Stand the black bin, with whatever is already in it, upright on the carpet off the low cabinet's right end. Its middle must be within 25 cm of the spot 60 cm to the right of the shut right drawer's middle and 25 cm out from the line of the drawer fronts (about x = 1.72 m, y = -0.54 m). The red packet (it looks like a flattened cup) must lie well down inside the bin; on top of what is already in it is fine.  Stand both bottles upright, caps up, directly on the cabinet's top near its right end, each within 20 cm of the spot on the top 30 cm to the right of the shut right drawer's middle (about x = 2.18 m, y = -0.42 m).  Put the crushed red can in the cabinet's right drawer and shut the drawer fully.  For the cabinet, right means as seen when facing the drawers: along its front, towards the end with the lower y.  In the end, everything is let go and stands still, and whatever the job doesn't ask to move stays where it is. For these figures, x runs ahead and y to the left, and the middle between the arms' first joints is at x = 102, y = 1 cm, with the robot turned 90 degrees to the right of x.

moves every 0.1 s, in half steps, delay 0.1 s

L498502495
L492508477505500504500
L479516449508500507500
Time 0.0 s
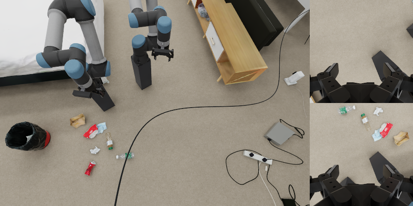C567 R409715354498600503401498514085 L515714423500600500401500513085

L464530415515500512500
L447546381522500515500
L427566350529498520500
L408590326535498520500
L387616309541496522500
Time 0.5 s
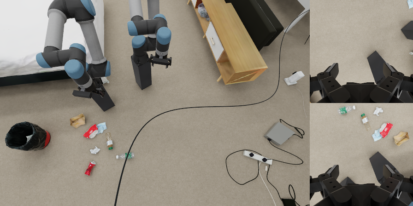C567 R409715354498600503401498514085 L509718409494599509401493513085

L405598350532498517500
L392620347537496516500
L376644348539496515500
L353676343546494513500
L378648376537496510500
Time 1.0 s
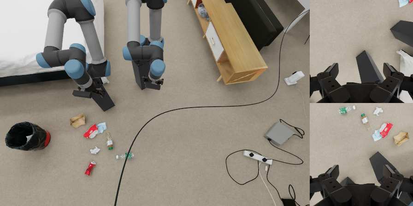C567 R409715354498600503401498514085 L494735384485595527402482508085

L365668384539496509500
L357686398542494508500
L386650424533496504500
L376670431535496503500
L376678444536496501500
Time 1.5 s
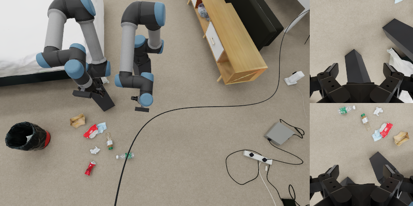C567 R409715354498600503401498514085 L474760367479587545403476502085

L372688453536494501500
L376684465537494499500
L393662478530496499500
L418626490524496499500
L446584496515498499500
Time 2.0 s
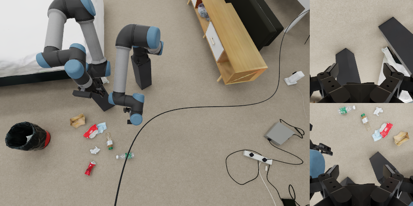C567 R409715354498600503401498514085 L457785360478578559403476495085

L468550500509498499500
L482528502
L491516501
L495510502
L497506503
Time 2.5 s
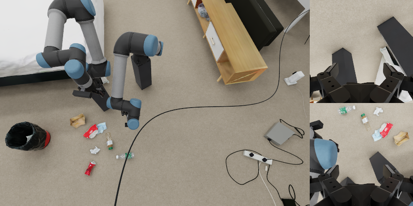C567 R409715354498600503401498514085 L452793359477575562403477493085

L497504503
L499504504
L499504504
L499504504
L499504504
L499504504
L499504504
L499504504
hold
L492512488
L474540451495498496500
L442584399488492493500
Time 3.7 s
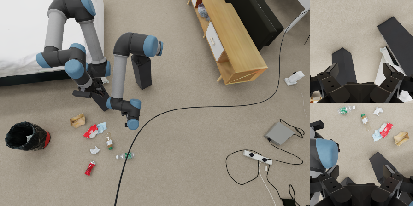C567 R409715354498600503401498514085 L451794359478575563403477493085

L406638342479488488500
L417622359480488490500
L386664328473484487500
L359704309468480488500
L380672343474482490500
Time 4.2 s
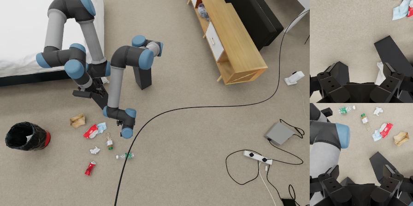C567 R409715354498600503401498514085 L440811340478581555402481489085

L353710330469478490500
L390658379477484493500
L367692372472480496500
L349720376469476497500
L376680403473480498500
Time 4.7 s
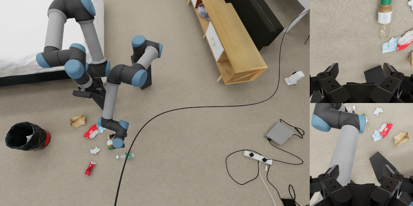C567 R409715354498600503401498514085 L420840318477588541403484482085

L367696412472478500500
L373688430473478503500
L382676444475478503500
L404642459480482503500
L435596475486488503500
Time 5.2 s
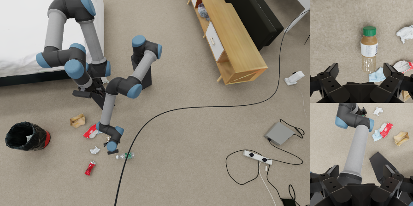C567 R409715354498600503401498514085 L400870305473593525406480473085

L461556485491492501500
L480528490496496500500
L490512492
L497502492
L498498493
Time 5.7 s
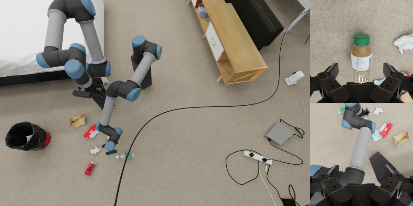C567 R409715354498600503401498514085 L394879303472594520407478470085

L500498494
L500496496
L500498496
L500496496
L501496496
L501496496
L502496494
L502496494
L497508497498500499491
L494518500498500499491
L490530503498500499491
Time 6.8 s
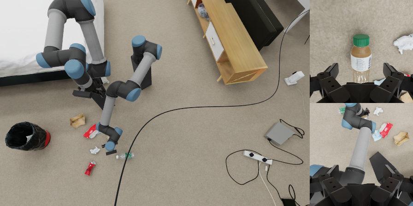C567 R409715354498600503401498514085 L394880303472594520407478470085

L490536505
L487540506
L490536505
L488538504
L487538506
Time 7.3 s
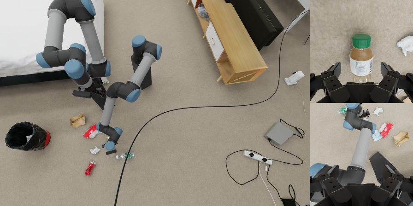C567 R409715354498600503401498514085 L392885305472594520407479470076

L487540506
L487542506
L487542506
L488538504
L490528503
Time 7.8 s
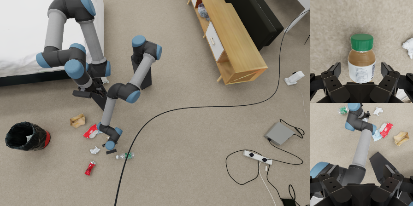C567 R409715354498600503401498514085 L390892306472594520407479470076

L493520502
L496512499499500502473
L497506497499500502473
L498502495499500502473
L498498495
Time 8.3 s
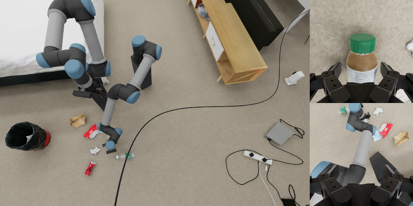C567 R409715354498600503401498514085 L389896307472594520407478470068

L500498496500500500487
L500496496
L501496496
L501496496
L501496496
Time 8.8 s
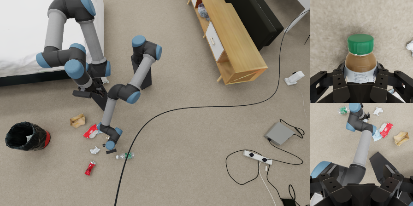C567 R409715354498600503401498514085 L389896307472594520407478470049

L501496496
L501496496
L501496496
L501496496
L500496496
L500484496
L500472496
L500462496
L500454496
L500448496
L500456496
L500456496
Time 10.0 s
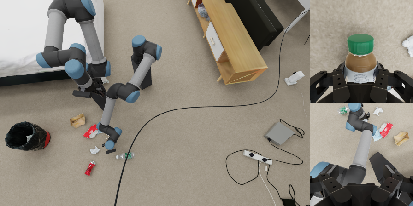C567 R409715354498600503401498514085 L389891307472594521407479470049

L500454496
L500450496
L500448496
L498446493
L498456493
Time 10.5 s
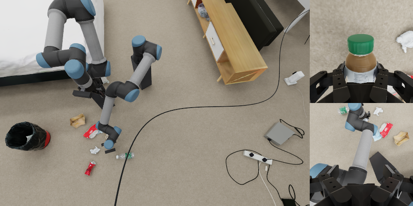C567 R409715354498600503401498514085 L389885307472594521407479470049

L498466493
L500478496
L500486496
L500490496
L500492496
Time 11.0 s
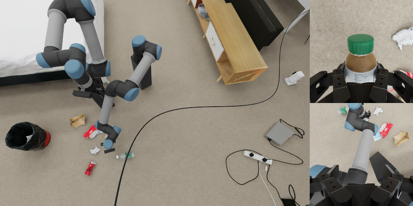C567 R409715354498600503401498514085 L389881307472594521407479470049

L500494496
L500494496
L500494496
L500494496
L500494496
L500496496
L500496496
L501498498
hold
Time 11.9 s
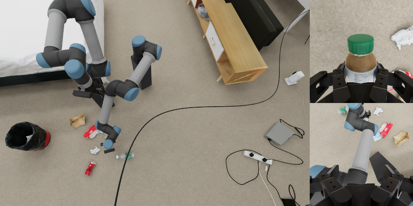C567 R409715354498600503401498514085 L389880307472594520407478470049

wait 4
L511494500499502497500
L543476499498506493500
L588446504497510486500
L642412514497516480500
L694382531497520473500
L730358554499526470500
L688384551500520477500
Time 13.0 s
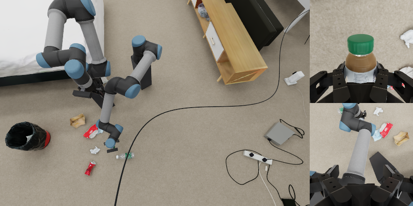C567 R409715354498600503401498514085 L404871308480596520404485476049

L696378569503522475500
L689382581505522476500
L682388589504522478500
L652406580505518481500
L606436560503512486500
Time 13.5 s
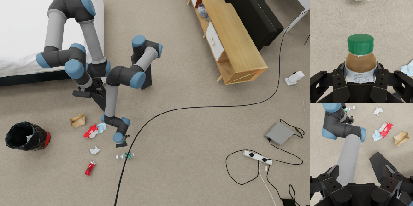C567 R409715354498600503401498514085 L434852318495597522401498487049

L563460537503508493500
L533480521
L515490510
L506496507
L503500503
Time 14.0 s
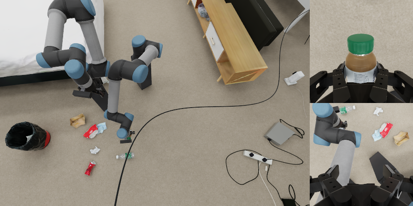C567 R409715354498600503401498514085 L444846323500597523400502492049

hold
L510500497498498499500
L532498482496494500500
L573494460489490502500
L624490434480482503500
L684482410471476504500
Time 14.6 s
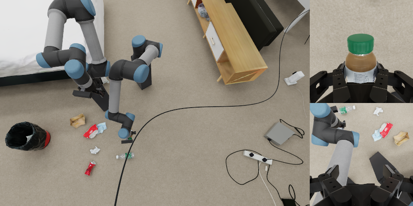C567 R409715354498600503401498514085 L448845322499598522401502490049

L747474391463468503500
L710478411467472502500
L761470412461468500500
L699480439472476500500
L765470439465468497500
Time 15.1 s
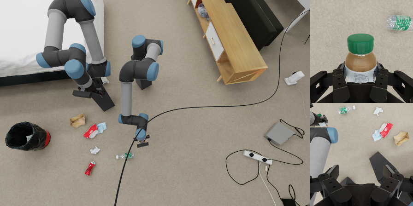C567 R409715354498600503401498514085 L479841308496600504403497476049

L706478459474476496500
L788464463464466493500
L728474476472474494500
L816456491462464488500
L749466499471472491500
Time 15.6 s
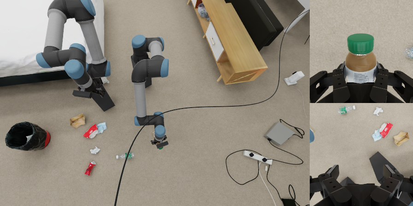C567 R409715354498600503401498514085 L515836301499599487408494462049

L839448525462462483500
L766460527471470487500
L700472525478476490500
L779452560470468482500
L718464551477474487500
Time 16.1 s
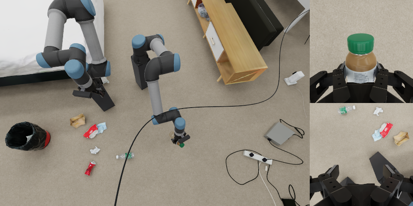C567 R409715354498600503401498514085 L556829302509595471414492449049

L830436605466460476500
L765450591473468481500
L702462575480476484500
L775440631474466477500
L714456608481474482500
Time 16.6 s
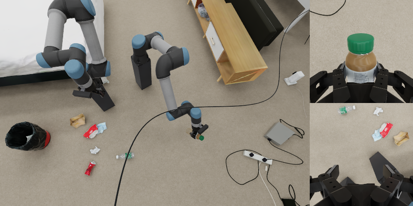C567 R409715354498600503401498514085 L595820314523589461423492437049

L814424687473460470500
L750440658480466475500
L688456625484474481500
L742434696481464471500
L686450657485472477500
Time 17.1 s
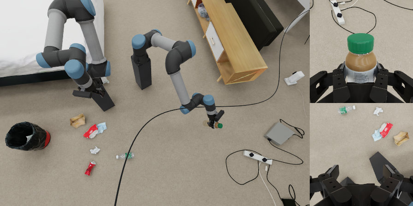C567 R409715354498600503401498514085 L632810335540580456434493426049

L762418755479458466500
L707436710485468473500
L654454664489476479500
L689432738487466472500
L642450687490474477500
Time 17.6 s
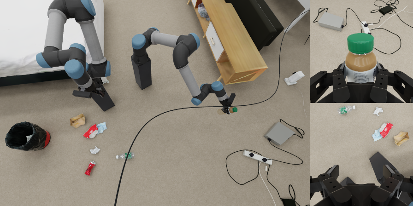C567 R409715354498600503401498514085 L664799364558569458446494416049

L689420789488460465500
L646438734491468473500
L607456680493476480500
L623438749493468474500
L593454694495474479500
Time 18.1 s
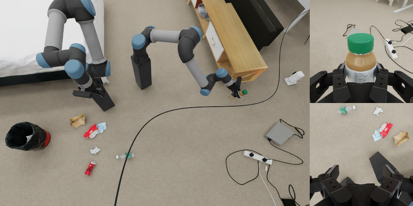C567 R409715354498600503401498514085 L687789397574558465460496409049

L616430784493464469500
L587446726495470474500
L592430790495464468500
L564450724499472476500
L562438768498468471500
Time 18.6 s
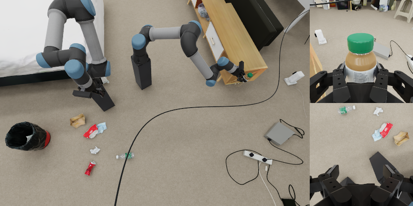C567 R409715354498600503401498514085 L702778434586545476474497403049

L542456703499476480500
L540448732500472477500
L529448736500472477500
L522450727500472477500
L515462686501478481500
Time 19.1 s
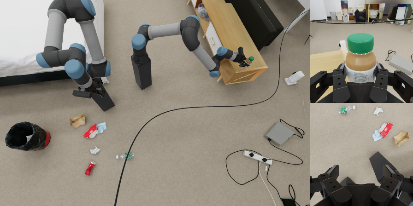C567 R409715354498600503401498514085 L709769468594534489489499401049

L509478628501484487500
L503492576500490494500
L502500539
L502506518
L502508507
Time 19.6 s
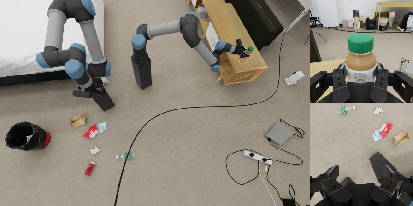C567 R409715354498600503401498514085 L711764487596527497497500400049

L501508503
L502508501
L500508500
L500508500
L500508500
L500508500
L500508500
L500508500
L500506500
L500504500
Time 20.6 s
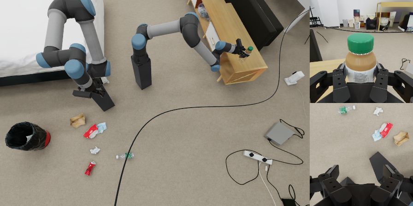C567 R409715354498600503401498514085 L711765488596527497497500400049

hold
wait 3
L500510500
L500522500
L500534500
L500542500
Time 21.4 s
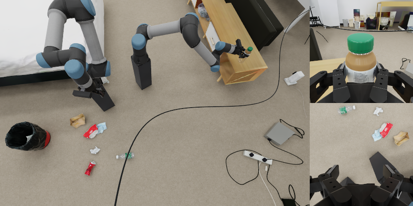C567 R409715354498600503401498514085 L711766488596527497497500400049

L501546498
L501548498
L501550498
L500548500
L500540500
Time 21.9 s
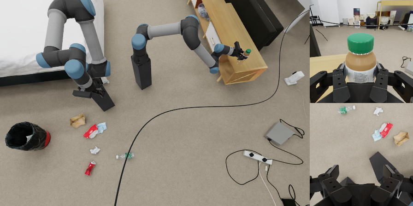C567 R409715354498600503401498514085 L711773488596527497497500400049

L500530500
L500520500
L500512500
L501506498500500500506
L501504498500500500506
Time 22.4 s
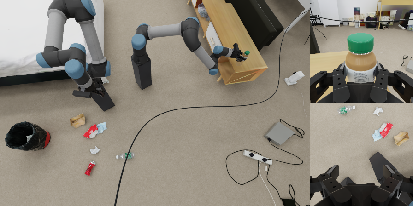C567 R409715354498600503401498514085 L711777488596527497497500400049

L500504500500500500506
L500504500500500500506
L500502500
hold
hold
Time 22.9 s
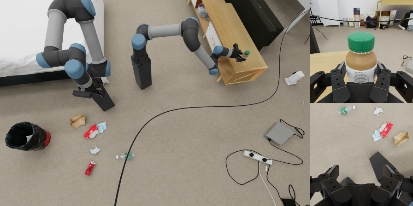C567 R409715354498600503401498514085 L711778488596527497497500400055

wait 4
L498498499500500500530
L498498499500500500530
L498498499500500500530
L500498500500500500529
L501498498500500500515
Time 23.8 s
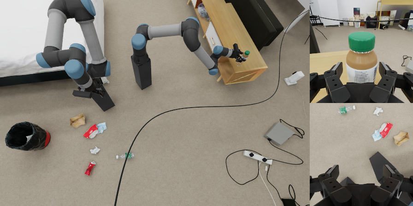C567 R409715354498600503401498514085 L711778488596527497497500400076

hold
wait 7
L487494499
L477490500
L466488500
L457486501
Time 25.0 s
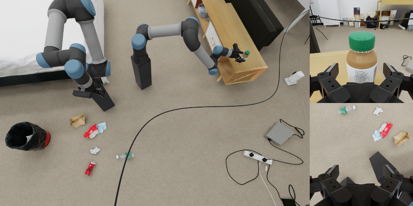C567 R409715354498600503401498514085 L710778488596527498497500400084

L464488499
L466482500
L466476500
L466470500
L466466500
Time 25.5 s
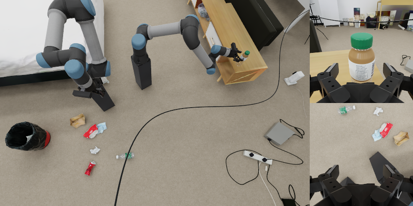C567 R409715354498600503401498514085 L705775488596527498497500400084

L466464500
L466462500
L463462501
L463462501
L463462501
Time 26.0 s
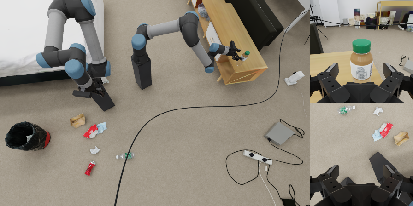C567 R409715354498600503401498514085 L700770489596527498497500400084

L463462501
L472472500
L481480499
L489488500
L494494500
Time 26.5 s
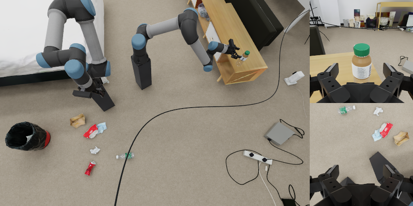C567 R409715354498600503401498514085 L695766489596527498497500400084

L496496499
L496498499
hold
hold
hold
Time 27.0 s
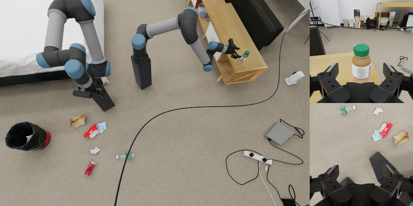C567 R409715354498600503401498514085 L695765489596527497497500400084

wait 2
L498508478503504503500
L488536410508516514500
L465576311516532525500
L428624196525552542500
L432610230522546536500
L442586294517536528500
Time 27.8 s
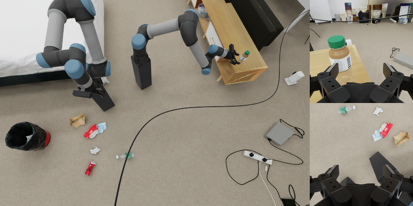C567 R409715354498600503401498514085 L691772470593536489486504401084

L400612237525550535500
L417588299520538527500
L343636200532562540500
L365610260526550533500
L392584317520538525500
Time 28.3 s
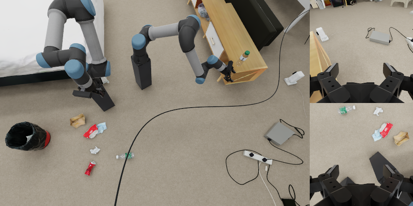C567 R409715354498600503401498514085 L678788432580553473462511408084

L321618258529556535500
L353592313524544526500
L378576350519536522500
L292612294533556532500
L330588340527546525500
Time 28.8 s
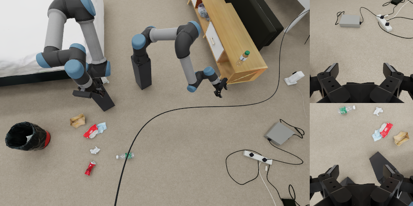C567 R409715354498600503401498514085 L657803402564568464440515422084

L358572373522538521500
L271604333533558530500
L314582371527546523500
L212616336541568533500
L265592376532554527500
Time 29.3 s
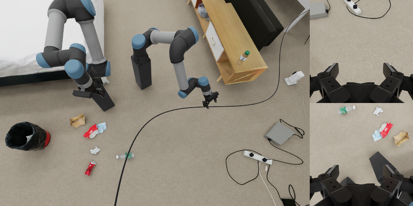C567 R409715354498600503401498514085 L629816378544581461420516442084

L320570412524542520500
L262584411533554526500
L317564436525542518500
L245582432536558524500
L300562453529544520500
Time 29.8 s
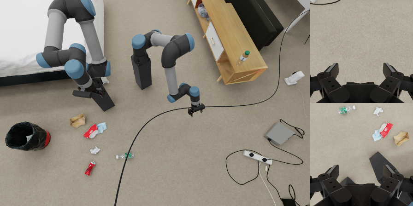C567 R409715354498600503401498514085 L596829362523591466406512467084

L266568462534552522500
L273562477533550521500
L304552487530544518500
L357538494521532512500
L411524498514520508500
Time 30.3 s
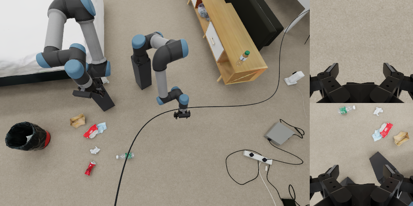C567 R409715354498600503401498514085 L563838356506597478400505493084

L452512501507512505500
L477506500503506503500
L489504500
L496502500
hold
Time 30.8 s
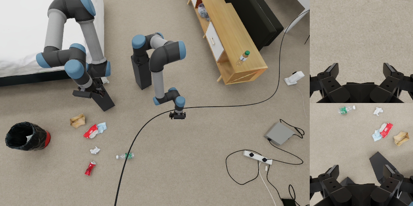C567 R409715354498600503401498514085 L555840356503598482400503500084

L495504492500504500500
L481514465503512497500
L460528425504524495500
L431546377506538490500
L397564332509554486500
L357580293511570483500
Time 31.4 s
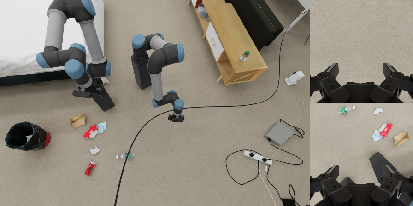C567 R409715354498600503401498514085 L550842348503598483401505509084

L379568329510558485500
L344578314511566483500
L306586301510576480500
L337572343508562484500
L294580329510572480500
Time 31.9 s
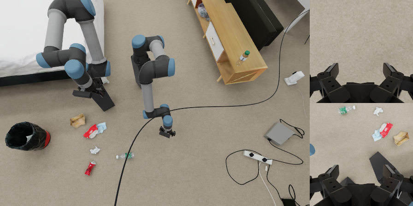C567 R409715354498600503401498514085 L529853319506599486410512542084

L342562377508554486500
L296572366509566482500
L251580362510576480500
L292568390508564484500
L253572390510572480500
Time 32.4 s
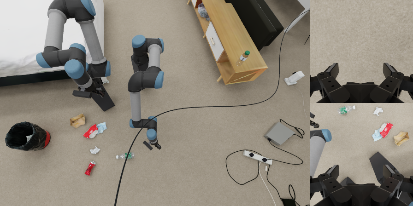C567 R409715354498600503401498514085 L500862297511599487431517570084

L316556427506552485500
L285560430506560483500
L262562439507564481500
L305552455506552485500
L293554464506556483500
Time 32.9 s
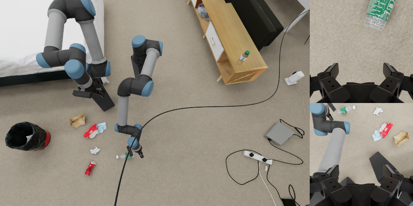C567 R409715354498600503401498514085 L467870283515598486458519589084

L302550475506552485500
L318546484506548485500
L354538491505540487500
L400528498504526491500
L442520501502516494500
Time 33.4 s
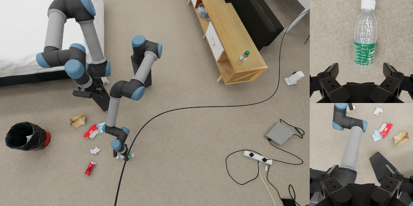C567 R409715354498600503401498514085 L439876279518597484484519597084

L471516504501508496500
L488512504
L496512505
L500510504
L500510504
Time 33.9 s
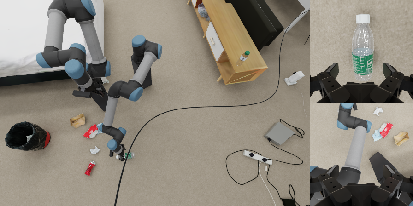C567 R409715354498600503401498514085 L434877279519597483489519598084

L502510505
L502510505
L502510505
L502510505
L502510505
L503510503
L501508503
L502504501
L500502500
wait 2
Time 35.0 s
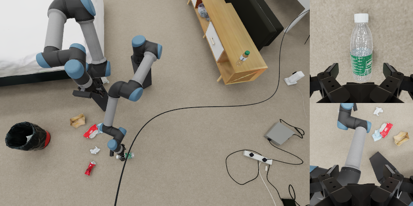C567 R409715354498600503401498514085 L434878279520597484489518598084

hold
L501510496500500500491
L504522495500500500491
L507534494500500500491
L511540494
L514544492
L516542493
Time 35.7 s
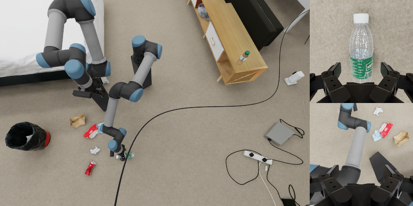C567 R409715354498600503401498514085 L434882279519597484490519598076

L516542493
L516544493
L516546493
L516546493500498500500
L516546493
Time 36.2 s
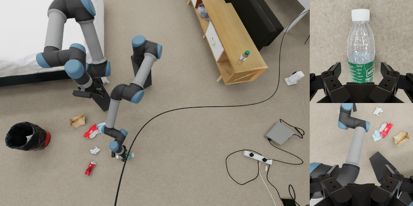C567 R409715354498600503401498514085 L435889278520597484490519598076

L516542493
L515534495
L513526494
L510518495500498500474
L510510497500498500474
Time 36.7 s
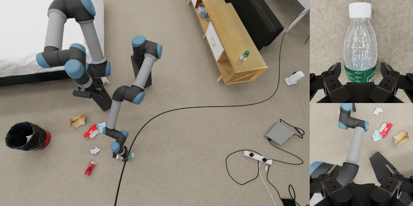C567 R409715354498600503401498514085 L437894277520597484489519598076

L507506498500498500474
L507502498500498500475
L507500498500498500489
L507500498
L507500498
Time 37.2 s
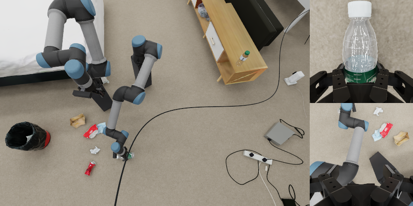C567 R409715354498600503401498514085 L437895277520597484489519598050

L507500498
L506500500
L506500500
L506500500
L506500500
L507500498
L505500498
L505486498
L503474499
L503462499
L501452496
L500446496
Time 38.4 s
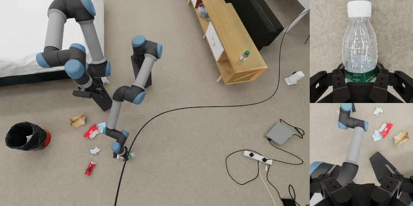C567 R409715354498600503401498514085 L438894277520597484488518598050

L500442494
L500442494
L500452494
L500464494
L498476493
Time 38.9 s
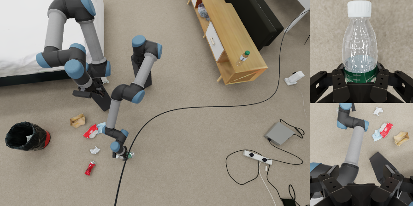C567 R409715354498600503401498514085 L438888278520597485488518598050

L498482493
L498486493
L498488493
L498488493
L498490493
L498490493
L498490493
L498490493
L498490493
L498490493
L500490494
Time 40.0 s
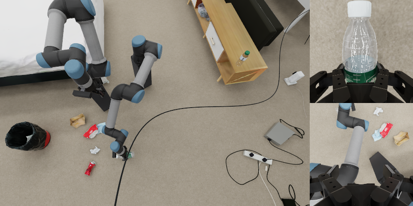C567 R409715354498600503401498514085 L438886277520597485488518598050

L500492496
L501496498
hold
hold
hold
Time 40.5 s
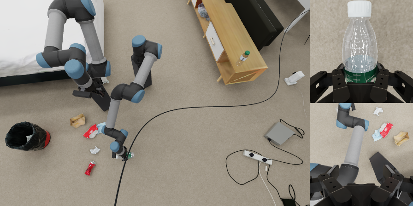C567 R409715354498600503401498514085 L438885277520597484488519598050

hold
L511500498499498502500
L542494490496492505500
L591484479492480510500
L654470467486466514500
L725456460478452517500
L695462468481458516500
L748450473476448519500
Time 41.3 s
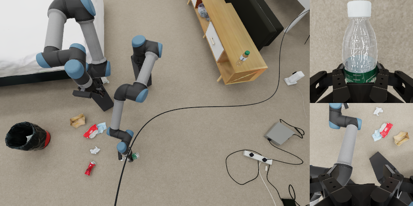C567 R409715354498600503401498514085 L454882273517597481475523594050

L804436484470436523500
L754446490476448519500
L818430508468434522500
L741446513476450517500
L813426539467438519500
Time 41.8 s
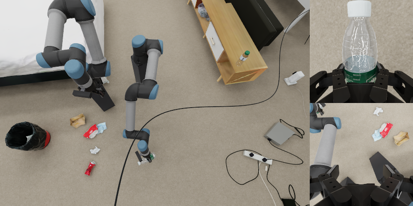C567 R409715354498600503401498514085 L494873270514595472447531579050

L742442535475452514500
L822418570465436519500
L750436562473450513500
L831410608461434517500
L757428590470448512500
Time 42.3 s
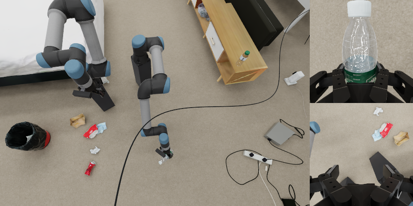C567 R409715354498600503401498514085 L536863277516591462424536555050

L691446571477462510500
L755422622468448511500
L698438599475460510500
L794404673462440511500
L733422645469452509500
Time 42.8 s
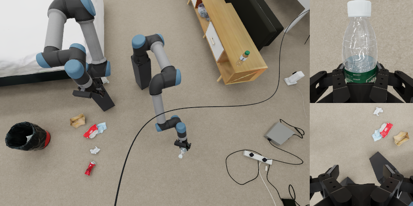C567 R409715354498600503401498514085 L573853291522586453411537528050

L677440615476462506500
L731414681466450506500
L678432645473460504500
L752394738459442506500
L697414696468454505500
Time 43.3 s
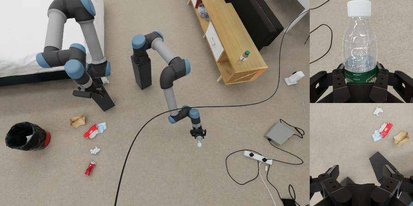C567 R409715354498600503401498514085 L607841314531579447407536499050

L648434651475464503500
L683408722467452502500
L638428677474464501500
L685392777460446498500
L643414726468458499500
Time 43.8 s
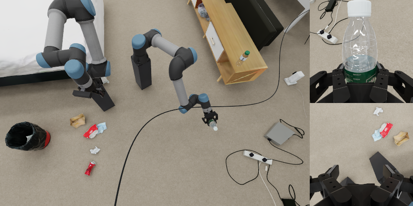C567 R409715354498600503401498514085 L634828344543570443410532471050

L605434673475468499500
L620410741469458497500
L588430688475468497500
L611396785464454493500
L583418729472464496500
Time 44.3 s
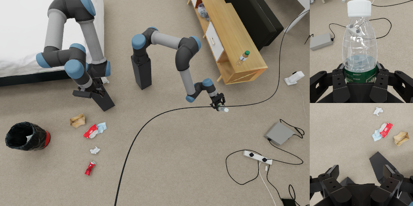C567 R409715354498600503401498514085 L654816377556561444419527448050

L587394799465454491500
L561418731472464494500
L555398787468458490500
L537422718475468493500
L526408761472462489500
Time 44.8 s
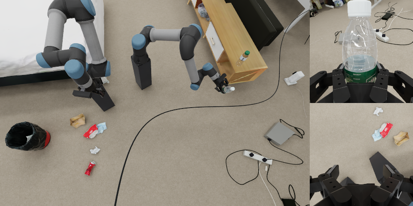C567 R409715354498600503401498514085 L666802416570549448433520428050

L515430696478472491500
L504418729475468488500
L493414742475468486500
L490432693480474490500
L483432689481474488500
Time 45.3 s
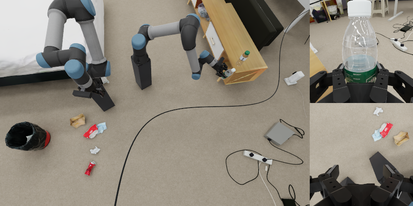C567 R409715354498600503401498514085 L669789451581539455447513416050

L479442661485478490500
L481454628486482492500
L485468589491488495500
L490480554494494498500
L494490528
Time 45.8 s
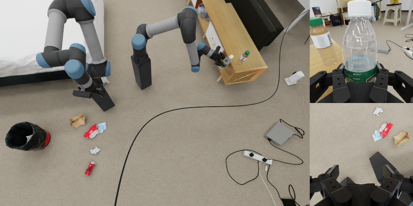C567 R409715354498600503401498514085 L666781473587531462458508410050

L496496511
L499498504
hold
L510502506498498499500
L539504528497496497500
L579506562493490495500
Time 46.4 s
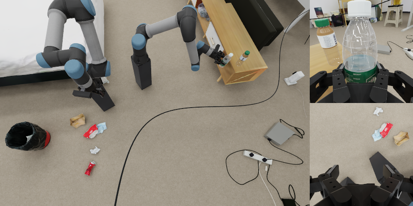C567 R409715354498600503401498514085 L666780476587531462458508409050

L621510604490486492500
L652512644486482491500
L667512678485478488500
L665508700485478488500
L623508661488482491500
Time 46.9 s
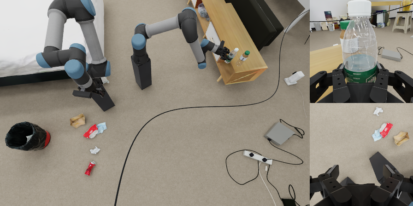C567 R409715354498600503401498514085 L684780492592524468466505406050

L604506658488484491500
L583506641490486492500
L563506616491488495500
L543508583495492496500
L525508552
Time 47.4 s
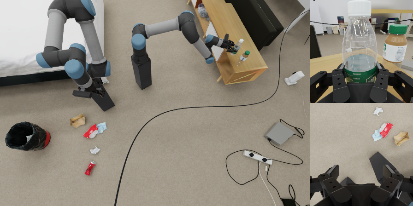C567 R409715354498600503401498514085 L700779515595518475474501403050

L513510527
L506512513
L502512505
L500512500
L500512500
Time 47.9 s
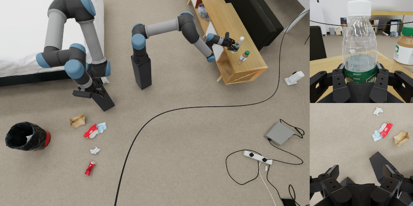C567 R409715354498600503401498514085 L702779520596517476476500403050

L499510497
L499506497
L499504497
L499504497
L499504497
L499504497
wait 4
L501512498
L501524498
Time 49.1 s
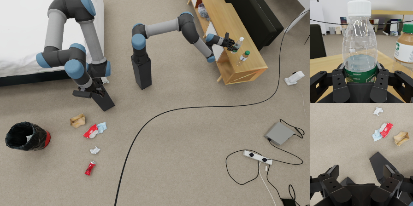C567 R409715354498600503401498514085 L702780520596517476476500403050

L501534498
L501540498
L501542498
L501536498
L503526499
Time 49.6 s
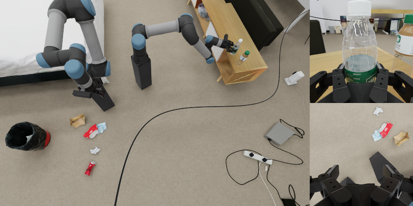C567 R409715354498600503401498514085 L702786520596518476476500403050

L503516499
L503508499
L503504499500500500506
L503502499500500500506
L503500499500500500506
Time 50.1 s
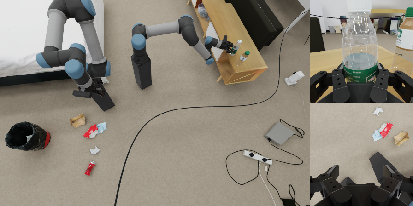C567 R409715354498600503401498514085 L702788520596517476476500403050

L503498499500500500506
hold
L501496498
hold
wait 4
L500496500500500500529
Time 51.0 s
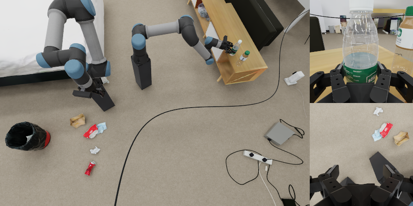C567 R409715354498600503401498514085 L702789520596517476476500403056

L502496501500500500529
L502496501500500500529
L502496501500500500528
L502494501500500500515
L502494501
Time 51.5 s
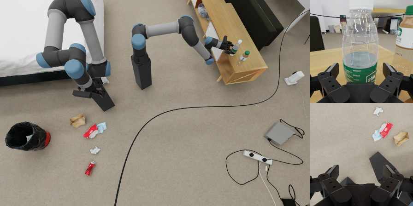C567 R409715354498600503401498514085 L702789520595518476476500403084

L502494501
L502494501
L500496500
L500496500
hold
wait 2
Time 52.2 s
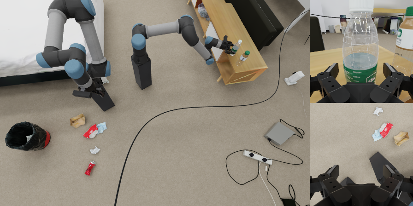C567 R409715354498600503401498514085 L702788520595518476476500403085

L488496504
L476494506
L467494509
L459492512
L456492515
L453492516
L456484515
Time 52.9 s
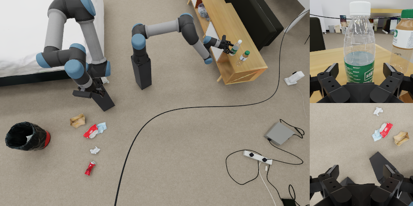C567 R409715354498600503401498514085 L697787521595518476476500403085

L460478515
L463472514
L465468514
L465466514
L472474511
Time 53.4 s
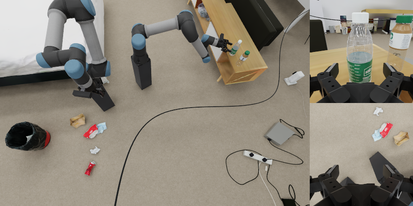C567 R409715354498600503401498514085 L692784522595518476476500403085

L472472511
L472472511
L470468512
L467466513
L467466513
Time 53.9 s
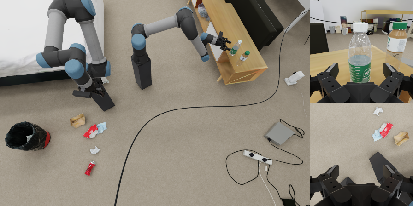C567 R409715354498600503401498514085 L687780523595518476476500403085

L474472512
L481482510
L488490508
L493494506
L496498505
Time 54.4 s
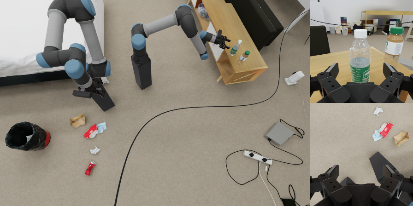C567 R409715354498600503401498514085 L684776524595518476476500403085

L498500506
L498500506
L498500506
L499500504
L499500504
L499500504
L499500504
L499500504
L499500504
L499500504
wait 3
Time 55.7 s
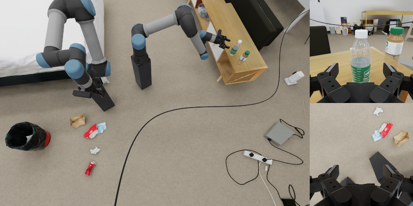C567 R409715354498600503401498514085 L684776525596518476476500403085

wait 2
L501502503503500499500
L500510511507500498500
L497520525515498495500
L492534542524498494500
L487550561535496492500
L482566581545496489500
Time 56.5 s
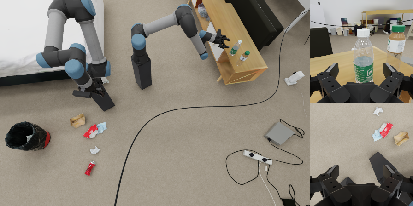C567 R409715354498600503401498514085 L683777527596517477476506403085

L475578598556494489500
L470590611564494488500
L462600622571492487500
L454608630578492487500
L445614637583492489500
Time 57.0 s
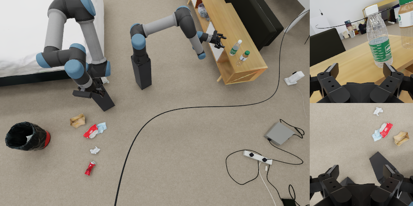C567 R409715354498600503401498514085 L679787542597516485480535408085

L437620641587490491500
L430622643588490493500
L424624642589490496500
L419624638591490498500
L415622632590490500500
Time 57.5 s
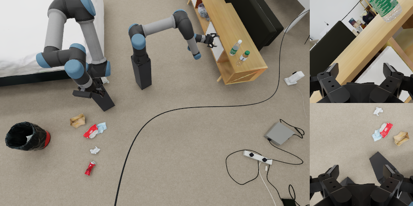C567 R409715354498600503401498514085 L670803563599515497486572432085

L412618625587490501500
L411612616582490504500
L412604606576490503500
L417596594569490505500
L424586582562492507500
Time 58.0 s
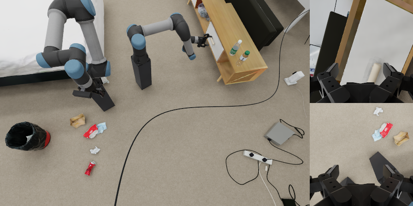C567 R409715354498600503401498514085 L658819581599514508489594469085

L431574568553492507500
L443562553543494506500
L458548537530496505500
L472534523520498503500
L482524514510498502500
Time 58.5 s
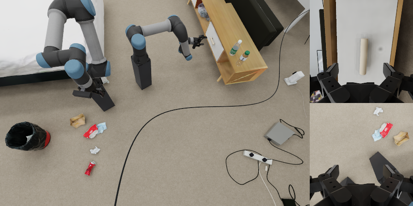C567 R409715354498600503401498514085 L649828591598514515487599494085

L491516507
L494512504
L496510500
L497510501
L497510501
L497510501
L498510499
L496510499
L496510499
L498508499
L498508499
L498508499
L498508499
L498508499
L498506499
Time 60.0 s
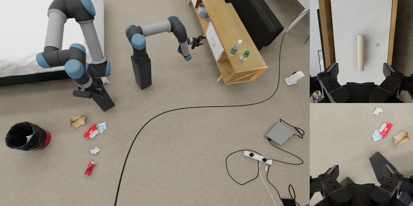C567 R409715354498600503401498514085 L647830592598514516487599498085

L498504499
hold
hold
hold
L513502501500500500463
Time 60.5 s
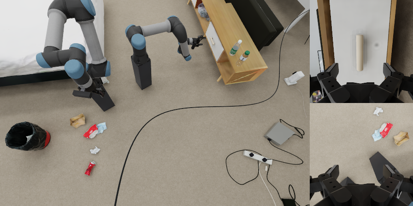C567 R409715354498600503401498514085 L647831592598514516486599497085

L525502503500500500463
L535504505500500500463
L543504506500500500465
L547504505500500500478
L552504505500500500492
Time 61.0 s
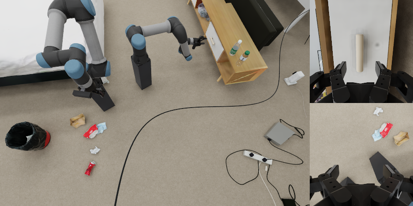C567 R409715354498600503401498514085 L650831593598514517486599498052

L552504503
L550504504
L549504502
L548504503
L551504502
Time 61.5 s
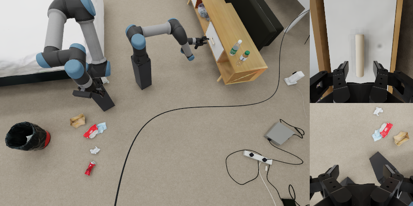C567 R409715354498600503401498514085 L657832594598514517486599498048

L552504503
L552504503
L552504503
L552504503
L548504503
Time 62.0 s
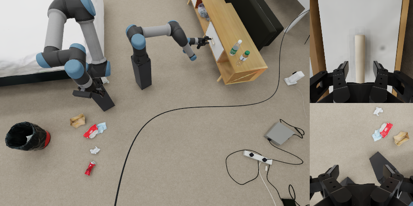C567 R409715354498600503401498514085 L664833595598514517486599498048

L540504502
L532502500
L522502498500502500460
L514500497500502500460
L510500497500502500460
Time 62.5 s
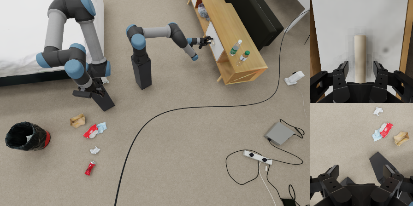C567 R409715354498600503401498514085 L669833596598514517486599498047

L506500496
L504500495500500500467
L502500494500500500479
L498498493500500500479
L500498494499500502479
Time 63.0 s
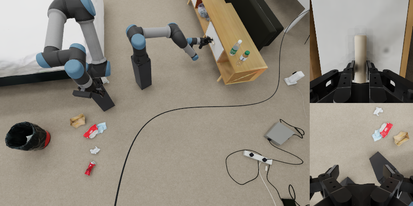C567 R409715354498600503401498514085 L670833596598514517487599498021

L500498494
L502498494
L502498494
L504498495
L492498493
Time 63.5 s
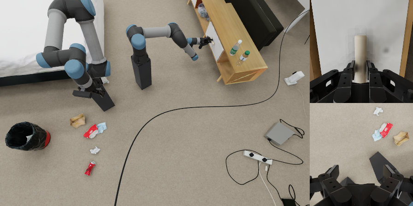C567 R409715354498600503401498514085 L669833596598514517486599498021

L480498490
L470498489
L462498488
L457498488
L456498487
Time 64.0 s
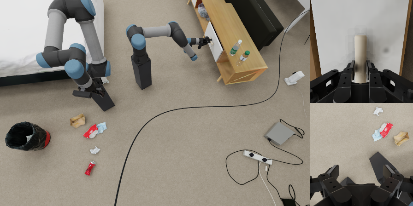C567 R409715354498600503401498514085 L666833596597514517486599498021

L454498487
L458498486
L457498488
L457498488
L456498487
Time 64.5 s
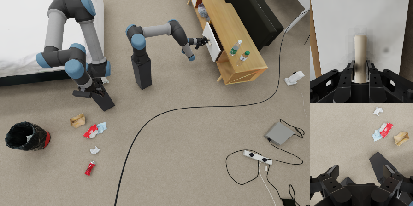C567 R409715354498600503401498514085 L659833594597514518486599498021

L454498487
L454498487
L454498487
L454498487
L457498488
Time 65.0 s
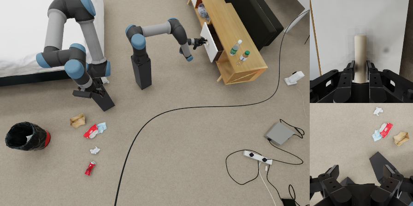C567 R409715354498600503401498514085 L652833593597514517486599498021

L457498488
L457498488
L456498487
L454498487
L454498487
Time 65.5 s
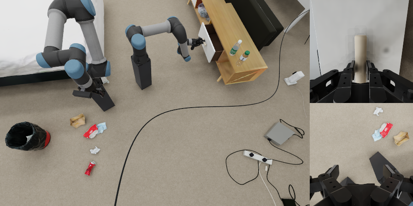C567 R409715354498600503401498514085 L645833592597514517486599498021

L454498487
L454498487
L457498488
L469496490
L480496490
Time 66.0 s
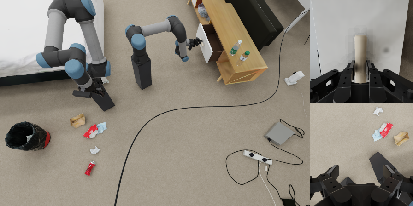C567 R409715354498600503401498514085 L638833591597514518486599498021

L490496494500502500527
L496496494500502500527
L500498496500502500527
L502496494500502500527
L501496496500502500519
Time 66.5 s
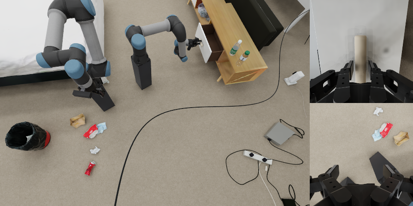C567 R409715354498600503401498514085 L636833590597514517486599498036

L503496497
L503496497
L503496497
L503496499
L503496499
L503496499
L503496499
L503496499
L491494496501500498512
L478492496501500498512
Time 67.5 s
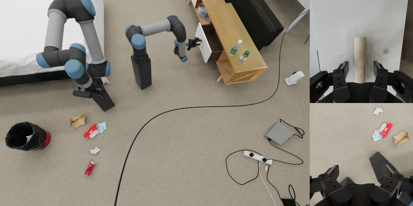C567 R409715354498600503401498514085 L636833590598515517486599498048

L468490494501500498512
L460490493500500500511
L455490494
L453490495
L453488495
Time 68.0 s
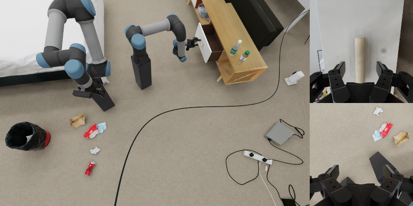C567 R409715354498600503401498514085 L630833588598515516486599498060

L461490496
L465482497501500498525
L468476499501500498525
L468468499501500498525
L467464498501500498524
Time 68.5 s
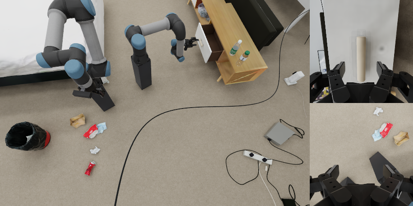C567 R409715354498600503401498514085 L625831588598515516486599498067

L467460498500500500510
L467460496
L467458496
L467458496
L473464498
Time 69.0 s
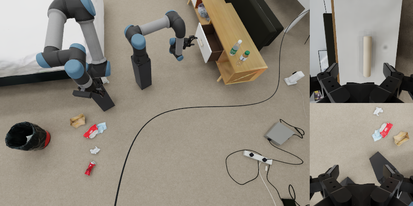C567 R409715354498600503401498514085 L620826587598515516486599497085

L479474498
L487482501
L493490502
L497494503
L499494504
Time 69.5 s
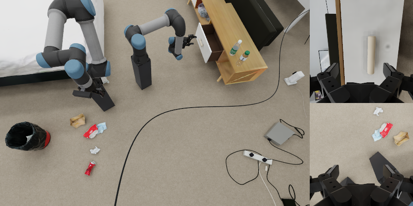C567 R409715354498600503401498514085 L618823586598515516485599497085

L499496504
L499496502
L499496502
L499496502
L499496502
L499496502
L499496502
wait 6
R500500494
R500502477
R500508451
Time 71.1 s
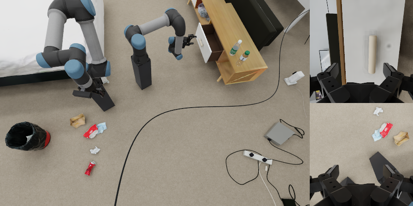C567 R409716353498600503401498514085 L617822587598514516486599498085

R499514414500502500500
R496522376498504499500
R493536341498506499500
R485552306498508499500
R477572275498508499500
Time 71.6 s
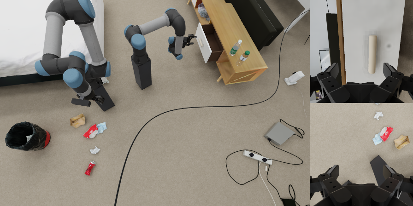C567 R409718340498600503401498515085 L617822587598514516486599498085

R465598251498510499500
R471584302498508499500
R459606289498508499500
R446634278499508497500
R455612322501506498500
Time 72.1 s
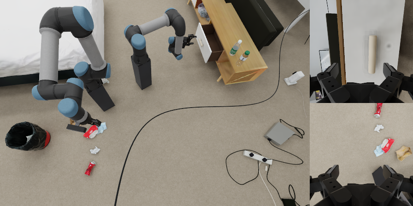C567 R405731308498600502402498519085 L617822587598514516486599498085

R439646301499508497500
R424682291498508499500
R436652332498506499500
R419692321498508499500
R438646371
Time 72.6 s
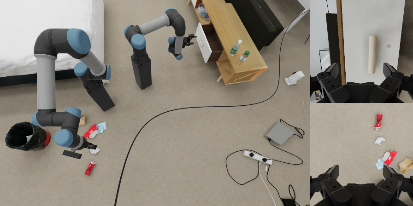C567 R396752278499600502403499523085 L617822587598514516486599498085

R420688358500508500500
R402732353500508500500
R417696380500506500500
R402738381498508499500
R425680418498506499500
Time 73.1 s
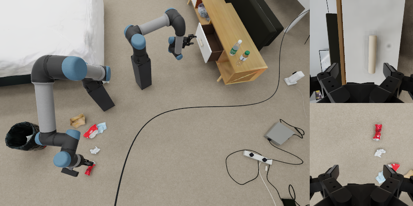C567 R384781257499600502404499527085 L617822587598514516486599498085

R411720419498508499500
R399756427498508499500
R416712444498506499500
R408744454498506499500
R404760472498508499500
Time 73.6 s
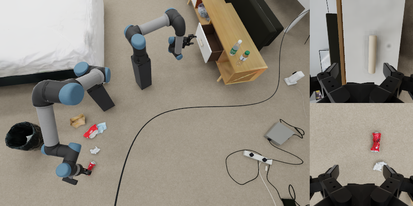C567 R371814245500600501405499530085 L617822587598514516486599498085

R424708481500506500500
R420726495500506500500
R424730509500506500500
R424738520500506500500
R428732530498506499500
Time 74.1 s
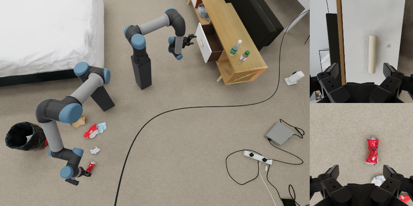C567 R359847242500600501406500533085 L617822587598514516486599498085

R437708536498506499500
R450672535
R465626529
R479582522
R489548513
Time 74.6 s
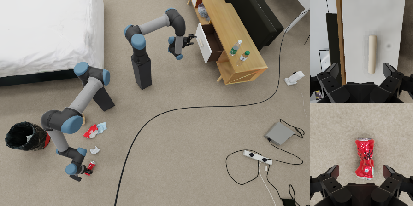C567 R350876247500600500407500536085 L617822587598514516486599498085

R493526508
R497514503
R497508501
R497506501
R497504501
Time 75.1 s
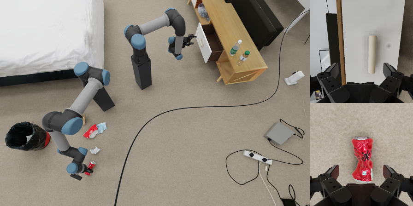C567 R349880248500600500407500536085 L617822587598514516486599498085

R499504502
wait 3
R501512503500500500491
R500524504500500500491
R502534505500500500491
R502542507
R502544507
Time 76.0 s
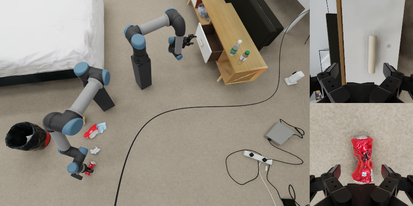C567 R349883249500600500407500536078 L617822587598514516486599498085

R502538505
R502540505
R502540505
R502544507
R503546508
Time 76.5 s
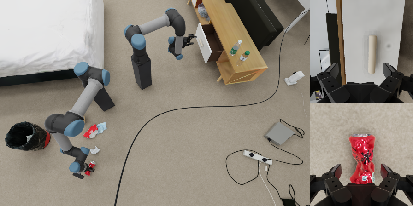C567 R350889250500600500407500536076 L617822587598514516486599498085

R503546508
R502540505
R502530505
R501522503
R502514501500500500460
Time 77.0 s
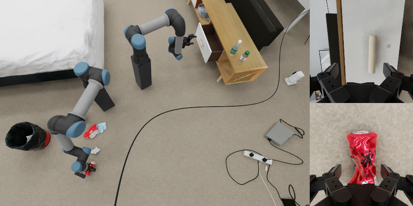C567 R350896251500600500407500536076 L617822587598514516486599498085

R502508501500500500460
R500504500500500500460
hold
R501500498500500500460
R501498498500500500460
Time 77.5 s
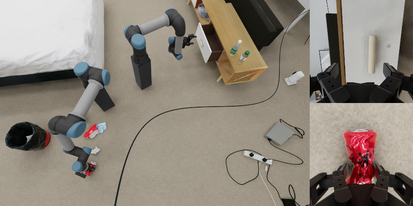C567 R350897251500600500407500536040 L617822587598514516486599498085

R501498498500500500461
R500496500500500500461
R500496500500500500461
R500496500
R500496500
R500496500
R500496500
R501496498
R501496498
R501484498
R501472498
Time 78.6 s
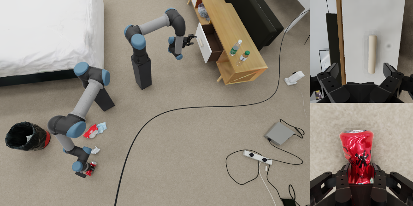C567 R350897252500600500407500536039 L617822587598514516486599498085

R500462496
R500454496
R500450496
R500448496
R500446496
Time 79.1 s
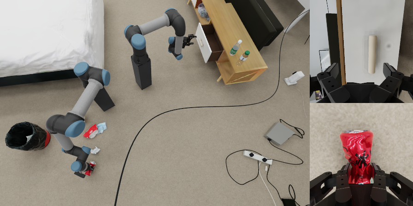C567 R350892252500600500407500536039 L617822587598514516486599498085

R500446496
R500456496
R500468496
R499480497
R501488498
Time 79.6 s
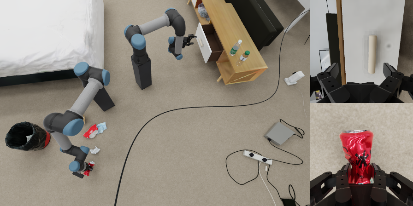C567 R350885251500600500407500536039 L617822587598514516486599498085

R501494498
R500496496
R500496496
R500496496
R500496496
R500496496
R500496496
R500496496
R500498496
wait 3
R520498497499496497490
R575492494494484493490
R661480493487464484490
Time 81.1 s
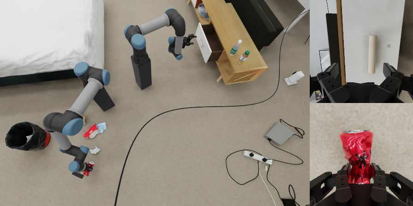C567 R351884251501600500407501536039 L617822587598514516486599498085

R767462502478438474490
R740466506480444475490
R821448529472424466490
R747458531478442474490
R834436568471420465490
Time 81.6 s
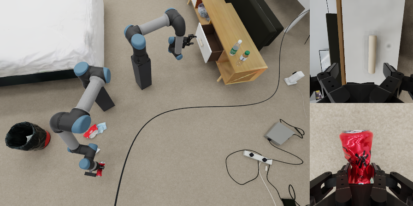C567 R383880251513599492401514510039 L617822587598514516486599498085

R761448562477436472490
R698458553483452478490
R776434602475430469490
R717446588480444475490
R827408664469412458490
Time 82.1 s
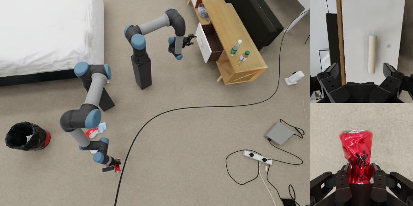C567 R422872259531594487407527476039 L617822587598514516486599498085

R763424641474428467490
R700440615480444473490
R759408691474422462490
R701426656479438471490
R658438629483450476490
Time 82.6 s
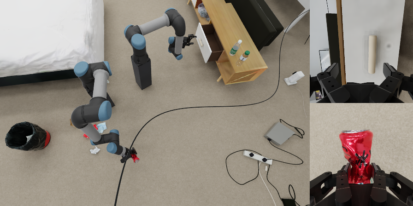C567 R460861279550586491428536441039 L617822587598514516486599498085

R717402720475426460490
R670420681480440469490
R635434650482452474490
R678396746475426458490
R637416700481442467490
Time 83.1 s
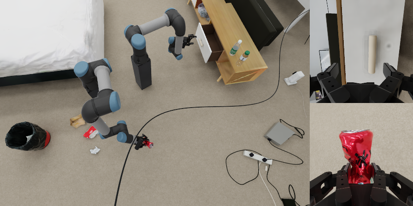C567 R487849305565576500456538418039 L617822587598514516486599498085

R608430666485452473490
R632394758479430460490
R600414710482444468490
R619372816476420450490
R588396757482436459490
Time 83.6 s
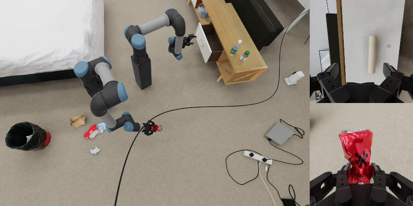C567 R507835336575564515490534406039 L617822587598514516486599498085

R560422696486452469490
R553398754483440459490
R534422695488454470490
R527392765485438456490
R516416710489450466490
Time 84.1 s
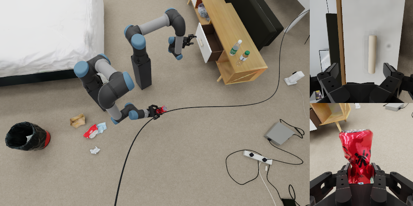C567 R518821372579551534525524406039 L617822587598514516486599498085

R502402741488444459490
R490404734490446460490
R483416701491454467490
R485440646495466474490
R486462591497478486490
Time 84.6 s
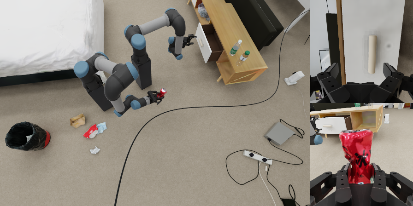C567 R519807405576538553553511416039 L617822587598514516486599498085

R492480548499488491490
R494490526500494496490
R497496514
R497498507
R498500506
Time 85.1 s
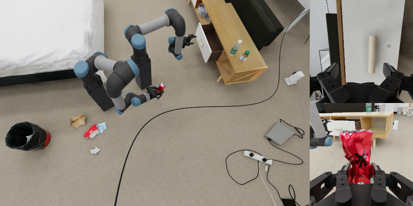C567 R517803413574534558559507420039 L617822587598514516486599498085

R499500504
R499502504
R499502504
R499502504
R499502504
R499502504
R499502504
R499502504
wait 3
L503500497
L513496488496502500500
L528490472489504502500
L546482451479508505500
L566474429471510508500
L582464403462514511500
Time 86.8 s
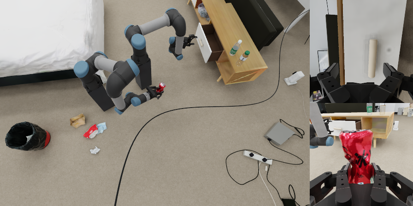C567 R517803414574534558560507420039 L620822584598516514485599494085

L597456376453516516500
L607448350445518520500
L611442322439520524500
L611438294435520531500
L605432266431520536500
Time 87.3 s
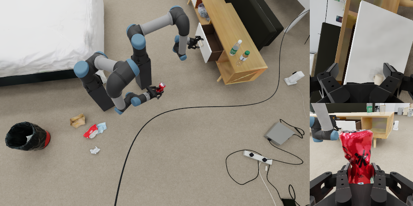C567 R517803414574534558560507420039 L634816565596526501475592471085

L576446313445514530500
L566442294444514534500
L553440272442512540500
L540434235436512550500
L527444283448510540500
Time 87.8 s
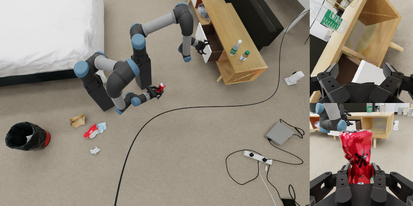C567 R517804414574534558560507420039 L646808533590541482456573447085

L508442261447508548500
L485438244447506555500
L483450294458506544500
L460446268456504554500
L433442251457502563500
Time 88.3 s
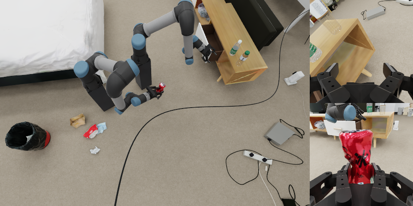C567 R517804414574534558560507420039 L648800498576554465439543433085

L440454299465502551500
L412450278466500560500
L382448266468496567500
L398458313475496555500
L368454302476494562500
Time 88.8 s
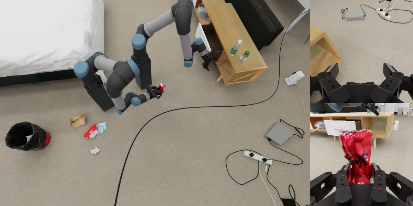C567 R517804414574534558560507420039 L637793464558567453431509428085

L339454301480492569500
L367462344486494554500
L337462339489492562500
L309462343494488566500
L276462346497486574500
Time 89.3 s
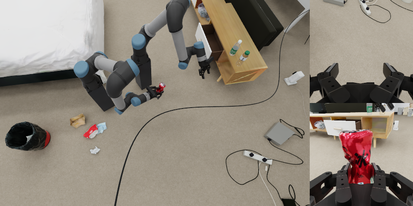C567 R517804414574534558560507420039 L616787437536577448435480426085

L316468382500488560500
L300470396506486562500
L289472413511486560500
L268474424516482564500
L253476440521480564500
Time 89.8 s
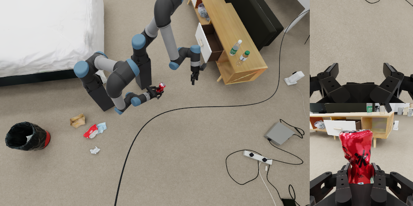C567 R517804414574534558560507420039 L586783418512586450451461422085

L252480459526480561500
L262484479530480556500
L278486498532480551500
L296490514532482544500
L317492524532484538500
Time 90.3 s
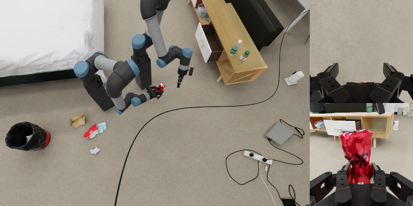C567 R517804414574534558560507420039 L548780412487592463474461412085

L340494531531484531500
L363496533529486526500
L387498532524488520500
L412498528520492516500
L438500521515494510500
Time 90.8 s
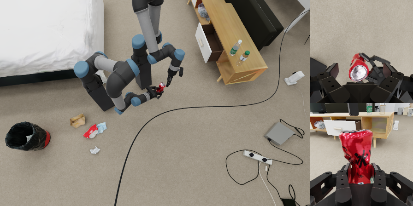C567 R517804414574534558560507420039 L527779416476594475485471406085

L462500515509496505500
L477498508505498504500
L490498505
L495498502
hold
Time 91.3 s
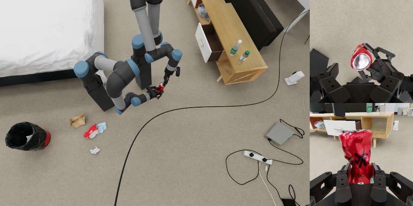C567 R517803414574534558560507420039 L522779418473594479488475404085

hold
L494510498
L491520495
L490532492
L486540491
L486546491
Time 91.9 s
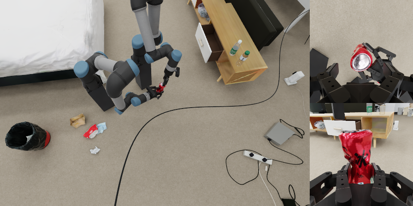C567 R517803414574534558560507420039 L521781418473594479488475404085

L486548491
L486548491
L486548491
L488540491
L491532495
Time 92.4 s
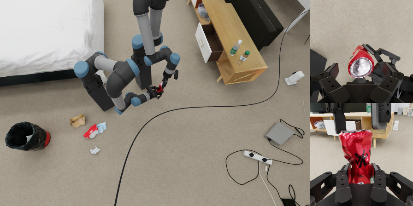C567 R517803414574534558560507420039 L519788416473594479488475404085

L493524495
L494516498500500500460
L496510499500500500460
L498508499500500500460
L500504500501500498460
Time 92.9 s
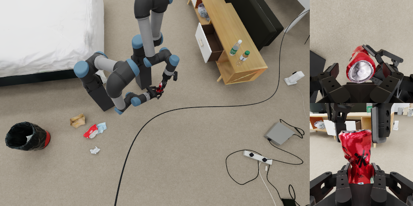C567 R517803414574534558560507420039 L518791416473594478488474404077

L500504500501500498460
L499504502500500500460
L500502500500500500460
L500502500500500500460
L500500500500500500460
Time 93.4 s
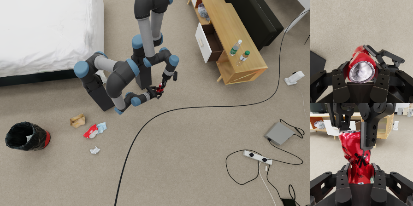C567 R517803414574534558560507420039 L518791416473594479488475404044

L500500500500500500460
L500500500500500500460
hold
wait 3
R500500500500500500540
R500500500500500500540
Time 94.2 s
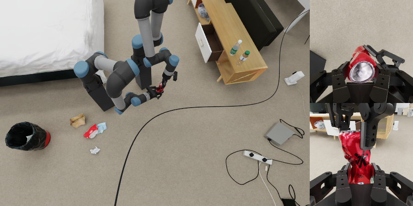C567 R517803414574534558560507420039 L518791416473594479488475404044

R500500500500500500540
R500500500500500500540
R500500500500500500540
R500500500500500500528
R500500500500500500514
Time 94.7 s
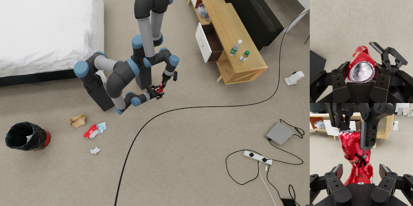C567 R517803414574534558560507420075 L518791416473594479488475404044

R500500500500500500506
hold
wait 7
R493490495 L506490502
R488480493 L509480505
R483470487 L514470509
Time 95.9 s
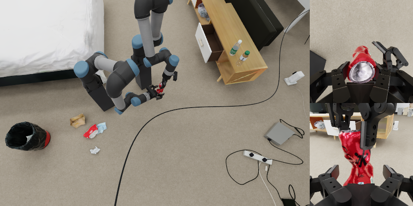C567 R517803414574534558560507420085 L518791416473594479488475404044

R482462485 L515462510
R480458484 L517456511
R479456483 L519454512
R479456483 L518454513
R479456481 L520454514
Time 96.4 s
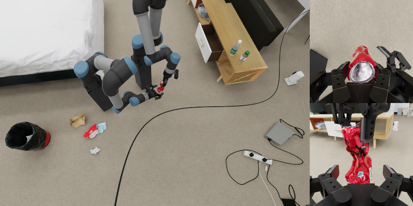C567 R514798412574534558560507420085 L520786418473594479488475404044

R482462485 L517462511
R487472489 L512472507
R492482493 L509482504
R496488494 L506488502
R499492497 L504494500
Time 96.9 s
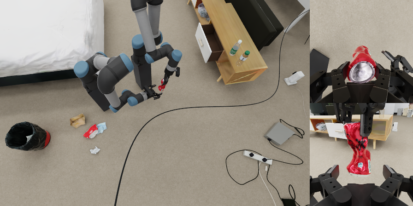C567 R512794410574534558560507420085 L522781419473594479488475404044

R499494497 L503496499
R501496498 L503496499
R501496498
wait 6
L510500497
L536498495499498497490
L579494490498496493490
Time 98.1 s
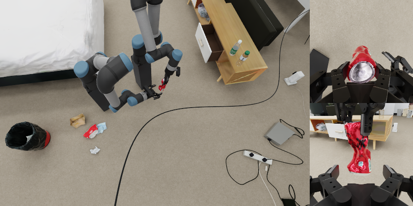C567 R512793410574534558560507420085 L523780419473594479488475404044

L635490488496492488490
L695488495496488481490
L756486513496484477490
L714490518498488482490
L756490547500486478490
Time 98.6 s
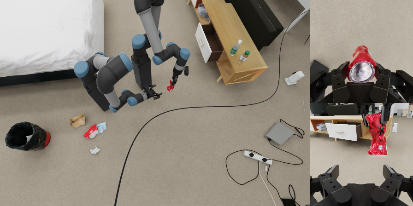C567 R512793410574534558560507420085 L544778417481595475491473404044

L794492587503484475490
L741496580503486480490
L784498630505484476490
L709502608505488482490
L753504666508486479490
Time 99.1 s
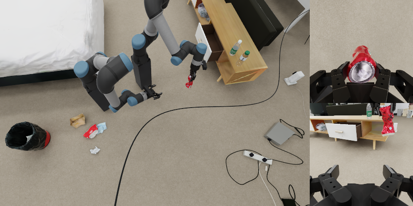C567 R512793410574534558560507420085 L583776427494596474495474404044

L690506635506488485490
L735508704510486480490
L679508665509488486490
L714510741513486483490
L659510694511488487490
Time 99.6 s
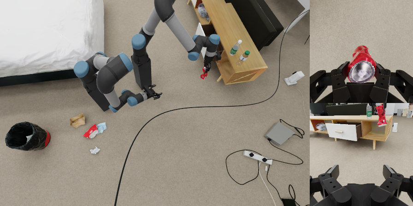C567 R512793410574534558560507420085 L616776451505597477499477403044

L685514770515486484490
L636514715512488490490
L650520791516486487490
L607518730514490492490
L612522800517486489490
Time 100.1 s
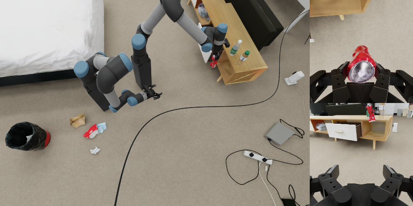C567 R512793410574534558560507420085 L641776486514598484504483401044

L578520733513490494490
L576522795517488494490
L550520727512490496490
L542524775517488496490
L525520709512492496490
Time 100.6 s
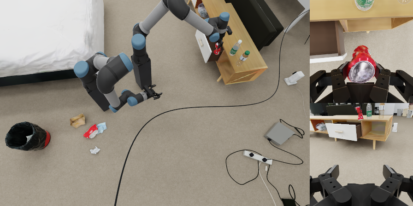C567 R512793410574534558560507420085 L655778525519598492510490401044

L516524744514490497490
L504524752513490499490
L500522701511492500490
L492522688511492500490
L490520644508494501490
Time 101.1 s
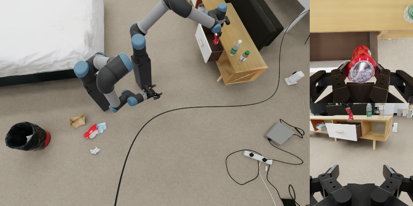C567 R512793410574534558560507420085 L657780560521598500514497401044

L490516599506496500490
L492514561
L494512532
L496512516
L498512506
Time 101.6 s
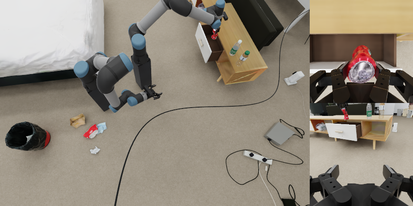C567 R512793410574534558560507420085 L656781574521598503516500401044

L499512502
L500510500
L500508500
L500506500
L500506500
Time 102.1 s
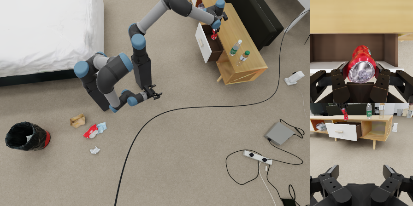C567 R512793410574534558560507420085 L656781575521598503516500401044

L500504500
hold
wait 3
L501510498
L502522501
L504534501
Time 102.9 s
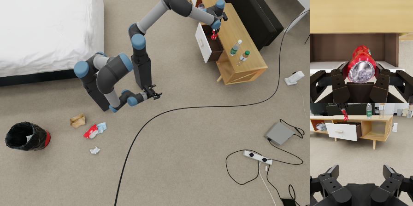C567 R512793410574534558560507420085 L656782575521598504517500401044

L506544502
L506548502
L506550502
L506546502
L506546502
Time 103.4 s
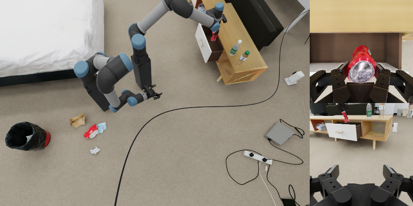C567 R512793410574534558560507420085 L657788575521598504516500401044

L507546505
L507548505
L507548505
L507548505
L507548505
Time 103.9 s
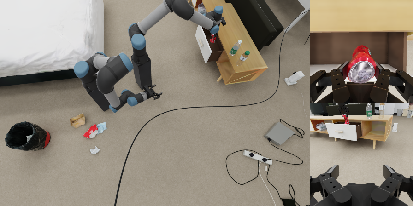C567 R512793410574534558560507420085 L658795576521598504516500401044

L505546504
L505546504
L505546504
L505548504
L507548505
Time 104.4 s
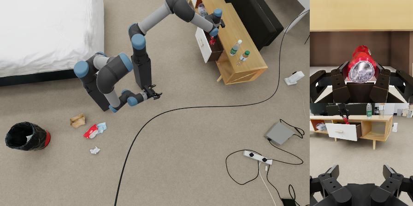C567 R512793410574534558560507420085 L659802576521598504516500401044

L507550505
L507550505
L507546505
L505546504
L505546504
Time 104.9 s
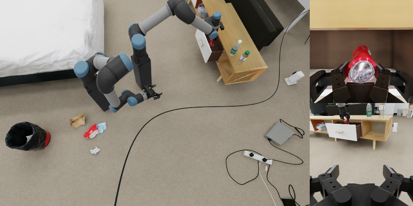C567 R512793410574534558560507420085 L660810577521598504516500401044

L505548504
L507548505
L507550505
L507550505
L505546504
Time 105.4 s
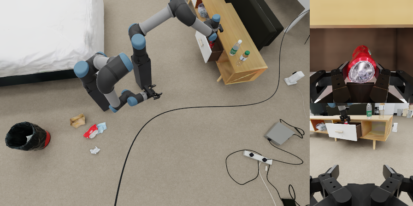C567 R512793410574534558560507420085 L661817577521598504516500401044

L505546504
L505546504
L507548505
L507548505
L507550505
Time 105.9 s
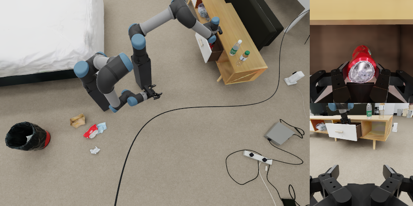C567 R512793410574534558560507420085 L662824578521598504516500401044

L507550505
L505546504
L503538503
L504528501
L502518501
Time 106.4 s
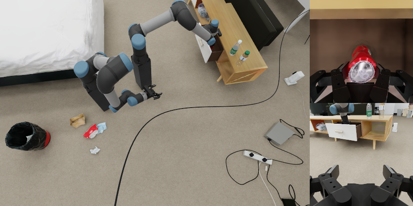C567 R512793410574534558560507420085 L663831579521598504516500401044

L502510501
L500506500500500500540
L500504500500500500540
L500502500500500500540
L500502500500500500540
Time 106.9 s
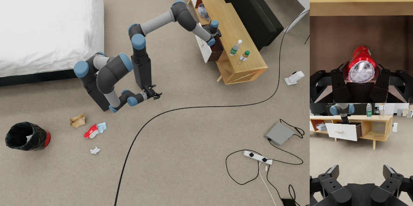C567 R512793410574534558560507420085 L663832579521598504516500401047

L500500500500500500534
L500500500500500500520
L500500500500500500506
hold
hold
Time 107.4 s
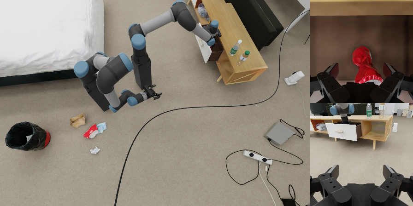C567 R512793410574534558560507420085 L663832579521598504516500401085

hold
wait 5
L497488501499500497500
L494476500500500496500
L491466501500500494500
L491454501502500490500
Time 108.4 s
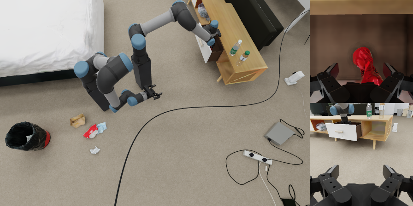C567 R512793410574534558560507420085 L663832579521598504516500401085

L491448501502500490500
L491446501502500488500
L491444501502500488500
L491444501501500487500
L491442501501500487500
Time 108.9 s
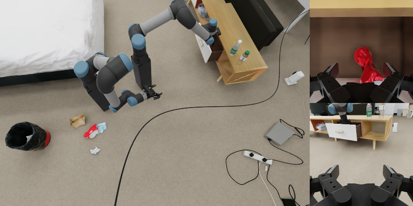C567 R512793410574534558560507420085 L661826579526596505516500401085

L491442501501500487500
L491442501501500487500
L491444501502500488500
L491444501502500488500
L491442501502500488500
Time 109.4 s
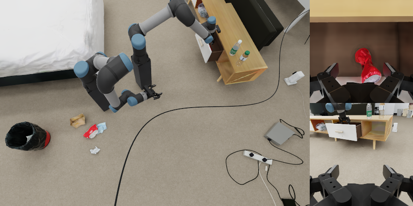C567 R512793410574534558560507420085 L660819579532595505516500401085

L489442500502500488500
L489442500502500488500
L489442500501500487500
L491444501501500487500
L493456502501500492500
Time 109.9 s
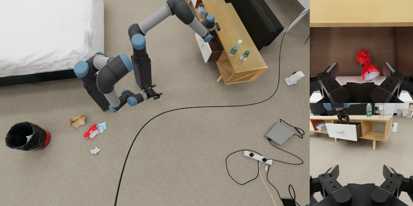C567 R512793410574534558560507420085 L659812579537593506516500401085

L495466502500500494500
L497476501
L497484501
L498488499
L500490500
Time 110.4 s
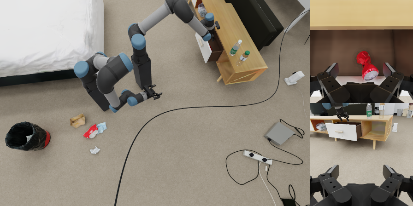C567 R512793410574534558560507420085 L658808579540592507516500401085

L500490500
L500490500
L500490500
L500490500
L500490500
L500492500
L500496500
hold
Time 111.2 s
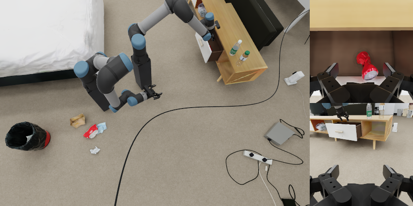C567 R512793410574534558560507420085 L658807579540591507516500401085

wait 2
L487504499501500496500
L476506501501500492500
L465506502503500486500
L459504501502500484500
L454504502503500480500
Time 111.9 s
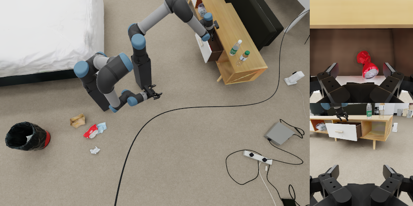C567 R512793410574534558560507420085 L656807579543590507516500401085

L452502501503500480500
L457502501503500482500
L457502501503500482500
L457502501503500482500
L454504502503500482500
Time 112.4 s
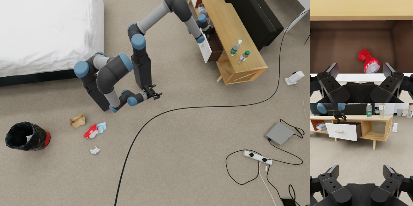C567 R512793410574534558560507420085 L649808579551585508517500401085

L454504502503500480500
L452504501503500480500
L452504501503500480500
L457504501505500482500
L463516503505500482500
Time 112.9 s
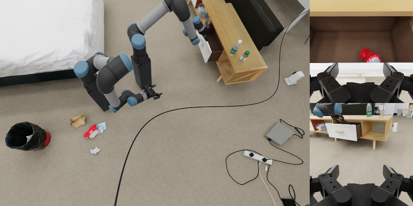C567 R512793410574534558560507420085 L642808580560579510517500401085

L469528503503500482500
L473540503503500480500
L475548503503500480500
L475552503503500480500
L480544503502500484500
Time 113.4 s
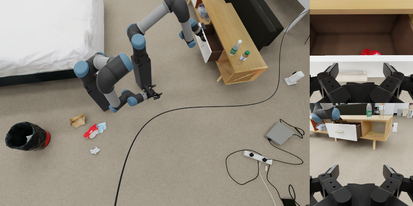C567 R512793410574534558560507420085 L638810580568572511517500401085

L490544503501500485500
L499546504501500485500
L507550505503500486500
L512552507503500486500
L514552508503500486500
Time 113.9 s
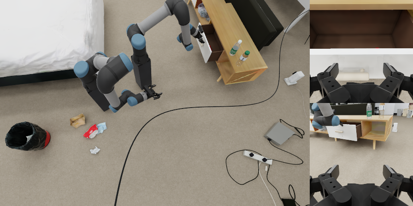C567 R512793410574534558560507420085 L637816581574566512516500401085

L513544505502500488500
L521534506501500492500
L529524507
L538516508
L543512510
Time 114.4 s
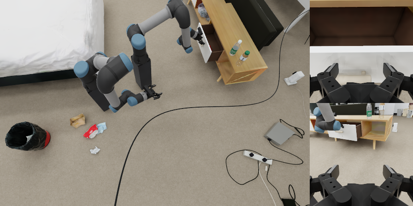C567 R512793410574534558560507420085 L640821582578562513516500401085

L546510509
L548510508
L548510508
L547510507
L547510507
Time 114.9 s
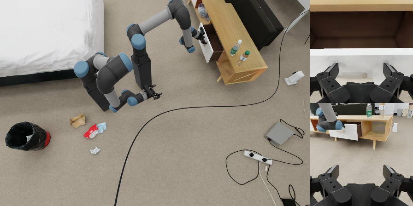C567 R512793410574534558560507420085 L646821584578561513516500401085

L547510507
L548510508
L550510509
L550510509
L551510507
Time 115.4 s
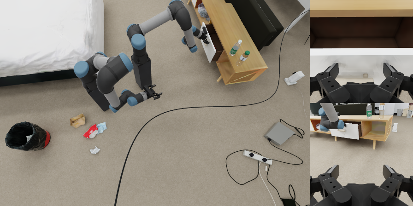C567 R512793410574534558560507420085 L653821585578561513516500401085

L551510507
L547510507
L547510507
L547510507
L548510508
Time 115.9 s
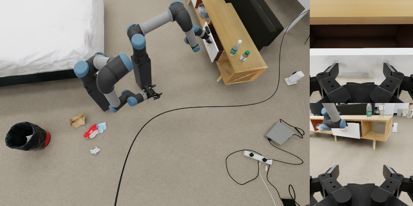C567 R512793410574534558560507420085 L661821587578561513516500401085

L548510508
L549510506
L549510506
L551510507
L547510507
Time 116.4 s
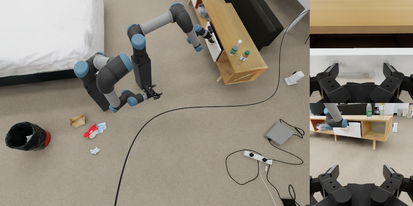C567 R512793410574534558560507420085 L668821589578561513516500401085

L541514505
L533518504
L525520501
L522522500
L518522498
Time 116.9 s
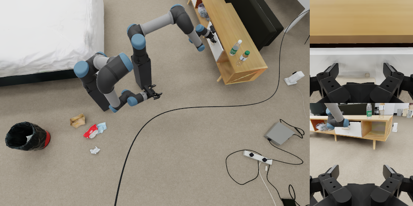C567 R512793410574534558560507420085 L673822590578561513516500401085

L514522497
L514522497
L512522496
L510520495
L506516496
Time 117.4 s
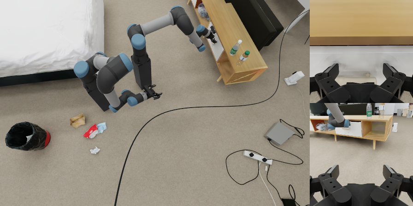C567 R512793410574534558560507420085 L675823590578561513517500401085

L497504492
L488494491
L480484490
L474474490
L472468489
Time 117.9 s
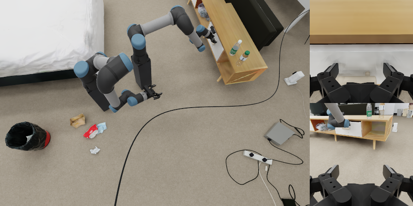C567 R512793410574534558560507420085 L674823590578561513517500401085

L471466491
L469464492
L471464493
L476472495
L484480496
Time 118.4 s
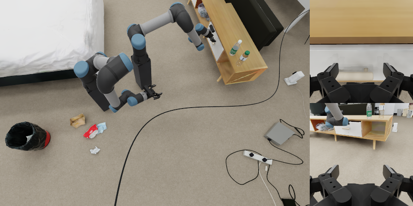C567 R512793410574534558560507420085 L670818589578562513516500401085

L492488499
L496494499
L498496499
hold
hold
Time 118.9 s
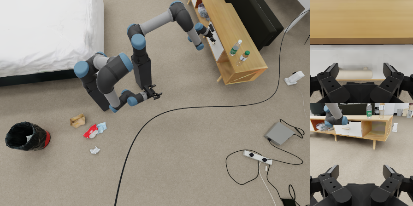C567 R512793410574534558560507420085 L668816588578562513516500401085

hold
R501506487499502502500
R501522453498508506500
R498548399495518513500
R490582331491530522500
R470616259490542532500
R470602294492536527500
R440626248493542536500
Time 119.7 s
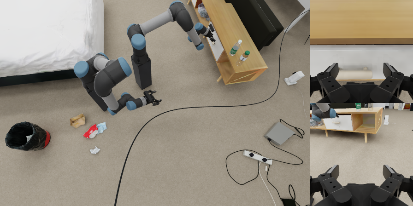C567 R511801393577542549550509414085 L668816588578562513516500401085

R449596309494532526500
R411624258495540536500
R423598314497530529500
R372632258498540540500
R392604313499530532500
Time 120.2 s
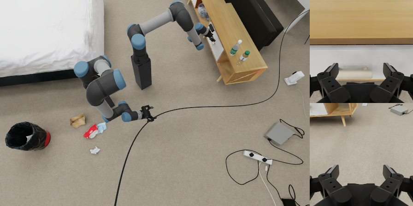C567 R502817360577556533531512406085 L668816588578562513516500401085

R329638263502540544500
R360608318502530533500
R289638280507540543500
R328608333506530534500
R252636309513538546500
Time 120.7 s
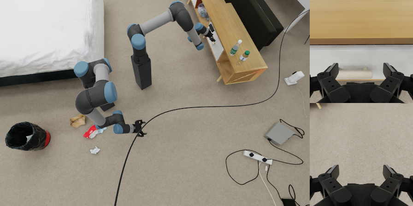C567 R481835329569570520511517402085 L668816588578562513516500401085

R299606359512528535500
R223630346520534544500
R279600389515526534500
R202620388525532542500
R266592423520524531500
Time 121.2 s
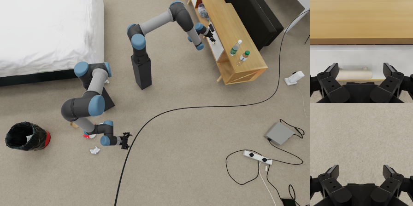C567 R447853305556582514490524403085 L668816588578562513516500401085

R195608435529528537500
R263582458524520526500
R198594478533524532500
R267570492526518523500
R211578518536520524500
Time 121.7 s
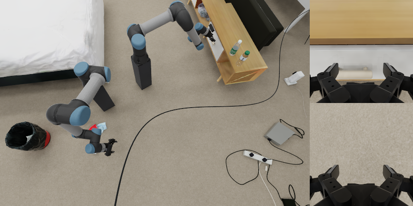C567 R407867295544588519473533409085 L668816588578562513516500401085

R279558522528516517500
R233562550536518518500
R296546546529514513500
R260550573536514512500
R241548600541514509500
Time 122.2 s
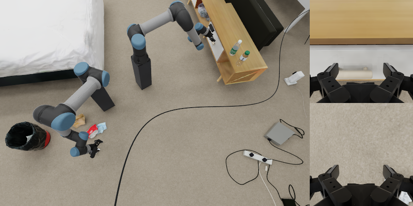C567 R370876299537588529461543418085 L668816588578562513516500401085

R289538586534512507500
R283532607537512504500
R299526616534510500500
R312522623533510498500
R336518615529508496500
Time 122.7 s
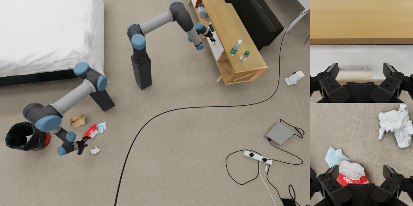C567 R337882313536583543455556430085 L668816588578562513516500401085

R377512592523506496500
R420508564516504498500
R453504538510502497500
R477504521
R489502513
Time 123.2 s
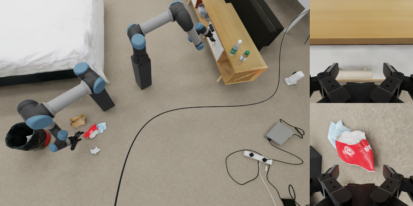C567 R320883325538577551454564438085 L668816588578562513516500401085

R493502506
R496502505
R497502503
R499502504
R499502504
R499502504
R499502504
R499502504
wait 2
R497514501500500500460
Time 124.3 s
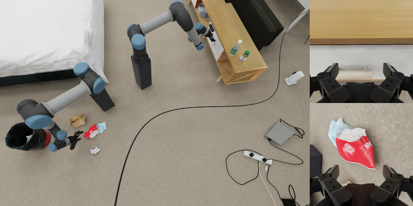C567 R319884326539577551454564439085 L668816588578562513516500401085

R498524499500498500460
R496536499500496500460
R495542496
R495546496500494500466
R495548496500494500480
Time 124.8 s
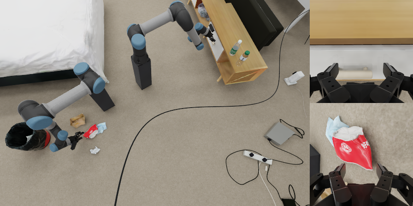C567 R318887326538576552455565439053 L668816588578562513516500401085

R498544495500494500494
R502536501499496502495
R507526505
R513516516
R519510522
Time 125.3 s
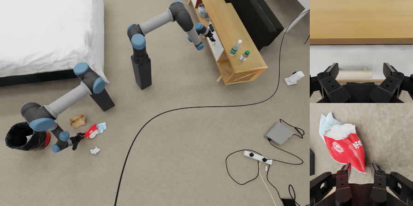C567 R318893327537576553456565438040 L668816588578562513516500401085

R522504526
R519502522
R514500514
R505488504500500500460
R498478495500500500460
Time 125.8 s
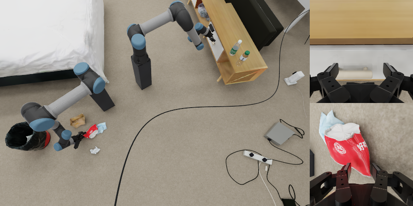C567 R320894330537577553456564437040 L668816588578562513516500401085

R494466489500500500460
R489458483
R486454480500500500471
R486456480500500500478
R490454481498500499479
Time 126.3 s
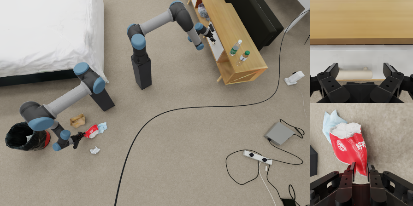C567 R320891329537576553456565438021 L668816588578562513516500401085

R493452484497500501481
R494448487497500501481
R496446488497500501482
R496444488
R495444490
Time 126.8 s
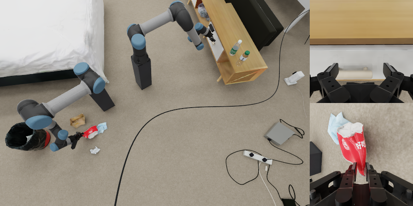C567 R319884328537576553456565438017 L668816588578562513516500401085

R495444490
R497444490
R497454490
R499466491
R499476491
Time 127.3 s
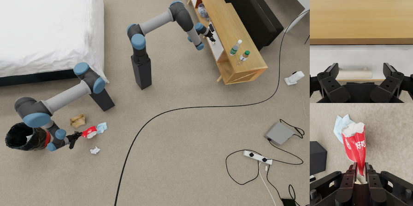C567 R318877327537576553456565437015 L668816588578562513516500401085

R498484493
R498490493
R500492494
R500492494
R500494494
R500494494
R498494493
R498494493
R498494493
R498494493
R498494493
R500494494
R500494494
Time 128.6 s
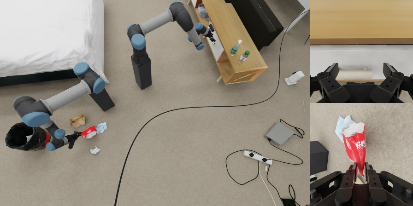C567 R318875327537576553456564437015 L668816588578562513516500401085

R501496496
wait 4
R495496496500498500490
R477486487496492499490
R450470474492484499490
R415446459484474498490
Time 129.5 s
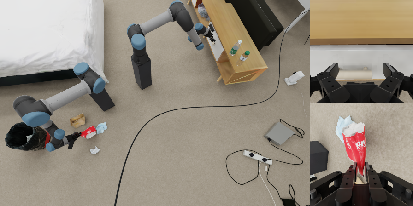C567 R318874326537577553457564436015 L668816588578562513516500401085

R380422445479464498490
R346394432473454498490
R318368426470444499490
R300342423470436499490
R340370443477450500490
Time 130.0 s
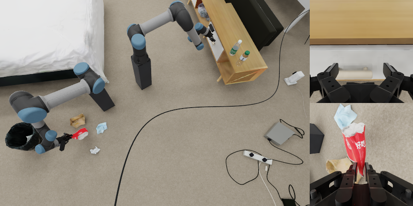C567 R300862317527582550472556422015 L668816588578562513516500401085

R332352446478446500490
R326334450480444503490
R312308454481436504490
R348342465486448503490
R346328471488446504490
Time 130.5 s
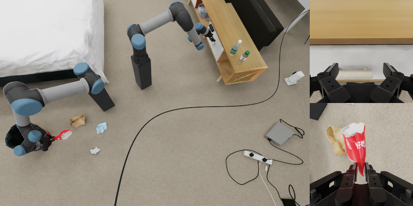C567 R275838308513588545497546411015 L668816588578562513516500401085

R350322479490446505490
R349308485492446505490
R354304491493446506490
R370316497497450507490
R392342502498458506490
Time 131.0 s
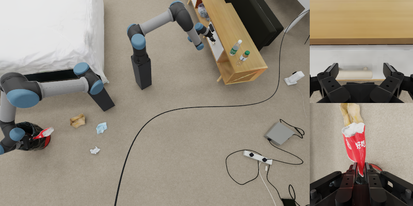C567 R253812305499591542521541411015 L668816588578562513516500401085

R419382503500470504490
R447422505501480503490
R466454504501490503490
R479474505
R488486504
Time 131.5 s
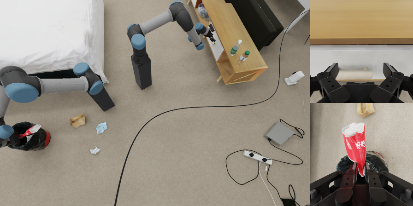C567 R242796305490591541534542416015 L668816588578562513516500401085

R490492503
R492496503
R492496503
R492498503
R492496503
R492498503
R493498502
R493498502
R493498502
R495498502
R494498504
R494498504
R495498502
R495498502
R495498502
R495498502
R495498502
R497500503
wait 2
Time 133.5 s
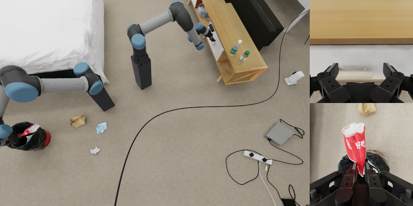C567 R241794305490591541534542416015 L668816588578562513516500401085

R489500500498498499490
R460500499494492498490
R416500500489482496490
R370500504483472494490
R330500512481464495490
R305500522479458494490
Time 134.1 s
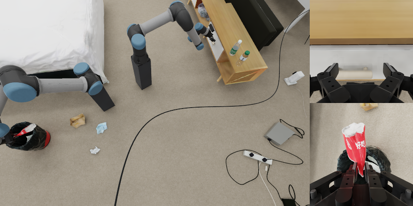C567 R232793305488592537540538417015 L668816588578562513516500401085

R301498528480456497490
R316498532481458499490
R356498530487466501490
R402502522491476501490
R443504515496486500490
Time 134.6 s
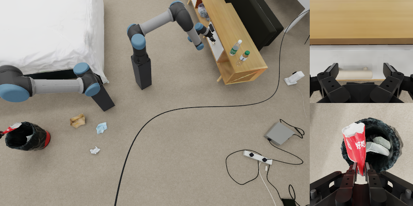C567 R205792309483595525557530423015 L668816588578562513516500401085

R472508506498492499490
R489508502
R496510500
R500510500
R501510498
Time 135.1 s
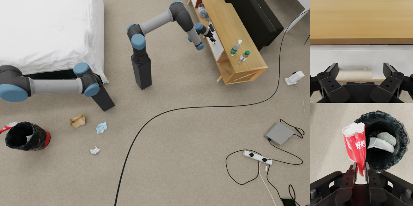C567 R199791311482596523560529426015 L668816588578562513516500401085

R503510499
R503510499
R503510499
R503510499
R503510499
R503510499
R503508499
R501506498
hold
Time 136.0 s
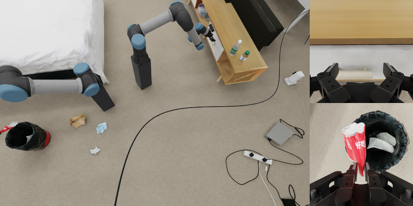C567 R200792310482596522561529426015 L668816588578562513516500401085

hold
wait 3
R501510498
R501522498
R501534498
R501542496
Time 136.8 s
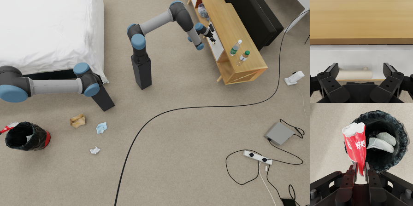C567 R199794310482596522561529426015 L668816588578562513516500401085

R501548496
R501550496
R502552494
R502552494
R502540494
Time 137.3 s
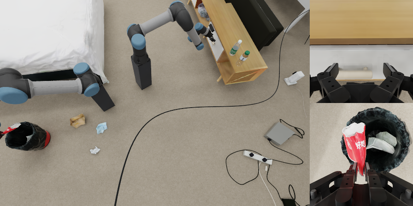C567 R199800310482596522561529426015 L668816588578562513516500401085

R502538494
R502538494
R502542494
R502546494
R502548494
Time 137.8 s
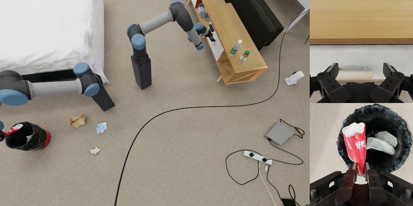C567 R199806309482596522561529426015 L668816588578562513516500401085

R502550494
R500550494
R500550494
R500538496
R501538496
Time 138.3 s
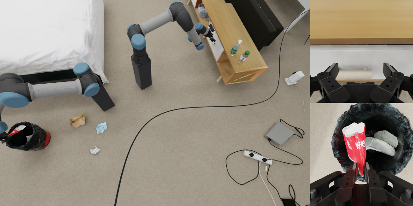C567 R199814309482596522561529426014 L668816588578562513516500401085

R501540496
R502544494
R502546494
R500548494
R500548494
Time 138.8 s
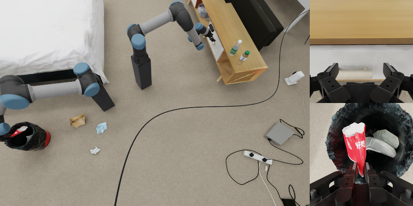C567 R199820308482596522561529426014 L668816588578562513516500401085

R500550494501500503490
R502550494
R502538494
R502538494
R502540494
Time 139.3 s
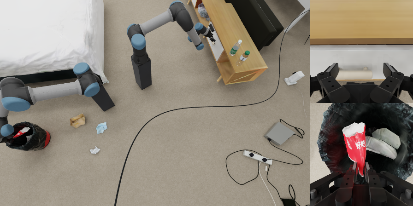C567 R199827308482596523561529426014 L668816588578562513516500401085

R502544494
R501546496
R500548496
R500548496
R500550494
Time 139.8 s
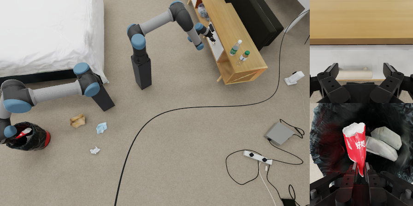C567 R199833307481596523560529426014 L668816588578562513516500401085

R500550494
R501538496
R501530496
R501522496
R501514498
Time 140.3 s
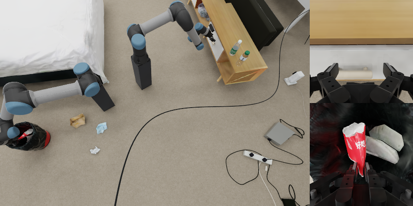C567 R199840307481596523560529426014 L668816588578562513516500401085

R503510499
R503506499500500500531
R504504500500500500531
R504504500500500500531
R504504500500500500531
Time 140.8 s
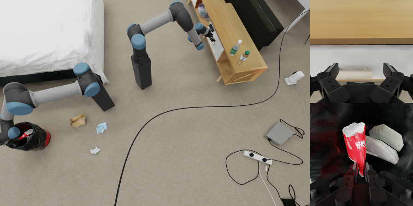C567 R199841306481596523560530426017 L668816588578562513516500401085

R504504500501500498525
R504504500501500498511
R504504500
R503502499
hold
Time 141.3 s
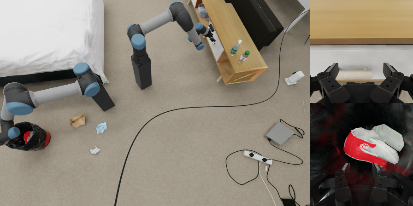C567 R199841307481596523560529426045 L668816588578562513516500401085

hold
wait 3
R503488499
R503476499497500497500
R501464498495500496500
R500454500491500495500
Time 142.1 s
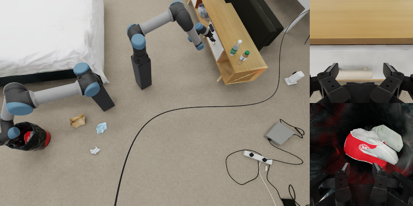C567 R200841306482596523561529426045 L668816588578562513516500401085

R497448501491502495500
R497444501491502495500
R497442503491500495500
R495440502491500495500
R507452498491500495513
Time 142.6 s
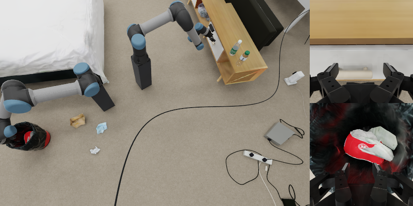C567 R200835306485597519561524425045 L668816588578562513516500401085

R517462494491500495513
R529472492491500495513
R535480488491500495513
R539484487491500495500
R541486483491500495500
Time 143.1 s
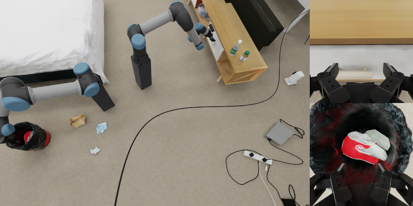C567 R203830305489598515562519424058 L668816588578562513516500401085

R541486483491500495500
R541486482491500495500
R541486482493500497500
R541488482493500497500
R539488483493500497500
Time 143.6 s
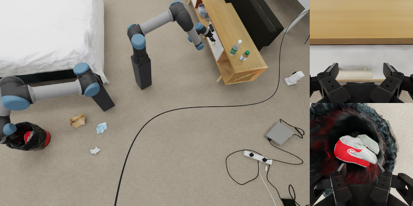C567 R210830302492599511563513423058 L668816588578562513516500401085

R536488484493500497500
R534488485493500497500
R529488485494500498500
R527488487494500498500
R523488490
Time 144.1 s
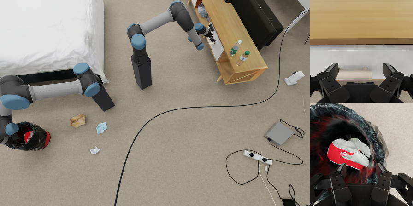C567 R216830300495600508563510423058 L668816588578562513516500401085

R521488491496500499500
R516488493
R513480488
R515472484
R515464478
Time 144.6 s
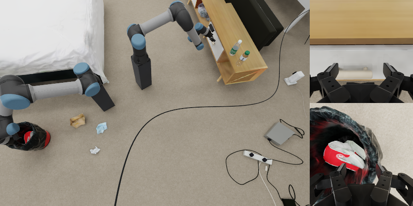C567 R219829299496600506563508423058 L668816588578562513516500401085

R515462478
R511468483
R506474490
R502482494
R501486496
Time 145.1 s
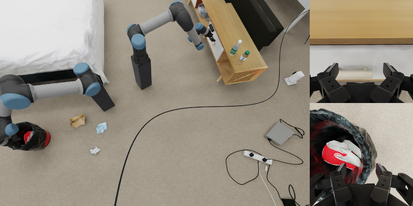C567 R221826296496600506563508423058 L668816588578562513516500401085

R501488498
R498490499
R498490499
R498490499
R498490499
R498490499
R498492499
R498494499
hold
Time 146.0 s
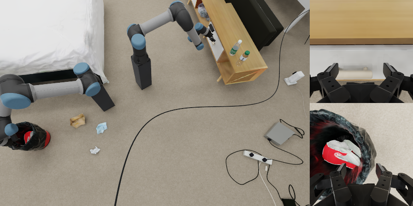C567 R221825296496600506563508423058 L668816588578562513516500401085

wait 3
R502512501
R503524499
R503536497
R506546496
R506552496
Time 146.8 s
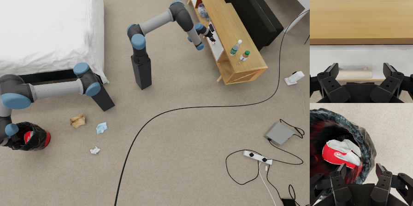C567 R221826296495600506563508423058 L668816588578562513516500401085

R506550496
R506552496
R506552496
R506554496
R506554496
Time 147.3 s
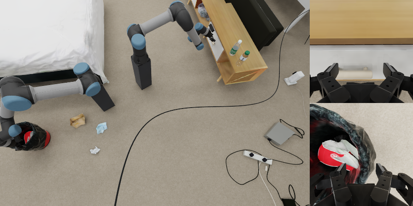C567 R222832295495600506563508423058 L668816588578562513516500401085

R506552496
R505550498
R505542498
R504536500
R504530500
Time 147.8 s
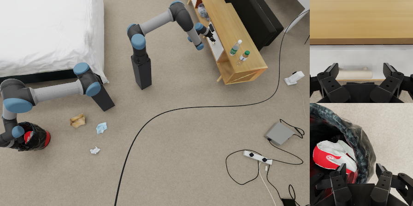C567 R222838295495600506563508423058 L668816588578562513516500401085

R504522500498500499460
R504518500498500499460
R502514501500500500460
R504512501
R503512503501500498460
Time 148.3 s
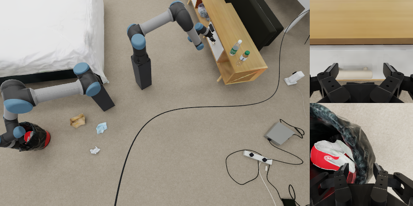C567 R223840294495600505563507423041 L668816588578562513516500401085

R503512503501500498466
R503512503501500498481
R503510503501500498482
R503510503501500498489
R503510503501500498495
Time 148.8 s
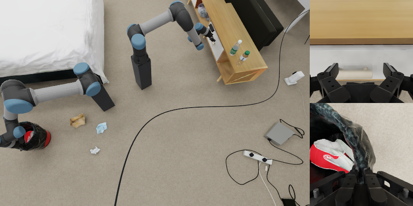C567 R223840294495600505563507423005 L668816588578562513516500401085

R503510503501500498495
R503510503501500498495
R503510503
R503508503
R503508503
R503508503
R503508503
R503508503
R503496503
R503484503
R502474505
R503462503
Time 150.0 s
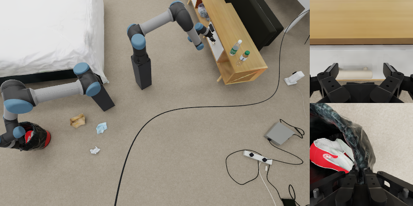C567 R223840294496600505563507423005 L668816588578562513516500401085

R499454502
R497454501
R496464500
R496472500
R496480500
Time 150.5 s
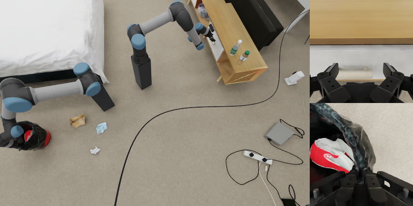C567 R224835294497600506563507423005 L668816588578562513516500401085

R496486500
R496488500
R496490500
R496490500
R496492500
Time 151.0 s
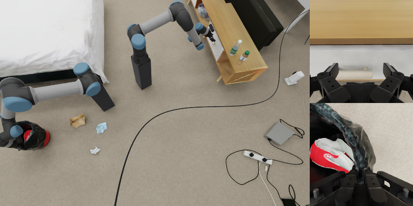C567 R224834294496600506563507423005 L668816588578562513516500401085

R496494500
R497498501
hold
hold
hold
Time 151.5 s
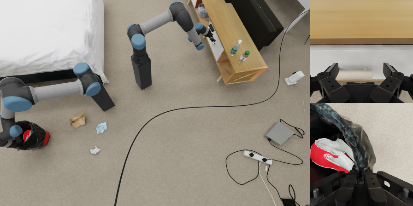C567 R223833294496600505563507423005 L668816588578562513516500401085

hold
R517500496
R560490484
R624478473
R696464464
R757452466
R717460476
R740456489
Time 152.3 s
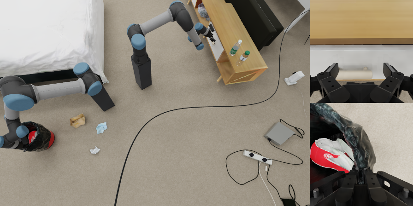C567 R243829291496600505563507423005 L668816588578562513516500401085

R740458504
R736458516
R699466518
R642476516
R586486510
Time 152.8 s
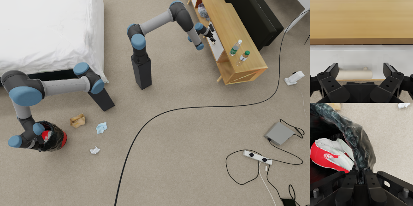C567 R279823292496600505563507423005 L668816588578562513516500401085

R547494505
R525498501
R513500501
R509500499
R505500498
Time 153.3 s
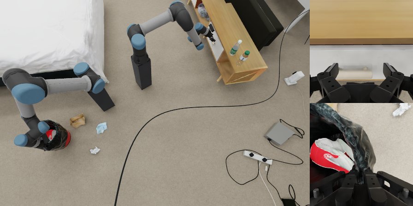C567 R284822293496600505563507423005 L668816588578562513516500401085

R505500498
R505500498
R505500498
R505502498
R505502498
R503502497
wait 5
R507502494500498500495
R522502481500490500495
R545504460500478500495
R577506433500464500495
R613508406501448498495
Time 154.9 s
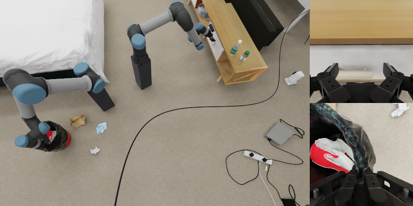C567 R287821290495600505566507425005 L668816588578562513516500401085

R654510383501432498495
R696510363501416498495
R742512351501400496495
R699510384501418498495
R734512382501408498495
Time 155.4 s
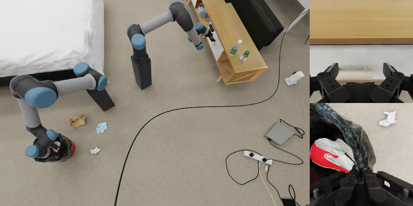C567 R310822272494600503588506453005 L668816588578562513516500401085

R773512386501398498495
R726512413501418498495
R780512412501402496495
R711510442501428498495
R772512444501408498495
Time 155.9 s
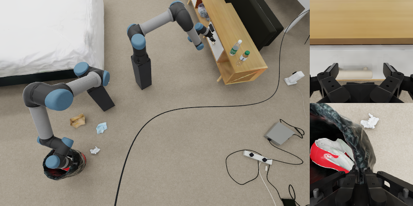C567 R346823256494600500600506498005 L668816588578562513516500401085

R711510463501430498495
R784512470501408498495
R722510480501428498495
R798512494501404498495
R733510502503426499495
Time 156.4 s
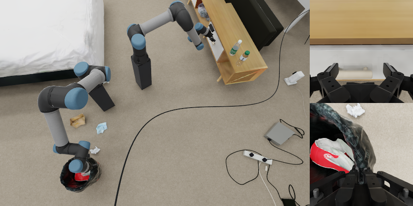C567 R383824249496600498592505539005 L668816588578562513516500401085

R810512525503402499495
R741510526502424501495
R814512558500400500495
R743510553500422500495
R814512591501400498495
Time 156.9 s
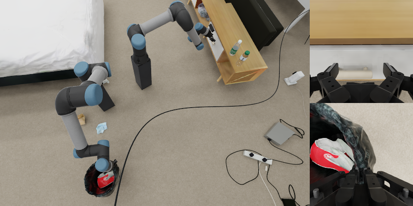C567 R424825252497600497566504575005 L668816588578562513516500401085

R744510579501422498495
R810512623501400498495
R738510604500422500495
R798510655500400500495
R727510628500424500495
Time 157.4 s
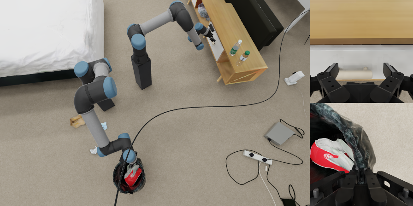C567 R465826265499600496525504597005 L668816588578562513516500401085

R782510685500402500495
R715510649500424500495
R760510709500404500495
R697510668500426500495
R735510730500406500495
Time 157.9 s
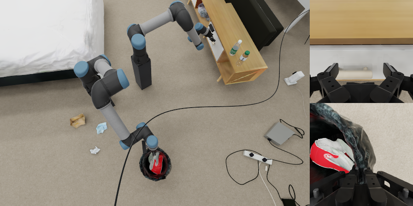C567 R503826289501600495481505598005 L668816588578562513516500401085

R676510683500428500495
R708510745500410500495
R655510692500430500495
R680510751500414500495
R632508696500434500495
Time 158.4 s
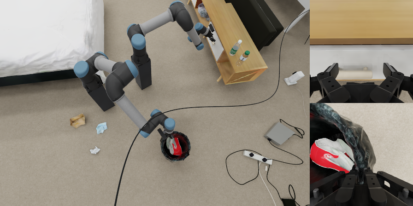C567 R533827319503600496442505581005 L668816588578562513516500401085

R650510752500418500495
R611508697500438500495
R621510748501424498495
R589508693501442498495
R596508736501430498495
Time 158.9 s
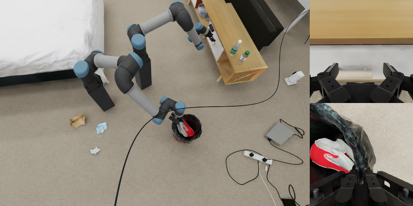C567 R554828353505600497416506554005 L668816588578562513516500401085

R593508765500424500495
R573508718500438500495
R566508735500434500495
R556508729498436499495
R545508723498440499495
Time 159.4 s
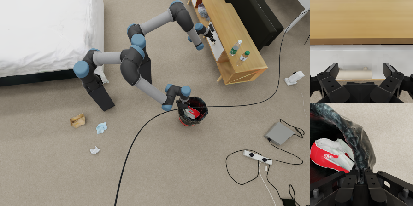C567 R567828387506600499403506523005 L668816588578562513516500401085

R536508698498446499495
R523508652500460500495
R513508599500474500495
R506508558500484500495
R502506529500492500495
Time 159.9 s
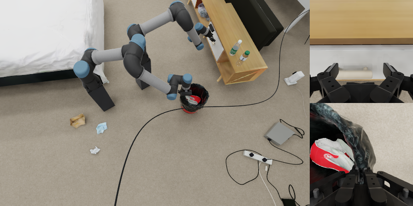C567 R572828414507600500400507498005 L668816588578562513516500401085

R499506513
R500506506
R499506502
R500506500
R500506500
R500504500
R500504500
R500504500
R500504500
R500504500
R500504500
R498504499
hold
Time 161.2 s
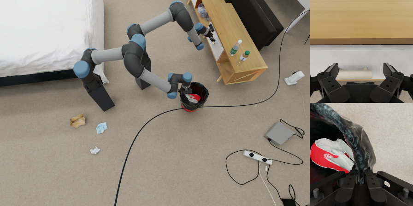C567 R572829416507600500400507496005 L668816588578562513516500401085

hold
R500514500
R498526499
R498536499
R500542500
R500546500
R501546498
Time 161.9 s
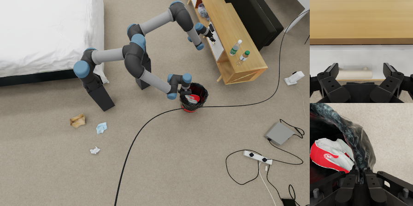C567 R572833416507600500400507496005 L668816588578562513516500401085

R501538498
R501528498
R503518499
R503510499
R503504499500500500540
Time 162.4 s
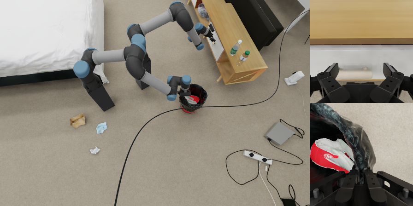C567 R572838416507600500400507495005 L668816588578562513516500401085

R501502498500500500540
R501500498500500500540
R500500500500500500540
R500500500500500500536
R500500500500500500522
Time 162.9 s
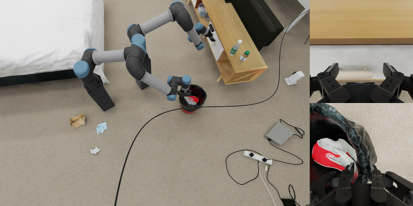C567 R572839416507600500400507495035 L668816588578562513516500401085

R500500500500500500508
R500500500502500501505
hold
hold
hold
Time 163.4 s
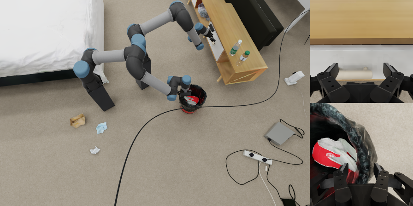C567 R572839416507600500400507495050 L668816588578562513516500401085

hold
R497502497
R497502497
R497502497
hold
R499490497498500499520
R498478499498500499520
R498464499498500499520
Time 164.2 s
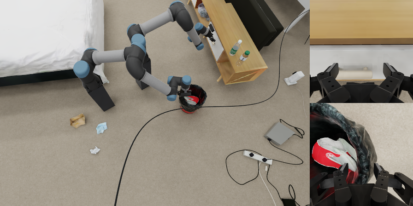C567 R572839416507600501400507495050 L668816588578562513516500401085

R503452499498500499520
R503446499500500500510
R504442500
R504440501
R504440501
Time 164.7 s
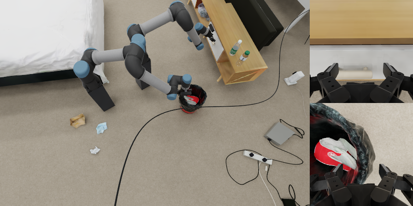C567 R572834416506600501400506495070 L668816588578562513516500401085

R503450499
R509450499499500497515
R515452499499500497515
R521450502499500497515
R525448501499500497515
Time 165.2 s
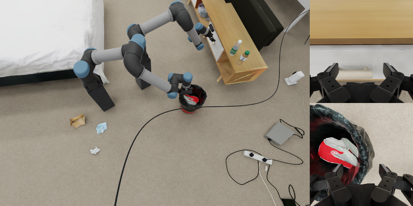C567 R572827416506600501400506495075 L668816588578562513516500401085

R527444502499500497506
R529444503
R531442503
R531442503
R526450504
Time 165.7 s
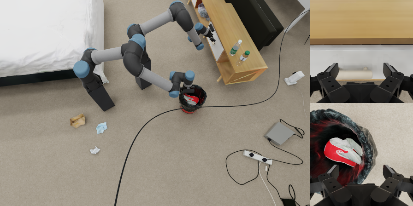C567 R575821416506600501400506495085 L668816588578562513516500401085

R520460503
R516470504
R511478504
R509482504
R507484503
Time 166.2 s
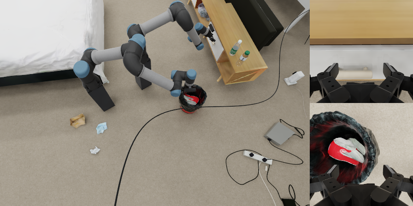C567 R577818416507600501400507495085 L668816588578562513516500401085

R505486504
R505486504
R505486504
R505486504
R505486504
R505486504
R506488502
R504490501
R502494501
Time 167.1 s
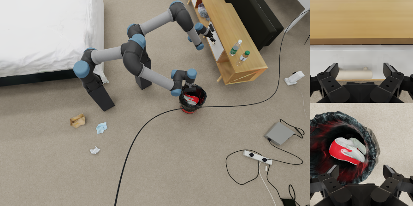C567 R578816416507600500400507495085 L668816588578562513516500401085

hold
hold
hold
hold
hold
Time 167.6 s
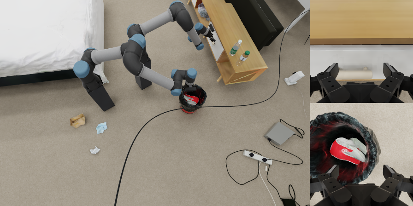C567 R578816416507600500400507495085 L668816588578562513516500401085

hold
hold
hold
hold
hold
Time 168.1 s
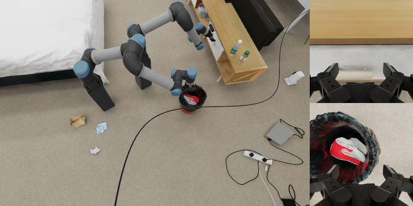C567 R578816416507600500400507495085 L668816588578562513516500401085

hold
hold
hold
hold
hold
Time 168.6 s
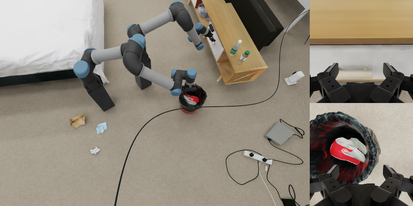C567 R578816416507600500400507495085 L668816588578562513516500401085

done
